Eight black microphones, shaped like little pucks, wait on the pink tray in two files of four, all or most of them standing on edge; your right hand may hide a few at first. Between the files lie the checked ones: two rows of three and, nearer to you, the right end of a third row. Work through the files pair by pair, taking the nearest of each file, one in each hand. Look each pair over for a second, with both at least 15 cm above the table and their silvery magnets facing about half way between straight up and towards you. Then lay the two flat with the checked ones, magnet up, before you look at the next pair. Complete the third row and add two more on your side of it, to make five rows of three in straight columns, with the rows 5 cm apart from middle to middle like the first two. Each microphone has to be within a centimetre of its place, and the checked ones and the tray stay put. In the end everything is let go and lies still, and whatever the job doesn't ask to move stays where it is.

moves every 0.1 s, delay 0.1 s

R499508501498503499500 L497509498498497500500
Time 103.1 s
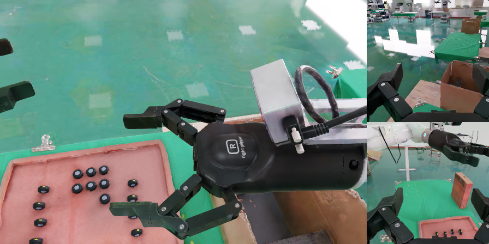C550 R480560284400507498498496600096e594564239 L449557320581506559559503419096e374561209

R499517503497505499500 L494518496496495500500
R500527504496506498492 L489528494495494501492
R499531505495506498492 L487531494495493501492
R499526503496505498494 L490525495496495500494
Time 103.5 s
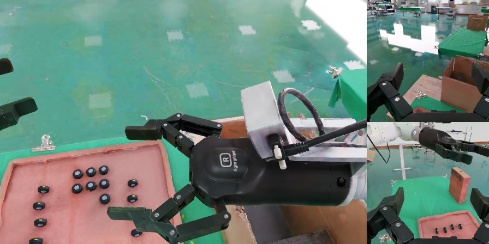C550 R479566285400508504504500600094e595565234 L448563318577509563563500422094e373563203

R499526503497505499495 L490525495496495500494
R499530505497506499500 L488528494496494500500
R498529504496505499500 L489528493496495500500
R498528503497505500495 L490527494497495500495
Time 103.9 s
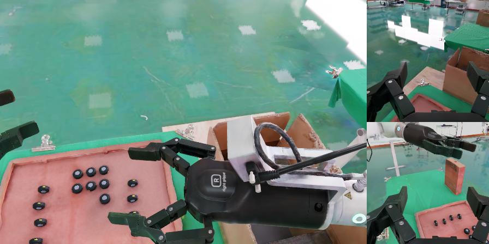C550 R479577287401511511512505599086e596569228 L443575316572513568569495428085e372566194

R497530504497505500495 L489529494497494500500
R497529503496505500500 L490528493496495500500
R498528504497506500495 L489527494497495500495
R498532504497506499500 L488530494497494500500
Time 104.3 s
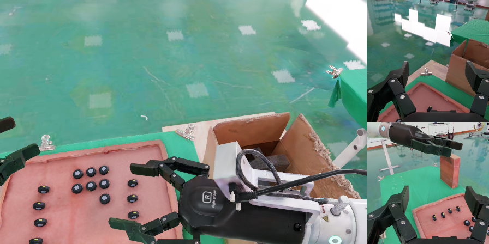C550 R478589288402512517518509598081e595574222 L440587313567517572574492433080e373569186

R498528503496505499500 L491528494496495500500
R498527504496506500495 L491526494497495500495
R497531504497507500500 L489529494497494500500
R497529502497506500500 L492529493497495499500
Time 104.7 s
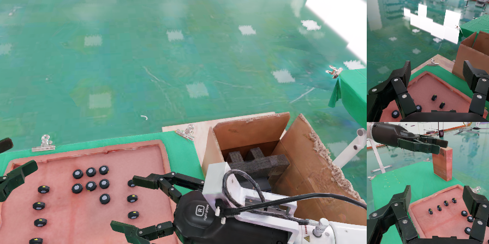C550 R477600290404513525527513596076e593578217 L435598311561521576579490440075e375571180

R498528504497507500495 L491527494497494499500
R498531506497508499500 L488530494496493499500
R498529503497507499500 L491527494497494500500
R497527503497508500500 L490527494497494500492
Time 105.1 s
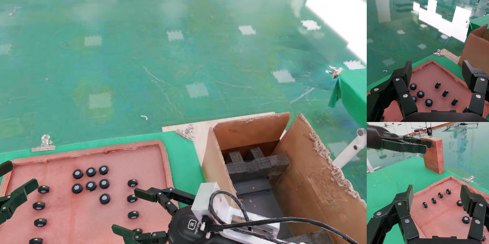C550 R476614292408516535537516591069e588584209 L430613308554525581584486448073e379575173

R497530504497509499500 L490531493497493500492
R497528502497507499500e490509484 L491529494497493500495
R498527503497508499492 L490529494497493500495
R498531505497510499492 L488530494497492500500
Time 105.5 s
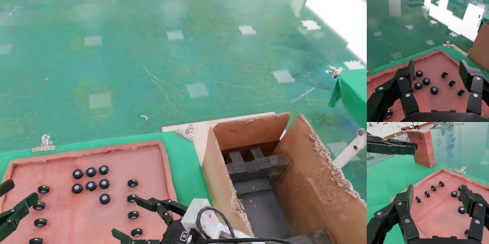C550 R476625294412518545548519586068e584588202 L426624306546528584589485457065e383579168

R497528502497508499495 L490529494496493500500
R497528503497509498495 L490529494496493501495
R498532505497510497500 L489531493496492501495
R496528501497508498500 L492529492497493501500
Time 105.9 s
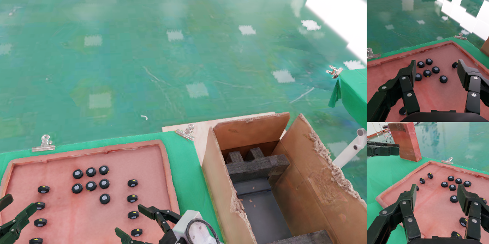C550 R475637296420523555559520578060e577592194 L422636303536533587593484467059e388582163

R498528503497509497495 L490528494497492501495
R498532504496511496500 L488532493496490501500
R496528502497510497500 L490529493496492501500
R496526503497509497495 L492528493496492501495
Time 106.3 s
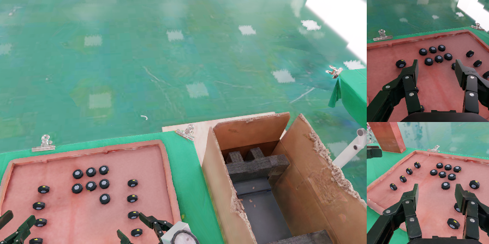C550 R475650298429529564570520568055e568596188 L417648301525538589597484479054e396586160

R498531504496511495500e477506488 L488532493495491502500
R498528503496510495500 L493530492495492502500
R496523501496509496495 L492525494496492502495
R498520503497508496500 L494522495497493501500
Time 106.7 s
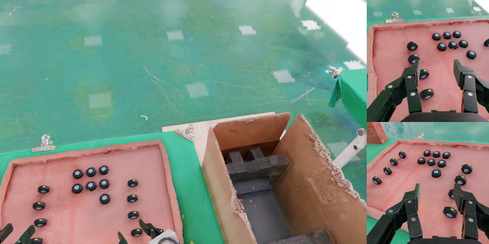C550 R474661299441537572580518557050e559598183 L413660298514544589599486492049e402589158

R497517501497507496500 L495519495498494501500
R498515501497506497500 L494516496498495501500
R498509502499504498500 L495513497498496501500
R499507503499504498500 L496510497498496501500
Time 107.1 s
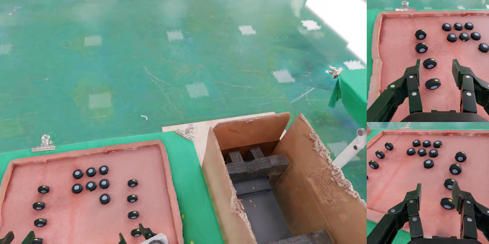C550 R474667300449543575586516549046e554599182 L411666297507547588599487499046e407592158

R499507502498505498500 L498508498498496501500
R498506501498505498500 L499507499498497501500
R498504502499504498500 L498507499498497501500
R499504502499504497500 L497505500499496501500
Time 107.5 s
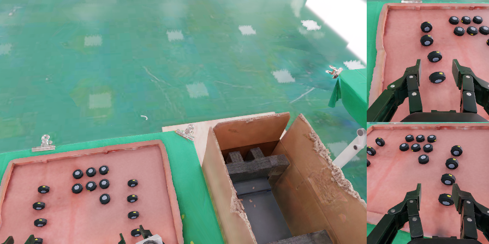C550 R474671300456546577589514543046e549600182 L410671296501550587599489505046e409592158

R499504503499504497500 L497505499499496500500e508503501
R498501502 L500503500
R499499502
hold
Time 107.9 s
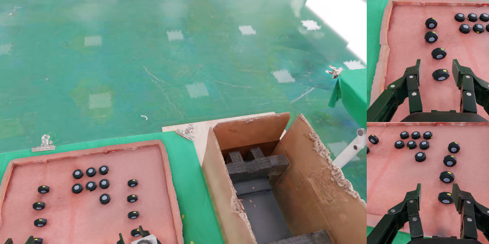C550 R473673300461549578591512539046e548601184 L409673295497551586599490509046e410593159

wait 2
R503507507499503497500 L504506504498498502500
R505514511498505494500 L508513508496495503500
R504518512497506493500 L510517508496494503500
R503520510497506493500 L506519506495493504500
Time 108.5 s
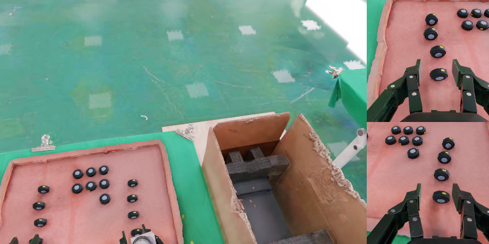C550 R475677303467553578594508534046e547602190 L411676297492554584599493514046e412595162

R502517507497505493500 L503519502495493504500
R501514505498505493500 L502516502496494503500
R500510503499503496500e491498544 L500513499497496502500e504504512
R500505504501501496500 L500508500e495501509
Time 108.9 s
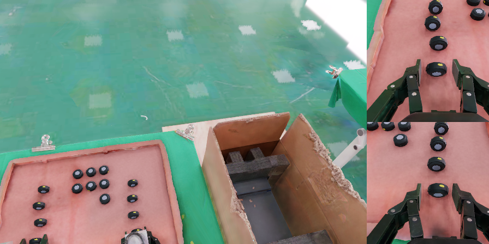C550 R475684304478559578597502526046e544603207 L412683299482558579597499523046e420599168

R502503502 L497504500
R500500502e500500499 L496502499
R499500501500499500460e501501493 L498500499500500501460
R500500500499500500460e502501492 L498500499500500501460
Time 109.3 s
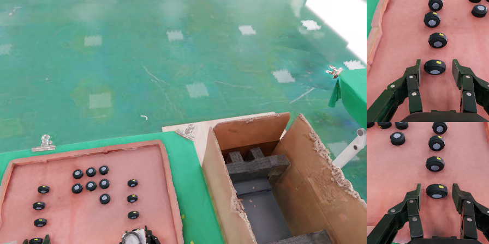C550 R476685305480559578597499526040e543602215 L412684299481558579597500524040e419599170

R500501498499500501466 L498501499499500500466
R499501498500500501473 L499502498499500500473
R501501500500500500473 L499502498500500500473
R501501499500500500473 L499501498500500500473
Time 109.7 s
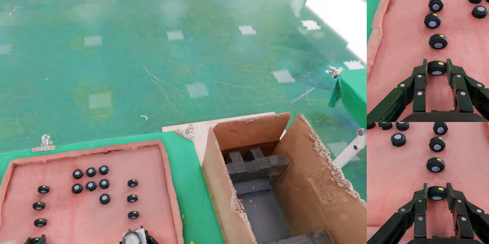C550 R476685305480559578597500525028e543602214 L412684299481559579597500524028e419599170

R499494500500499504490 L500494500501500497490
R498487501500499507490 L501488501504500494490
R498476509501498513490 L503475509508502489490
R495469514502497518490 L506467514510504485490e475490489
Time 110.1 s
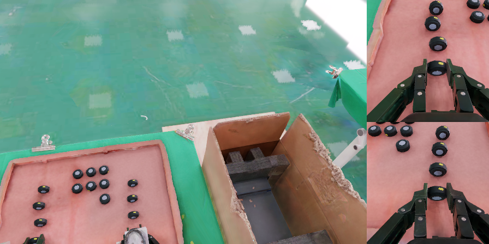C550 R475683305476558578596504527028e546602214 L412682299483558580597495524028e417598168

R494463524502496518490 L507460523511504484490
R489459529501496518490 L512459527510504485490
R485455535500496519490 L515456533509504483490e473492513
R484458535499495518490 L514455535508504482490
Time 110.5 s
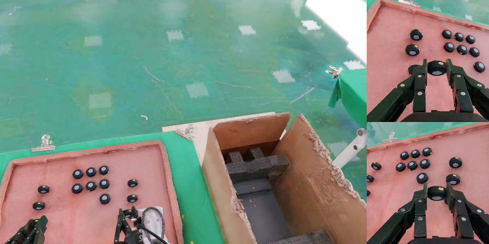C550 R470669313458548577590531530028e560598218 L416669306499549587594469518028e409595166

R484458535496495517490 L514457534505504483490
R485460534494496516490 L515460533503503481490
R488465528492497515490 L510466526503503483490
R492474520491497513490 L507474518502502483490
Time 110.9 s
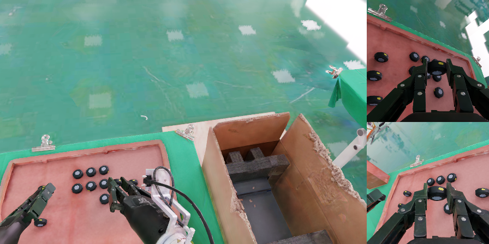C550 R462652326441539571576556532028e568592229 L423652320515540590581443511028e396590176

R498486512481507522490 L504487509497493469490
R502495506470516531490 L501493504492484456490
R499502498466518534490 L501499500489481452490
R499501499466518534490 L501497501489481452490
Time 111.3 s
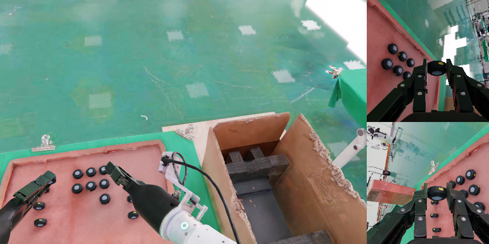C550 R460645331435537567549587499028e569590232 L424646324522536590537411526028e392588180

R499500500465519534490 L500496502490481452490
R500500500465519534490 L500497502490481452490
R499499499466519534490 L501498501489481451490
R499500499466519534490 L500497501490482452490
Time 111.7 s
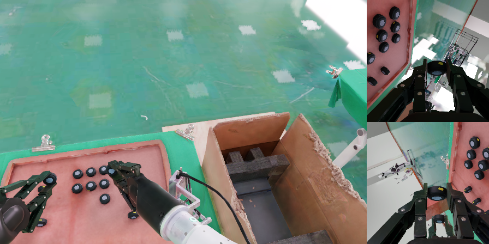C550 R460645331435537566494585447028e568592229 L424646324522536590461418543028e391587180

R499499499481511520490 L500496502495490473490
R499498500496502505490 L500497502499498494490
L499497502
L500496501
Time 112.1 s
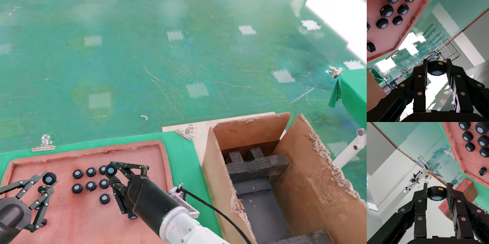C550 R460645331435536566468566432028e567593227 L424646324523536590432439542028e390587181

R501500502 L500496501
L500497501
L500498501
hold
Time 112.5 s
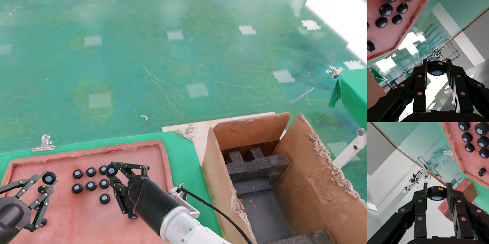C550 R460645331435536566468566432028e567593227 L424646324523536590432439542028e390586181

hold
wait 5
L505506501495498496490
L511513502489497492490
L519520504487497491490
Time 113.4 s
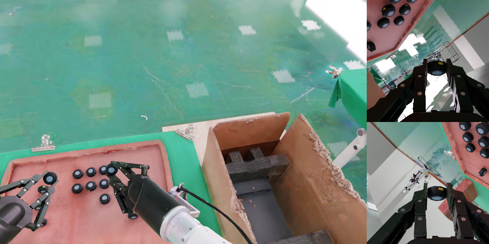C550 R460645331435536566468566432028e567593227 L425647325523540589429444543028e390586183

L521526504487496491490
L519520502491498493490
L518521502491497494490
L515530503488495493490
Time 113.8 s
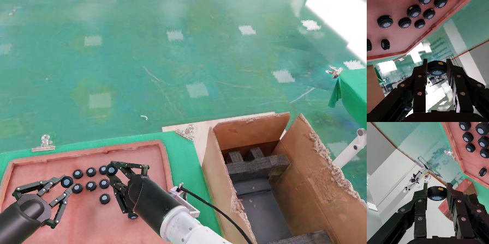C550 R460645331435536566468566432028e567593227 L432656326524551583422459547028e390586192

L518525501490497493490
L513525501489496494490
L511532501486494492490
L512532501485493491490
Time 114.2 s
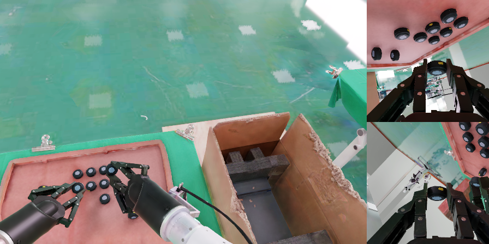C550 R460645331435536566468566432028e567593227 L437667327523562575416475547028e393586201

L508530500484492492490
L507526499484491493490
L507522499485491493490
L506519498486492494490
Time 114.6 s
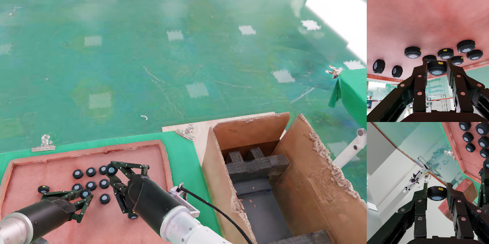C550 R460645331435536566468566432028e567593227 L438679327522575562408494539028e398583215

L505516499487493495490
L505511499492496497490
L505508499496498498490
L503507497e500496505
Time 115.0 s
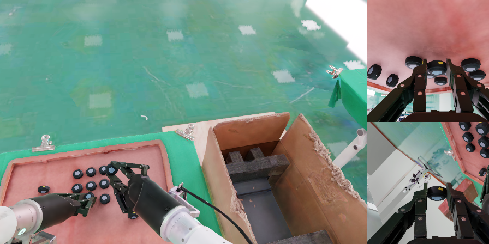C550 R460645331435536566468566432028e567593227 L439685327521583552405504531028e403580224

L503502499e498496503
L501500500501500500514
L499501499500500500508
L501501498500501500506
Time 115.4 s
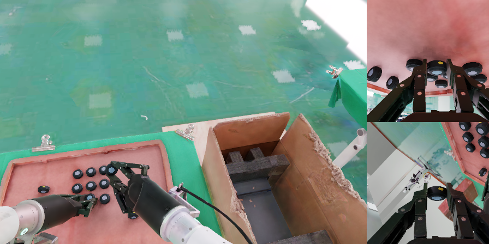C550 R460645331435536566468566432028e567593227 L440686327521583552405505531032e403580225

hold
hold
hold
hold
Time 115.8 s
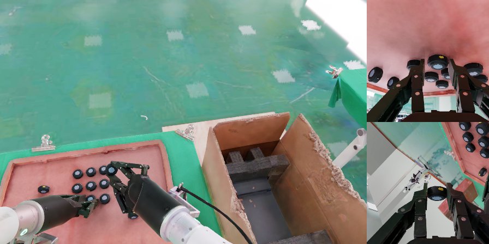C550 R460645331435536566468566432028e567593227 L440686326521583552405505531035e403580225

hold
L500497500503501502500
L499493500506502504500
R495505494494502502490 L497488498511504508500
R489511489488503504490 L494484498514505511500
R481517483486503505490 L490483494514505512511
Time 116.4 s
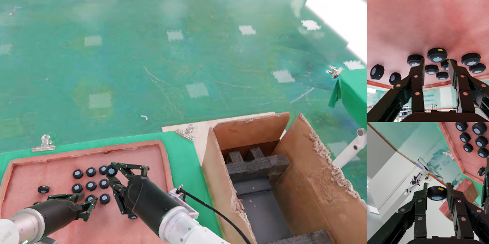C550 R459647330435539566465562429028e566593228 L439682326517578561406494534035e401584217

R480520481487504504490 L487483493513504511511
R481517482490503503490 L488487493510502508507
R482520482489503502490 L486489491509502508500
R483526482487505501490 L482487488511502510500
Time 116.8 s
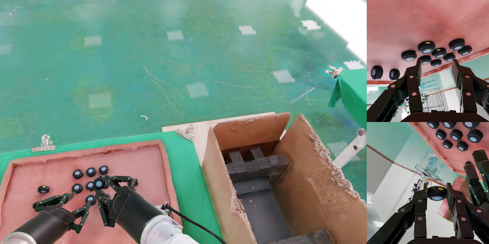C550 R452653324436545562459549423028e561595228 L436676324511569571410477536045e401590204

R484524484489504500490 L482491487509501509500
R484525485488505501490 L481493485509502510500e508508464
R487531486486507500490 L477490485511502513500e515509459
R489521490490505500490 L484496486507501510500
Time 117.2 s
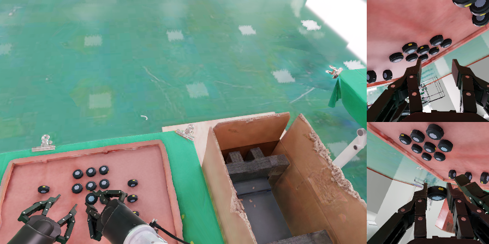C550 R446665318440556558452533419028e552597228 L427671318504557582416457534045e404595187

R491520493490505500490e484498511 L484498485504501512500
R495528495486508500490e481495516 L477495483504501517500
R495528495485508498490 L475501479502500520500
R494523495485509499490 L479500483500500519500
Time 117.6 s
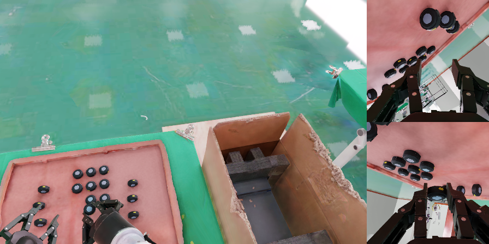C550 R444676315446566552443518419028e544596233 L417670311493551586428438531045e411597174

R495518497487509499490 L484502487498500518500e513503493
R497517497488508499490 L486502490497499517500
R499511501494504498490 L495502495494512529500
R501507503 L499501499490523542500
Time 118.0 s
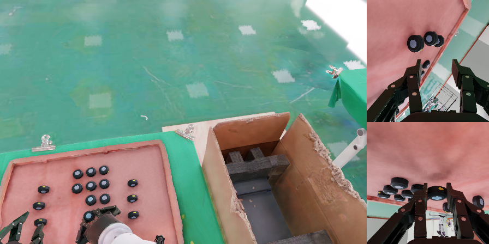C550 R442684314453575545433502426028e537591243 L412670306481550585451420536045e416598171

R500504501 L495499501489526547500
R501502499 L497499501489526546500e476494516
R500500499499500500514 L497500500488526545500e477493516
R500500500499500500508 L496500500488526546500
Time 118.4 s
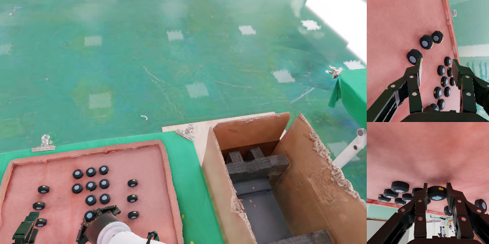C550 R442685314453576545433503426028e536588247 L412670306481549585517416552045e410597175

R502501500500500499506 L497499501489526545500
R502502499 L498499501489526545500
R501496500503498498500 L496499501489526545500
R501490501507497497500 L497500501489526544500
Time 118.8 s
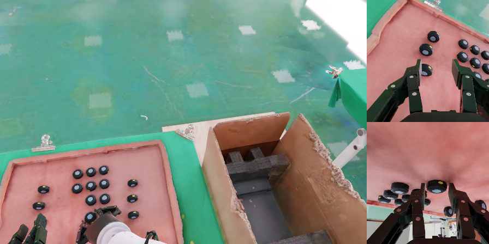C550 R442685314454576545433504426035e536588248 L412671306481549585588470537045e403594181

R505487500512496495500 L497500501494514525500
R508486497515495492500 L497499501499502505500
R515484497516496490511
R519481496516497489511
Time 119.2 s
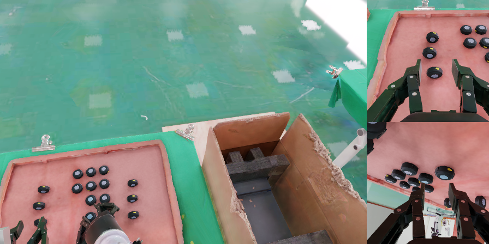C550 R445678316458571556439524424037e538591243 L412671306481550585598501522045e400593185

R526484495515498488507e504509485
R531487495515499488500e505509484
R521494496508500493500
R522499496507500493500
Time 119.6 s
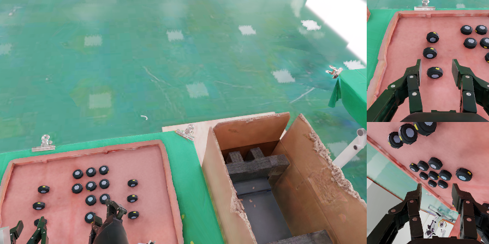C550 R454671314467564569447548430045e539595236 L412671306481550585598500522045e400593185

R526497498510500491500
R524500494508500491500
R519501495506499491500
R515501497505498491500
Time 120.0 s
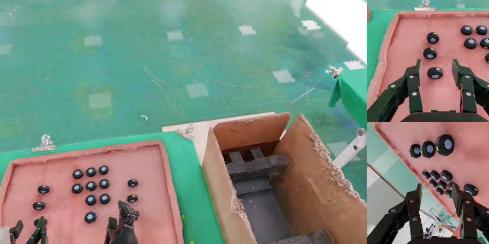C550 R464670314474559577454562437045e540597232 L411671306481549585598500522045e400593185

R513502497503498492500
R510501497502498494500
R508501497502498496500
R508502498502498495500
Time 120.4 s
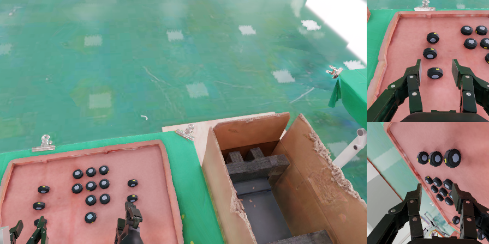C550 R468670313478558578462569438045e540597231 L411671306481549585598500522045e400593185

R508503498502497493500
R507503498502497493500
R507502499502497493500
R505501500501498495500
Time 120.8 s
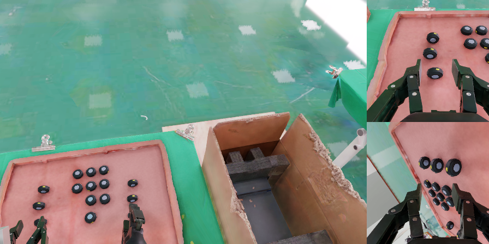C550 R472671313481558579473574439045e541597231 L412671306481549585598500522045e400593185

R501500500505486480500
R499500499509473464500
R498499500510470460500e497495511
R498498501511470460500e496496508
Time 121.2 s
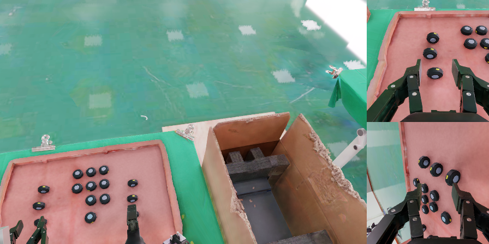C550 R473672312482558579520581445045e540595235 L412671306481549585598500522045e400593185

R499499500510471460500
R499500500510471459500
R497497501511470460500e497499502
R498500498510471461500
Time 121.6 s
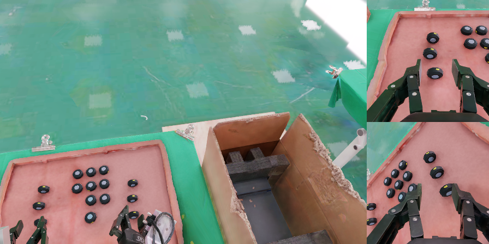C550 R473671313483558580577558474045e538594239 L412671306481549585598500522045e400593185

R500501499510470459500
R500501499510471459500
R499500500506484478500e501503495
R499501498501496495500
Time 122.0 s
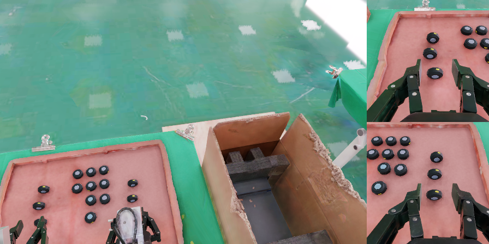C550 R474671313483557580598499522045e538594238 L412671306481549585598500522045e400593185

R499501498
hold
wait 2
R498507505500499501500 L499508505497500500500
R496515511499498502500 L497516510495500499500
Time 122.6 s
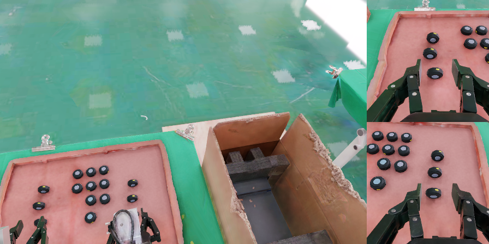C550 R474672312483558580597496524045e538594237 L412671306481549585598500522045e400593185

R498521512499497501500 L497521511494500498500
R499524510499497501500 L497524508493500498500
R500522506499497500500 L499522505494501498500
R500518503499497500500e506503494 L500519502494501498500
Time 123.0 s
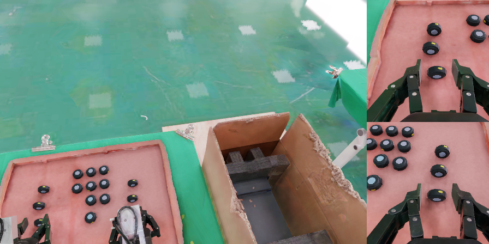C550 R472681316478559578596499528045e539594238 L410679311482558580597500522045e400592192

R500513501e505504492 L500515499496500499500
R502512499 L499510500
R501507498 L501506499
R499502498 L501502499
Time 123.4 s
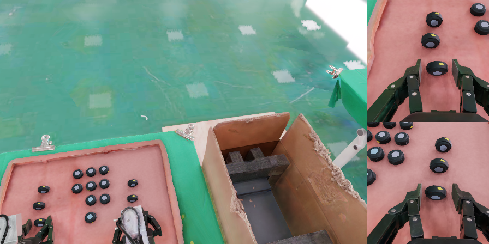C550 R472685318477559577596499530045e540595236 L410684311483561577598500522045e401592195

R499501498500499501460 L500501499499501500460
R500501498500499501460 L500501499499501500460
R501502498499500500467 L498500499500500501467
R501502498499500500473 L499501499500500501473
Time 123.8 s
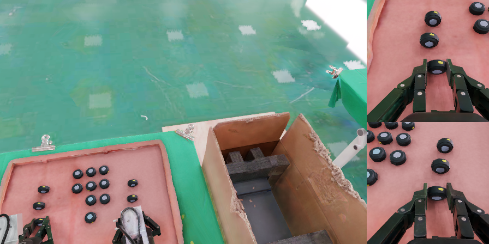C550 R472685317476559577595500530028e540595236 L410684311483561577598500522028e400592195

R501502499499500500473 L500502498499500500473
R501502499500500500473 L500501499500500500473
R500497499499500503490 L500495500501500496490
R500491499498500507490 L500491500502500493490
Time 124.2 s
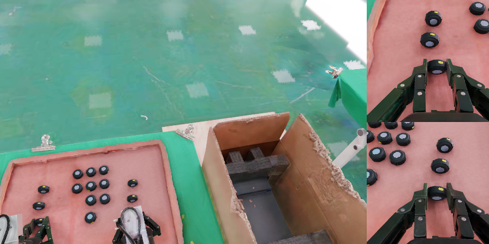C550 R472685317475559577595501530028e542595237 L411684311484562577598499522028e400591195

R499481505496500513490 L499482504504499487490
R499474512496500517490 L502477506505500483490
R497467519496500518490e540486510 L504470512506500482490
R495464521495500518490 L507467515505501482490
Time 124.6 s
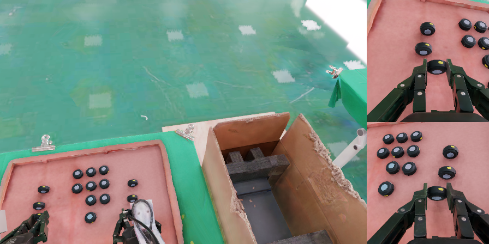C550 R469679317465558574594520530028e551592239 L412678312494560580596481522028e393588191

R491460526494500518490 L511464519504501481490
R491460528494499517490 L509462523504500481490
R489460528492500517490 L511462525503501481490
R488461528491500517490 L512464524502501481490
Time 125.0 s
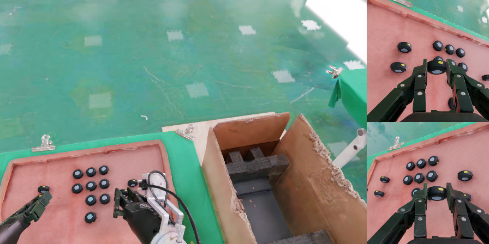C550 R465664326448553567583549526028e564584245 L417662321513554583585451519028e384580191

R487460527490500517490 L509465523502501481490
R490463526490500516490 L510467521501502480490
R492469521490500514490 L506473517500502481490
R495477515490500513490 L504479513500501483490
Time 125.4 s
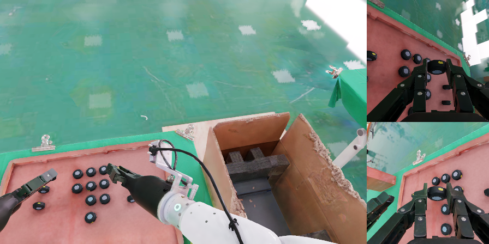C550 R460651334437549560570570517028e569576251 L422651328527548583570430517028e379575196

R497486509481509519490 L502490506493490472490
R500493505472518524490 L502495503485480459490
R500498501468521525490 L502499500483477456490
R500499500468521525490 L497499501483477457490
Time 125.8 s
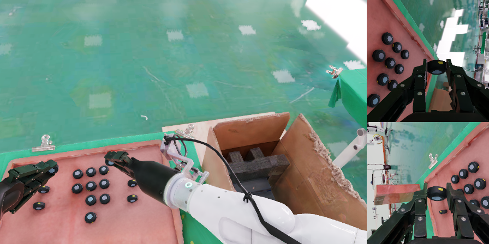C550 R458646338431546556543588480028e570574252 L424645331535544582522410538028e378572199

R499498501468521526490 L499499501482477456490
R499498500468521526490 L498498501482476456490
R499499500482512515490 L498498501490486476490
R498498500496503504490 L499500500498497495490
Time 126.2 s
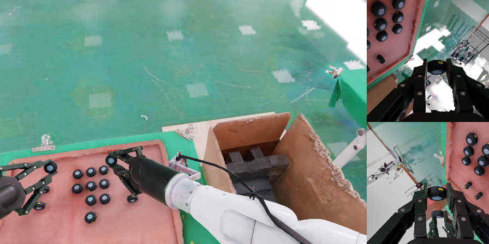C550 R459646338431546556499577436028e570576251 L423646331535544582456430556028e377570201

R498498500 L498499501
R499498501 L499499501
R499498501
R499498501
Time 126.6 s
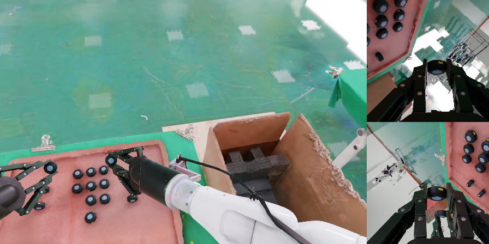C550 R459646338431545556497575435028e570576250 L423646331535544583454432556028e377570201

R499498501
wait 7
R500500500485509511490 L500500500493491483490
R500500500471518522490 L500500500487482466490
R498508491475515514490 L502508497487485476490
R496516482482509503490 L505517494489491490490
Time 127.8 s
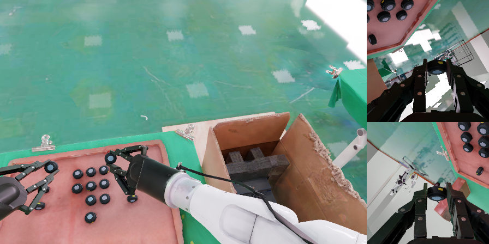C550 R458645338431546555474555421028e570576251 L424646331535545582429455554028e377570201

R493522476485507499490 L508524493490493495490
R493524475487507499490 L511528492490494495490
R493526473488506499490 L512528491491494495490
R494529475488506499490 L509528493492493496490
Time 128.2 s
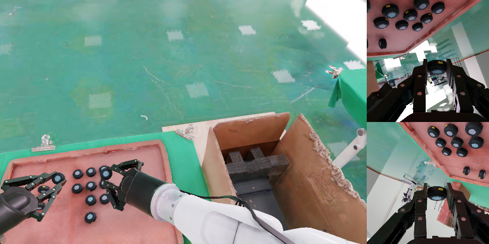C550 R455653329436557552464538415028e567578250 L426656328530554579420470552028e379571203

R494530478488507499490 L508530494491493495490
R494530479488507499490 L507528495491493495490
R495532482487508499490 L503527498491492496490
R497535486485510498490 L504529499490491495490
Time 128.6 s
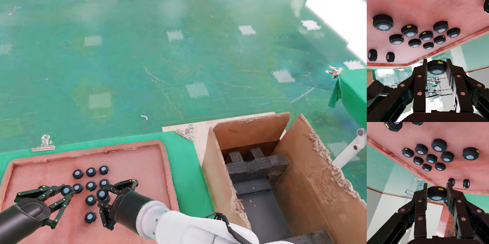C550 R453663321441565548457525413028e561583248 L429667325527561575414480547028e383575205

R497526490489507498490 L502521499493493497490
R496521494490508498490 L501518500493492497490
R499526496487511498490 L500523499490489495490
R498526495486511498490 L502522500489489495490
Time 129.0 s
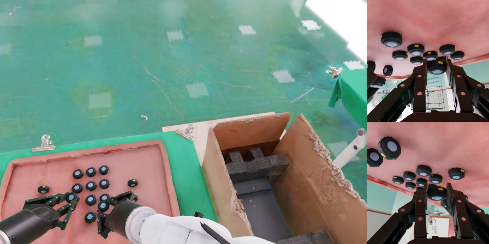C550 R453675318448574543447512416028e552585249 L429677324521569570408490538028e388578209

R497520498487511498490 L501517501491490496490
R497514499492507498490 L501513501494493498490
R497510499497503499490 L500509501497497499490
R500506499 L499504502
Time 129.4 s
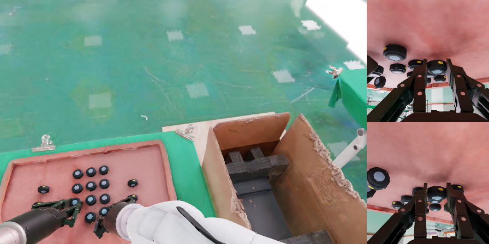C550 R452685317456582536436500423028e541583253 L430685324516576562403500526028e394580216

R500503500e500497503 L498501501
R501502500499501500514e501497504 L500499501501500500514
R502500501500500500508 L500499501501500500508
R502500501500500500506 L500500501500500500506
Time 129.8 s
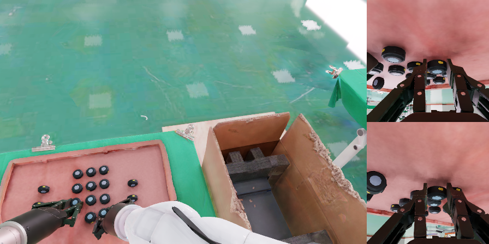C550 R452686316457583536435499424032e540583253 L430686324516576562403500525032e394580216

R502501501
R502502500
hold
R501497500503499499500 L500497500501502503500
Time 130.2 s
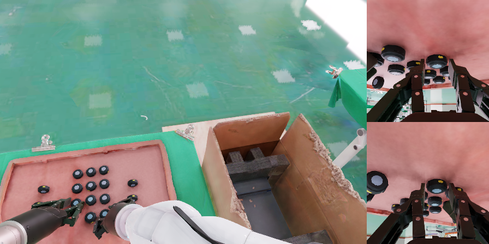C550 R452686317457583536435499424036e540583253 L430686324516576562403500525035e394579217

R501494500507498499500 L500493500503505506500
R502491499513496497500 L499487499505509509500
R505489500517496495500 L493485498506511513500
R506485501518495493511 L487482497506512515510
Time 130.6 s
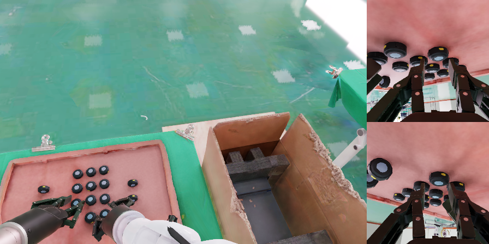C550 R452682317458578546438512422036e543587249 L430682324515574565407489534035e393580214

R508483501518495493511e505514479 L486480495506512515510
R512481504518496493507 L477481493506511515508
R519483505518496492500 L472483491505511516500
R524488508516496491500 L467488490505511515500
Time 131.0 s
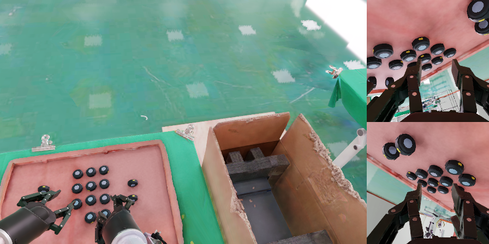C550 R455675319461569561445535424045e544592240 L426674323512571569417469546045e388579209

R523494507513496491500 L471493490504509513500
R519496507510497493500 L477498491503507510500
R515499505509497494500 L485498495503506509500
R513501504508497494500 L484499495502505509500
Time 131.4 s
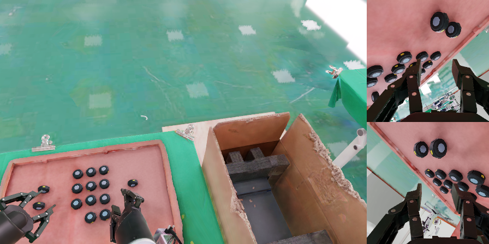C550 R463670322465560572454555431045e548595234 L415671320509568573431452554045e382576203

R511502502507497494500 L486500495502504508500
R508501502505498495500 L489499496502504507500
R506502501504499496500e501499502 L492501496501503505500
R506502502505498495500 L492500498502503506500
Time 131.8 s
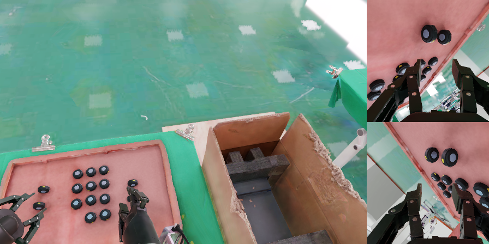C550 R468670324467555577461566436045e550596231 L410671318505567574441442556045e381576199

R505501503507497494500 L492501498502504507500
R505501503507498494500 L492503497501504508500
R503503499505498495500 L493501499502504507500
R500501499510487479500 L496501499501517521500
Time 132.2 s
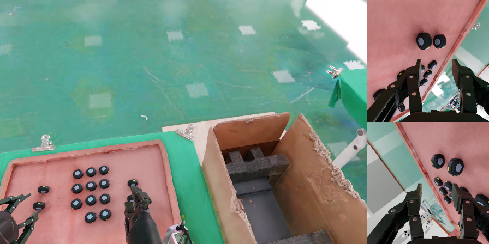C550 R471671325469551580469575441045e549596231 L407671318503565576451435558045e381577198

R500501499515477462500 L499501499500530535500
R500499502517474458500 L497498502501533539500
R499498503517474458500 L496498501501533540500e494490511
R500498502517474457500 L496499500501533540500
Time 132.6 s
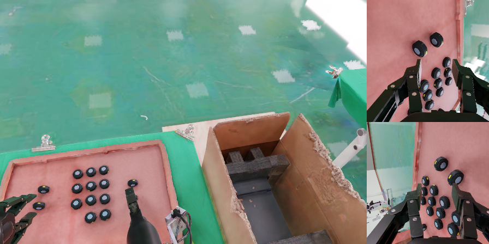C550 R471672324470551581532585458045e548595236 L407671317504565576513424564045e380573201

R499498502517474457500e496495510 L497498501501533539500
R498498501517473458500e497496508 L497499501501533540500
R498499500516474459500 L495499501501533540500
R500499502516474457500 L497499501501533540500
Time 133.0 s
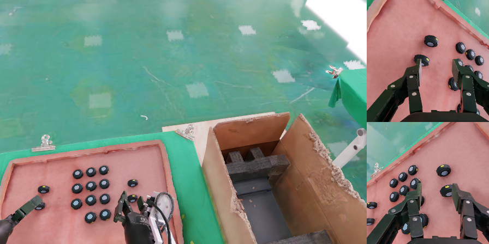C550 R471672324471551581587549501045e545592241 L407672317503565576579452538045e378569207

R497497502517474458500 L498498502501533540500
R497497501510485477500e497498503 L499499501500519523500
R498498501502497495500e503502497 L500498502500504505500
hold
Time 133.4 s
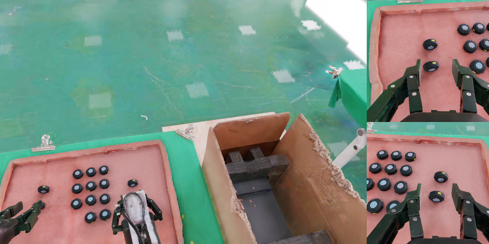C550 R471671325471550582595503532045e543589245 L406671317502565576599491505045e378565212

R500501499
R500502498
R500502498
hold
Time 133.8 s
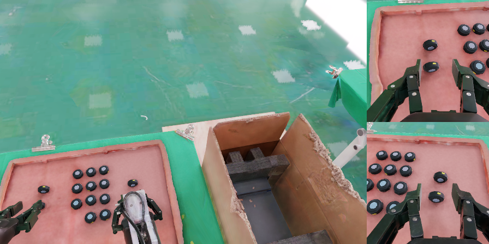C550 R471671325471550582595504531045e543590245 L407671317502565576599491505045e378565213

hold
hold
R498508506497500499500 L499508505501497501500
R497516511494501498500 L497515511501494503500
R495517514493501498500 L499522510501493504500
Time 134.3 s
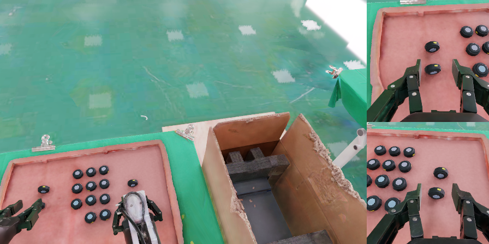C550 R471675325472554580595503531045e542589246 L406673319499564576599492508045e381567214

R494519510493501498500 L499523509502492505500
R495518507493501498500e490498503 L500523504501492505500
R495515504493501498500e492499501 L502518502501493504500
R497511501496502500500 L499513501501496502500
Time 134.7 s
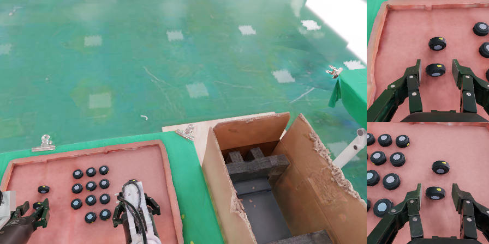C550 R470683329476563574596503529045e538587248 L405682322487562577598499518045e392577218

R498507500 L500510499
R498504499 L498504500
R498501499
R498499500500500500460 L500501500500499500460
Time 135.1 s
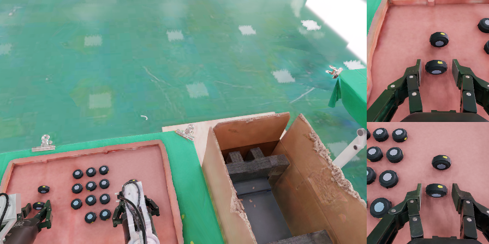C550 R470686329477564573596504528045e537588247 L405685322484562577598500520045e397580218

R499500500499499500460 L499501500500499500460
R498500499499499500466e499497504 L499501499500499500466
R500500500500500500473 L498501499500500500473
R500500500500500500473 L499501499500500500473
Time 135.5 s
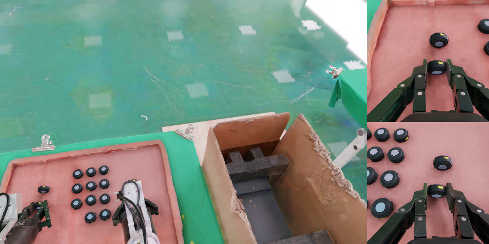C550 R470686329476565572596504528028e537588248 L405685323484561577598500521027e397581218

R500500500500500500473 L499501499500500500473
R499494500499499503490 L500495499500500497490
R499488500497499507490 L501489499501501493490
R501479504495498512490 L503477502502502487490
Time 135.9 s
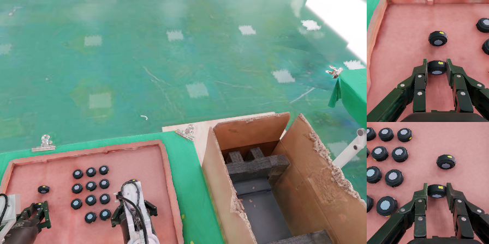C550 R468684328473565571595507529028e540587249 L406684322486562577598496521027e394579217

R502473506493497516490 L506469504502504483490
R502464507492497517490 L511460505502504481490
R500459508492497516490 L516457504502504481490e467474478
R495455508491496516490 L521455505501504481490e474476480
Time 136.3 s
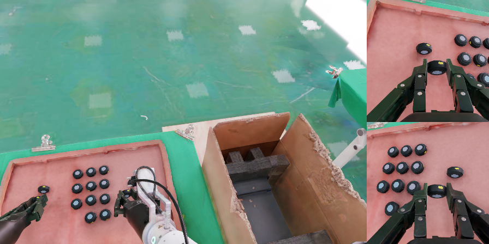C550 R466673328455564562589532532028e557578254 L411671322506562578594471516027e381569212

R494454507490496516490 L522456503500504481490
R493453507489496516490 L524456504499504481490
R493457505489496516490 L523457503498505482490
R496466506489496514490 L518465503498505482490
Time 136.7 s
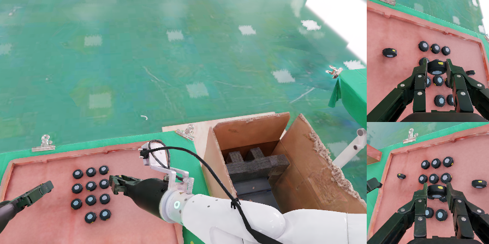C550 R461654329436559549576557530028e569565260 L421654323527559576583446512027e373562205

R498475504489496512490 L510474503498504484490
R499485503479509515490 L504489499490489474490
R500495501468521518490 L502496500482476464490
R501501499465525518490 L500500500480472462490
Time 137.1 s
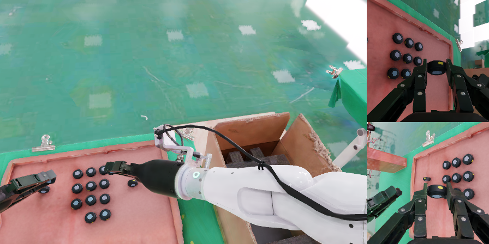C550 R460645330426554540564576515028e571557263 L425645324541555573564426520027e371561202

R500500501465525518490 L497498502480471463490
R499499500465525518490 L499499501480471462490
R500499501465525518490 L499497502481472463490
R499499500480514510490 L499499500489484479490
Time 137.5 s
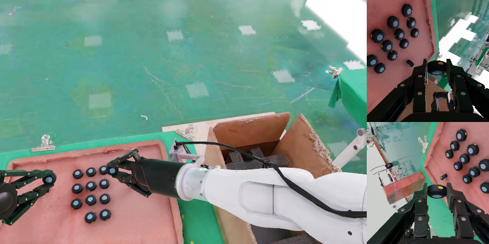C550 R460646330426554540528579446028e571556264 L425646324540555573490423563027e370558205

R499499500496504502490 L499498501498496495490
hold
R502501499
R503502501
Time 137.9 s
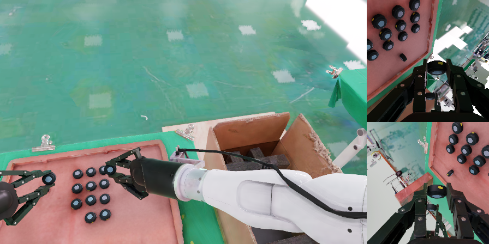C550 R459645330426554540519575436028e571556264 L425646324540555573476429566028e370557205

R502501500
hold
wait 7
L500499500492489485490
L500499500483477469490
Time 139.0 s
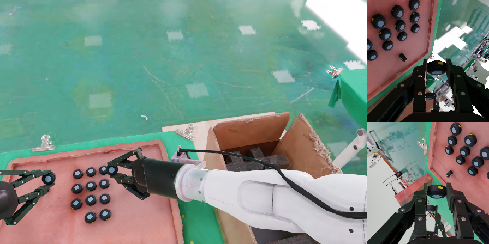C550 R460645330426554540519574436028e571556264 L424646324540555573471432567028e370557205

L505511493484481476490
L510522487487489489490
L515530484488493493490
L515530486490494494490
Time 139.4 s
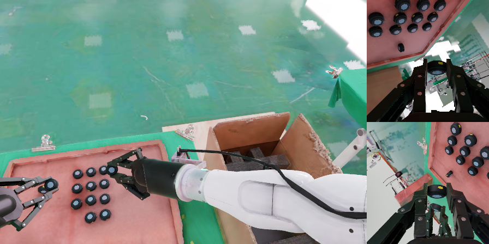C550 R460645330426554540519574436028e571556264 L426651321539560570439459568028e370555208

L513532484490493495490
L509523488493495497490
L510524491493495496490
L508532492490492494490
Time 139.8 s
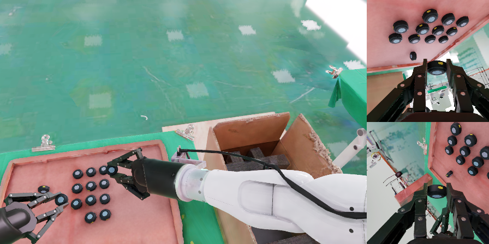C550 R460645330426554540519574436028e571556264 L430660316537565567433469567028e372557210

L508534490489493495490
L506532494489491495490
L504533497487488494490
L504532496487489494490
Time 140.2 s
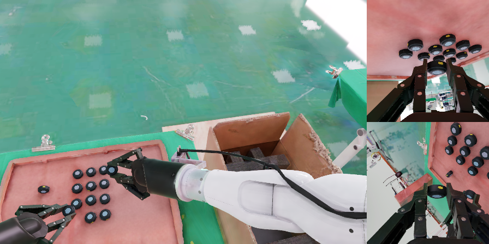C550 R460645330426554540519574436028e571556264 L432675313534573560421487560028e378560218

L503525500489490495490
L503518500493494497490
L504513500497498499490
L501507499
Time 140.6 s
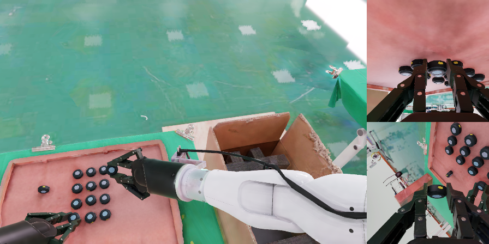C550 R460645330426554540519574436028e571556264 L433684312531578554415499552028e384559227

L502504498
R496505494494503501490 L502502498499499499514
R493510487488507502490 L502502498499499499508
R487514477486508502490 L501502499500500500506
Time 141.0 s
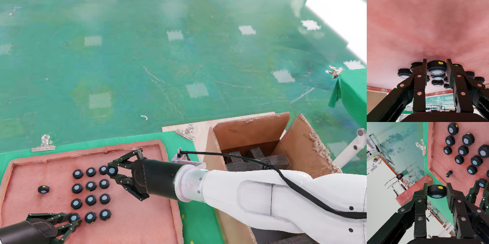C550 R460646329427556540516571431028e571556264 L432685312531579553414500551032e385560228

R484518471485508502490
R488516476489506501490
R488516477490506501490 L500497500502500502500
R487520475488508502490 L499493500504501504500
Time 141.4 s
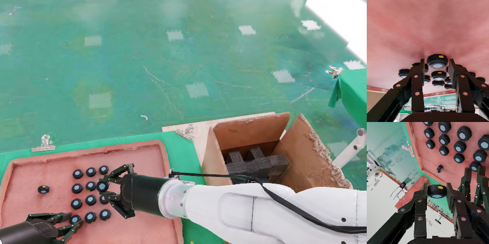C550 R455652321430560538505557418028e569561262 L433685312531578554414499551035e385561227

R487519474489506501490 L498494499504501504500
R487521475489506501490 L493491501507501507500
R486524476488508501490 L493486502510502510500
R488523477490507501490 L492488501508501509500
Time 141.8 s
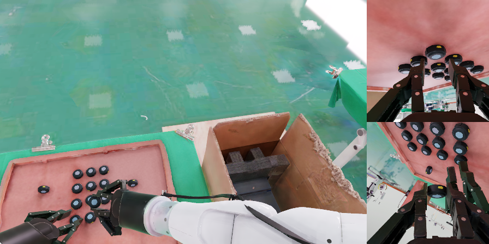C550 R450659313433565535494543410028e566569258 L433681313526575560416487553035e382566218

R489524480489508501490 L485485506509501511510
R490529481486511501490 L480480512512502514510
R493521486491507500490 L484488507507501509507
R493518489492507500490 L481491509506500510500
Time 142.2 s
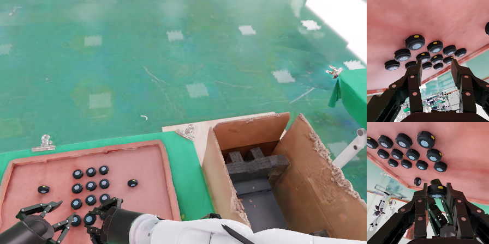C550 R447669306436569533482528406028e560577254 L428675316517570570421468551044e383573209

R495523492489511500490 L472488516509500514500
R495519490491507500490 L482491511507500510500
R495516492491507501490 L480495511506500510500
R497518496489511500490 L472495517508500514500
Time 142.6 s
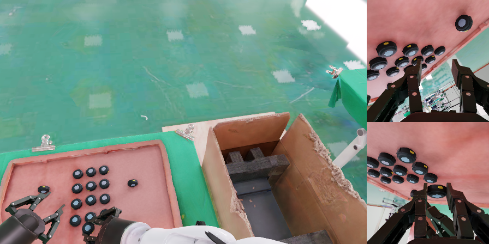C550 R445677304440573532470516406028e555581252 L420671321506564577427451547045e385577205

R497514495492508500490 L478497512506499511500
R496511494493507500490 L482499510506499511500e519518492
R499515497490510500490 L476499515508499516500
R497513496493507500490 L478503512508498517500
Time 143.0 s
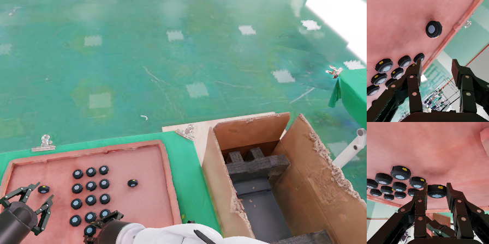C550 R445681303443576531459506409028e550583251 L411670326497557582435436542045e390583203

R497508497497503500490 L486503509507498516500
R498505497 L494502504500511529500
R499503497 L499500501493522543500
R498501497500500501514 L497498501491525547500
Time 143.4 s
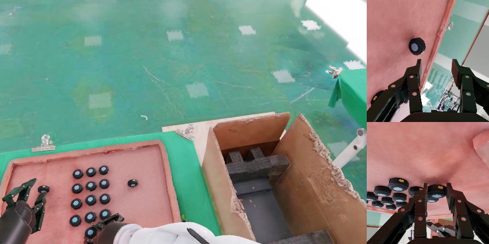C550 R445685303445579529453500412028e547584251 L406671330485547587471414542045e401590203

R498501498500500500508 L495499500491524546500
R499502498500500500506e499496504 L494499500491524546500
R499501498e500496505 L495499500491524546500
R501493502504497499500 L495499499491524546500e496495506
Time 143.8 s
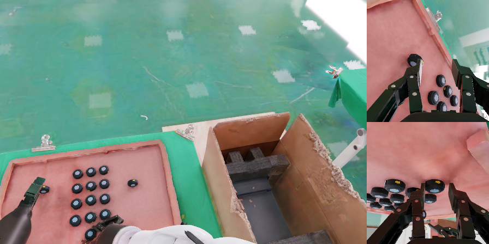C550 R445685302445578529452499412036e547584251 L406671330485547587540422549045e399587208

R503486504506496497500 L495499499491524546500e497496505
R507480509510494495510 L496500499490524545500
R513476517515493493510 L496499500490524546500
R519480525515493493507 L497498501495513526500
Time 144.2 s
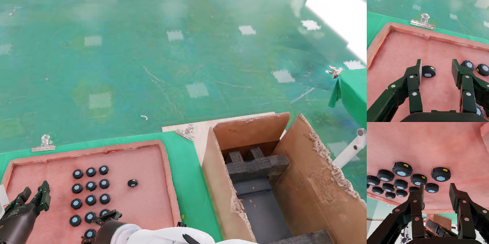C550 R445680304446578533458509410038e549583252 L406671330485547587593478529045e398585211

R521487526512494494500 L498500500499503505500
R521490527510495494500
R519492527510495494500 L498499500
R520494529510494494500 L497499500
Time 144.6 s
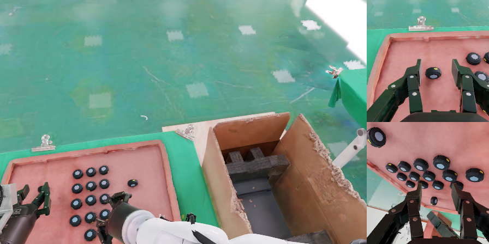C550 R453673314450576542469530410045e553580254 L406671330485548587598500518045e397583214

R521496528510495494500 L498499500
R520498527509496494500 L498499500
R516500522508495494500
R514500519507496495500 Le502503496
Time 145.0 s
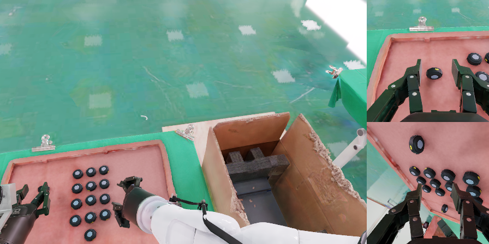C550 R461671325454574549479545413045e556577256 L405671330484547587598500518045e397583213

R511500515505497496500 Le502503496
R508501510504498497500 L501502498
R506501509504498498500e501501499
R505503506504498497500
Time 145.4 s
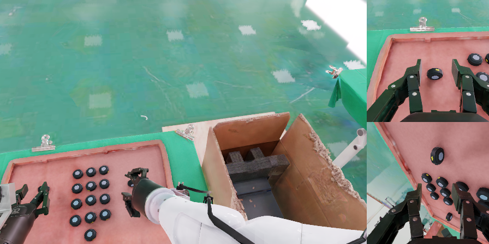C550 R466670333456572553487554417045e557576257 L405671330484547587598500518045e397584213

R505504504503498497500
R503503503503498498500
R502503503503498498500
R503504502503498498500
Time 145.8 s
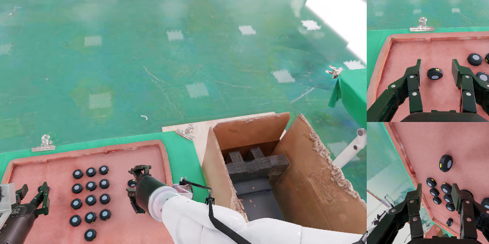C550 R469671336458571557492560420045e557577256 L405671330484547587598500518045e397584212

R501503501502498498500
R499503498510483487500
R497502498518469475500
R498500500521465471500
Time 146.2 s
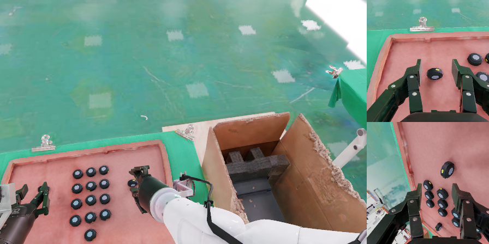C550 R470672337459570558515568428045e557575257 L405671330484547587598500518045e397584212

R498499500521464471500
R498499499521464471500
R498499499521464472500
R497500498521464472500
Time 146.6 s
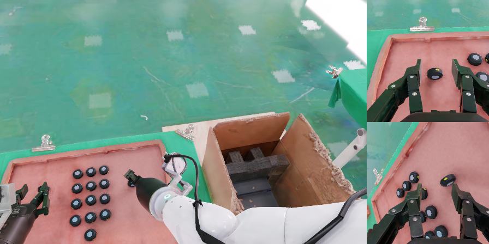C550 R470672337460571558573563474045e554567264 L405671330484547587598500518045e397584212

R498501498521464471500
R498500499521464471500
R499500499521464471500e487486509
R500500499512480483500e494494504
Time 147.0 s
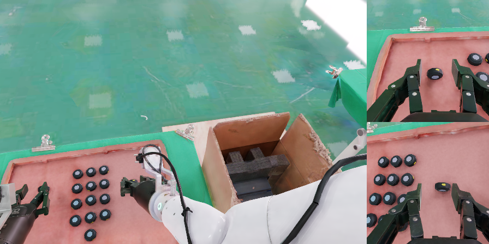C550 R470672337459570558591523535045e548560269 L405671330484547587598500518045e397584212

R501502498502496496500
R500502498
R501502498
R501501498
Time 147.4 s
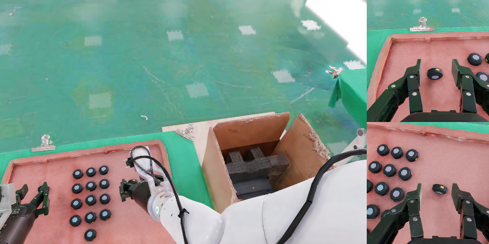C550 R470672337460570559588512546045e547559270 L405671330484547587598500518045e397584212

R501502498
R501501499
hold
hold
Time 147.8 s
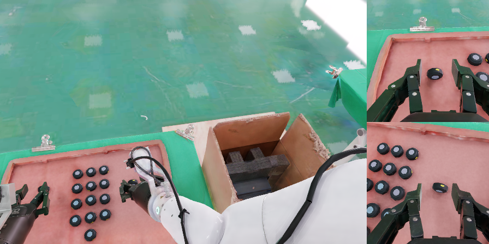C550 R470672336460571558588512546045e547559270 L405671330484547587598500518045e397584212

hold
hold
R498508506502502500500 L499508506498499500500
R496516511505503499500 L497516511496498499500
R493524506506504499500 L499519513495497498500
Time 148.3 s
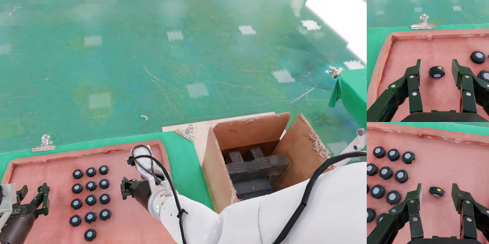C550 R470673340461569561589510544045e545562269 L404673331483549585598501519045e398584214

R492526502506504499500 L500522511494497498500
R494523499506503499500e485538473 L502520507494497498500
R495520496505503499500e487535472 L502516505495498498500
R499516496503503500500 L502512503497499498500
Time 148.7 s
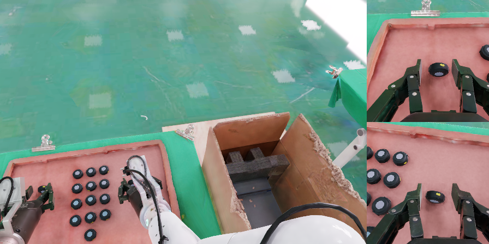C550 R469682343466563569591505540045e538575261 L403682334481557580597501522045e404584219

R497512496 L502508502
R498506497 L503504502
R498503496 L503502501
R498501497500500500460 L502500501500499500460
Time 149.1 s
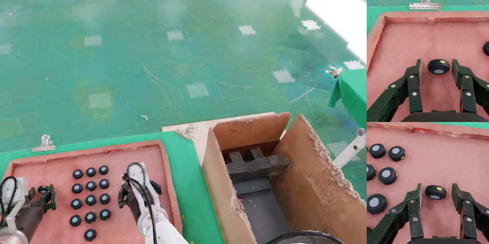C550 R469685342468562571592504539045e535581256 L403685335481558579597501523045e406585221

R499501498500500500460 L502500500500499500460
R499502498499500500467 L502500500500500499467
R500502498499500500472 L502500500500500499472
R500501498500500500472 L500500501500500500472
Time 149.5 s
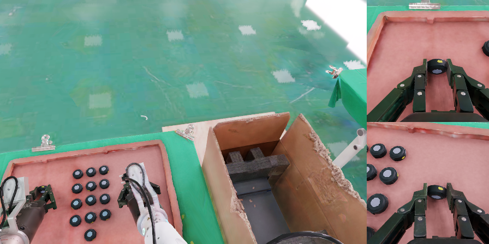C550 R468685342468562571592504539029e535581255 L404685335481558579597500523028e407585221

R500501498500500500472 L500500501500500500472
R500497499498500503490 L501494500500500496490
R499492499496500507490 L502488500501501492490
R501484501494501512490 L497478500502502487490
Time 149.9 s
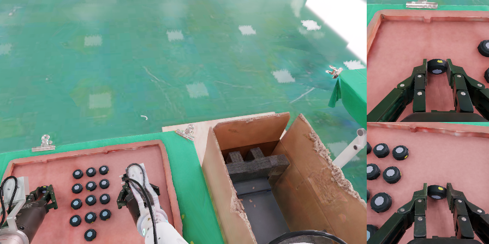C550 R467685340465563570592508539029e538580256 L405684335484559579597496523028e403583220

R503476505493502515490 L498473498502502483490
R502470506492501515490 L499464497501502482490
R501466505491501515490 L503459495500503481490
R498460505490501515490 L503454494500503480490
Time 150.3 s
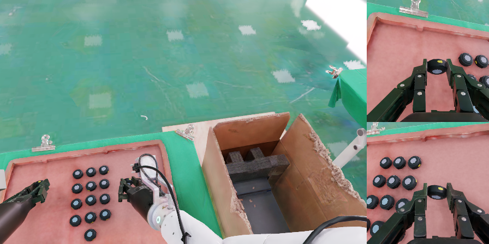C550 R465676339452562562588533535029e551575259 L407672333502560580594471519028e387574214

R497459504490501515490 L503455492499502481490
R495457503489502515490e527480505 L506456492498503481490
R495459501488502514490 L506457493498503481490
R494460502488501514490 L502466494497502483490
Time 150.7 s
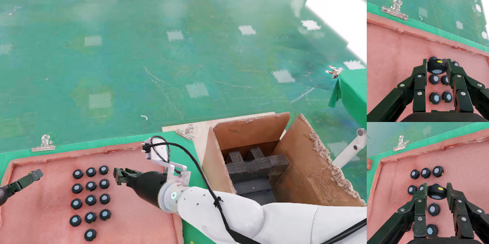C550 R462661337439559553578557526029e562567262 L410654330523559578582446517028e374562207

R495463503488501513490 L501476496497502484490
R498475504491501509490 L500487498495496483490
R500485504495500506490 L499497499493490483490e498493503
R501492503495500505490 L500500499493488484490
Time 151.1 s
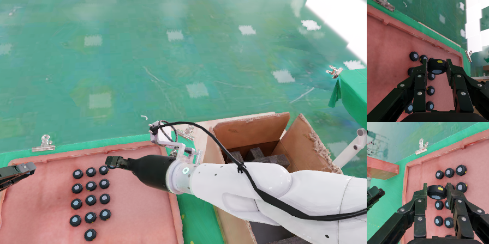C550 R459649337430556544567572516029e567560264 L412645329535557575566428523028e371558205

R501493503495501505490 L497500500493487483490
R500493502496501504490 L498500500494489486490
R501495502483511510490 L498500500489482477490
R503499503470521516490 L499499500484474466490
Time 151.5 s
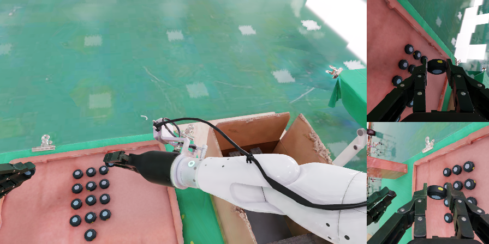C550 R458646337426554541562577510029e567560264 L411646329535556575545420539028e370557206

R502499504467525517490 L497499501483471463490
R500499503467525518490 L498499501484471462490
R499498502482514510490 L498500500491484479490
R501499502496503502490 L498500500498496495490
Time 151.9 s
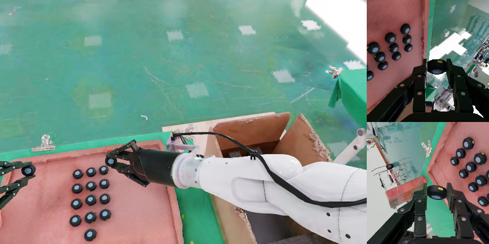C550 R458646337426554541532581451029e567559265 L411646329535557575477428565028e370553208

R501498502 L499499501
R501498504
R501499503
R501499503
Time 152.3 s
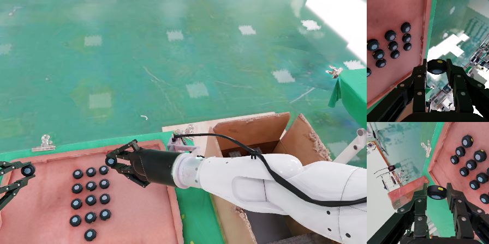C550 R458646337426554540531581449029e566558265 L411646329535556575473429566028e370553208

R500499502
hold
hold
hold
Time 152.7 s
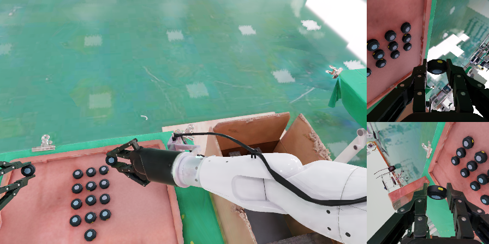C550 R459645338426554541531581450029e566558265 L411646329535556575473429566028e370553208

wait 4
R500500500485511508490 L505504494496497496490
R500500500471521516490 L511508487492494491490
R499504492477516510490 L517512481491494490490
R498509484486508503490 L519514478491493490490
R499507486492505501490 L517512482493495492490
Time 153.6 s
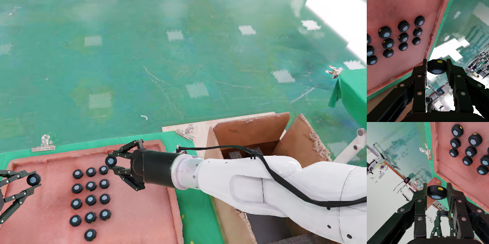C550 R458646337427555541507566425029e566557266 L415649324536560572462439569028e369552208

R501511482492506500490 L516514481493495493490
R499516473489507500490 L517516479492493492490
R499518470489506500490 L519516478492494492490
R500519473490507500490 L516517481493494493490
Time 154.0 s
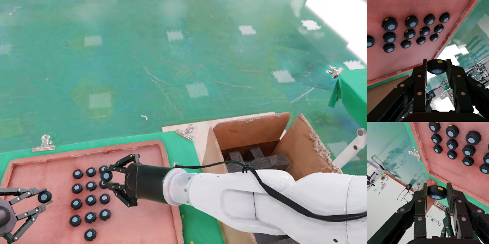C550 R456651327430560538499554416029e567558265 L423655315537564568448454572028e369553207

R500522472490508500490 L516519481492493492490
R499523470490507500490 L518520481492493492490
R499525472489507500490 L518520485492493492490
R498527474488508500490 L516524486491492492490
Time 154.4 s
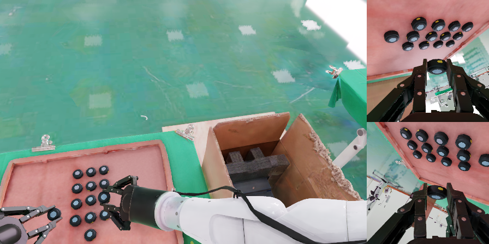C550 R456659316433565537490541409029e568563262 L429663307537567564437468570028e370557205

R497524477490507500490 L513521489493493494490
R497527480489508500490 L510523490492491494490
R497532482487510500490 L509526491490489493490
R498522488492507500490 L507517495493493495490
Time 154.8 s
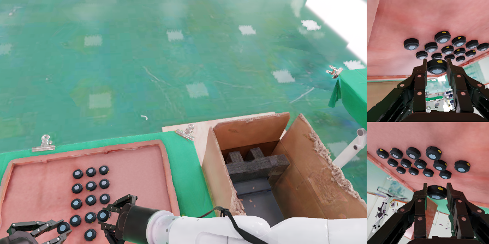C550 R455670308438570534479526406029e564569260 L433672302536571560425483564028e373561206

R498518491492507500490 L504516497493492495490
R499524493488511499490 L503520498490488494490
R499525493487511499490 L505520498490488494490
R497519495489510499490 L504516500491489495490
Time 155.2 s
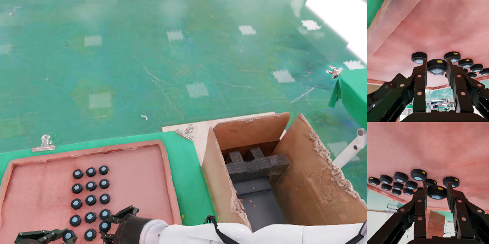C550 R455680305443576531466513407029e559572259 L435680300533576556416497554028e376564210

R498513499494506500490 L501512501495493497490
R497510498497502500490 L502509502498497498490
R500507498 L501505500
R499502498 L503501500
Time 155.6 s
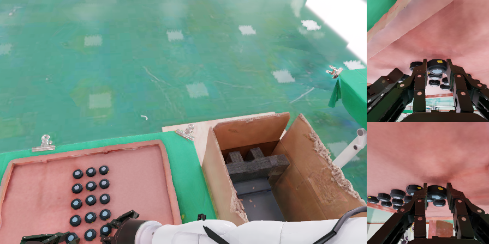C550 R455685304445579529459505409029e554573260 L435685299531579553411504546028e379565213

R499499500500500500514 L502499502500500500514
R499499500500500500507 L502499502500500500507
R499499500500500500505 L502499502500500500506
L502499501
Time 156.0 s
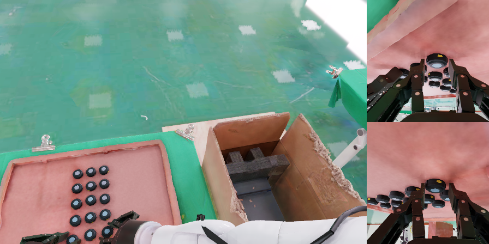C550 R455685304446579529459505409036e553573261 L435685299531579553411504546035e379565214

hold
hold
R500493500 L500493500
R501485500499499501500 L499486500500501499500
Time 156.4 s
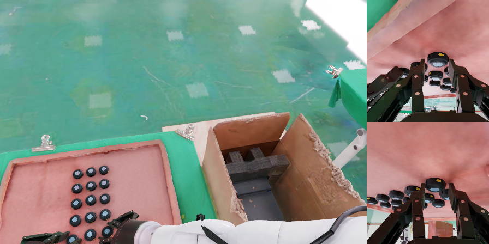C550 R455685304446579529459505409035e553573261 L435685300531579553411504546035e379565214

R510475504498499501511 L490475499500501498510
R519469507498499501511 L482469497500501498511
R528465510498499501508 L472464495500502498508
R537464511498499500500 L465463493499502498500
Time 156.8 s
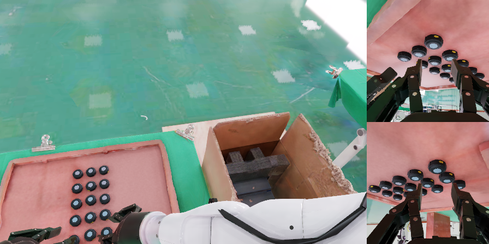C550 R456676304443578525461502408044e558564265 L433676299534578552412507548043e374556215

R533470512498499500500 L467469496
R525475511498499501500 L476475498500501499500
R513486508e499473507 L490488497
R503494507e504497499 L495496501
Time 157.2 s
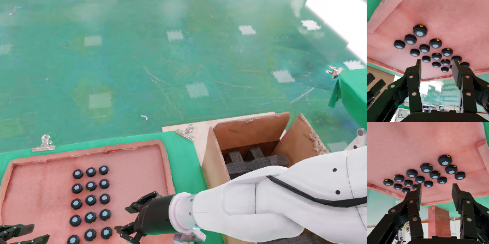C550 R469664306442579521463497407046e562542272 L421663296537578550414510549045e370536219

Re508509496
R501501500502498499500e510510495
Re510510495
R502502499e510509495
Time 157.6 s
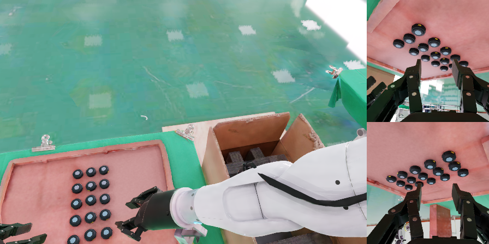C550 R469662308442578521464498407046e561539273 L421663296538578550414510550045e370534220

R502501500e509508496
Re509508496
Re509508496
Re508508496
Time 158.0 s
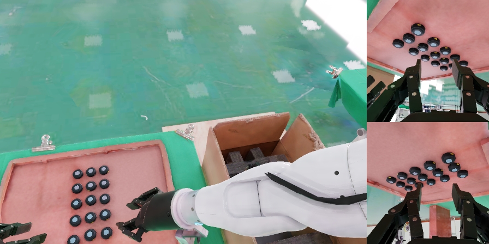C550 R469663307442579521464499407046e562539273 L421663297538578550414510550045e370534220

Re508507496
Re506506497
R500501498
R499500497
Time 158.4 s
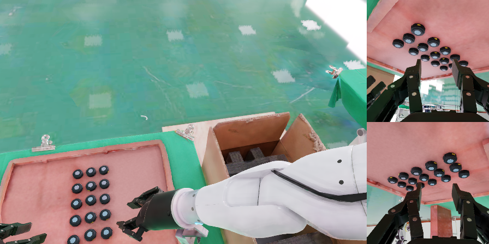C550 R470663308442579522463499407046e563541272 L421663297538578550414510550045e370534220

R499500498
hold
hold
hold
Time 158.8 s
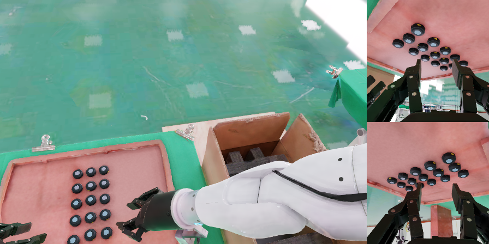C550 R469663307442579521463498407046e563541272 L421663297538578550414510550045e370534220

hold
hold
hold
hold
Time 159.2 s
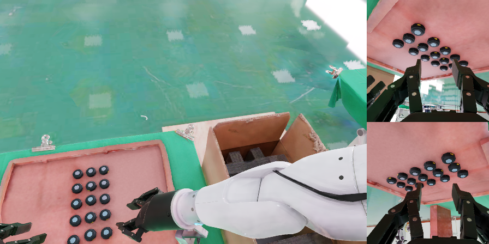C550 R469663307442579521463498407046e564541272 L421663297538578550414510550045e370534220

hold
hold
hold
hold
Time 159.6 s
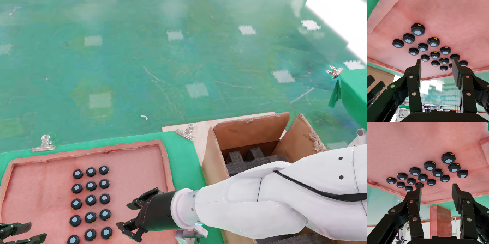C550 R469663307442579521463498407046e564541272 L421663297538578550414510550045e370534220

hold
hold
hold
hold
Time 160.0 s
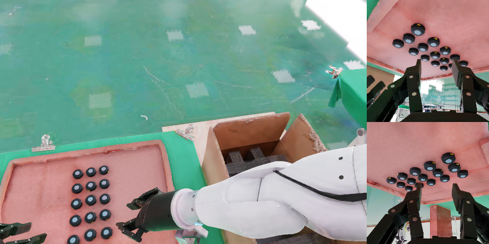C550 R469663307442579521463498407046e564541272 L421663297538578550414510550045e370534220

hold
hold
hold
hold
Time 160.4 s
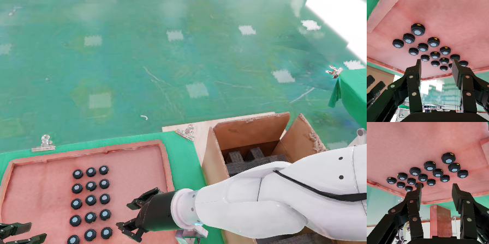C550 R469663307442579521463498407046e564541272 L421663297538578550414510550045e370534220

done
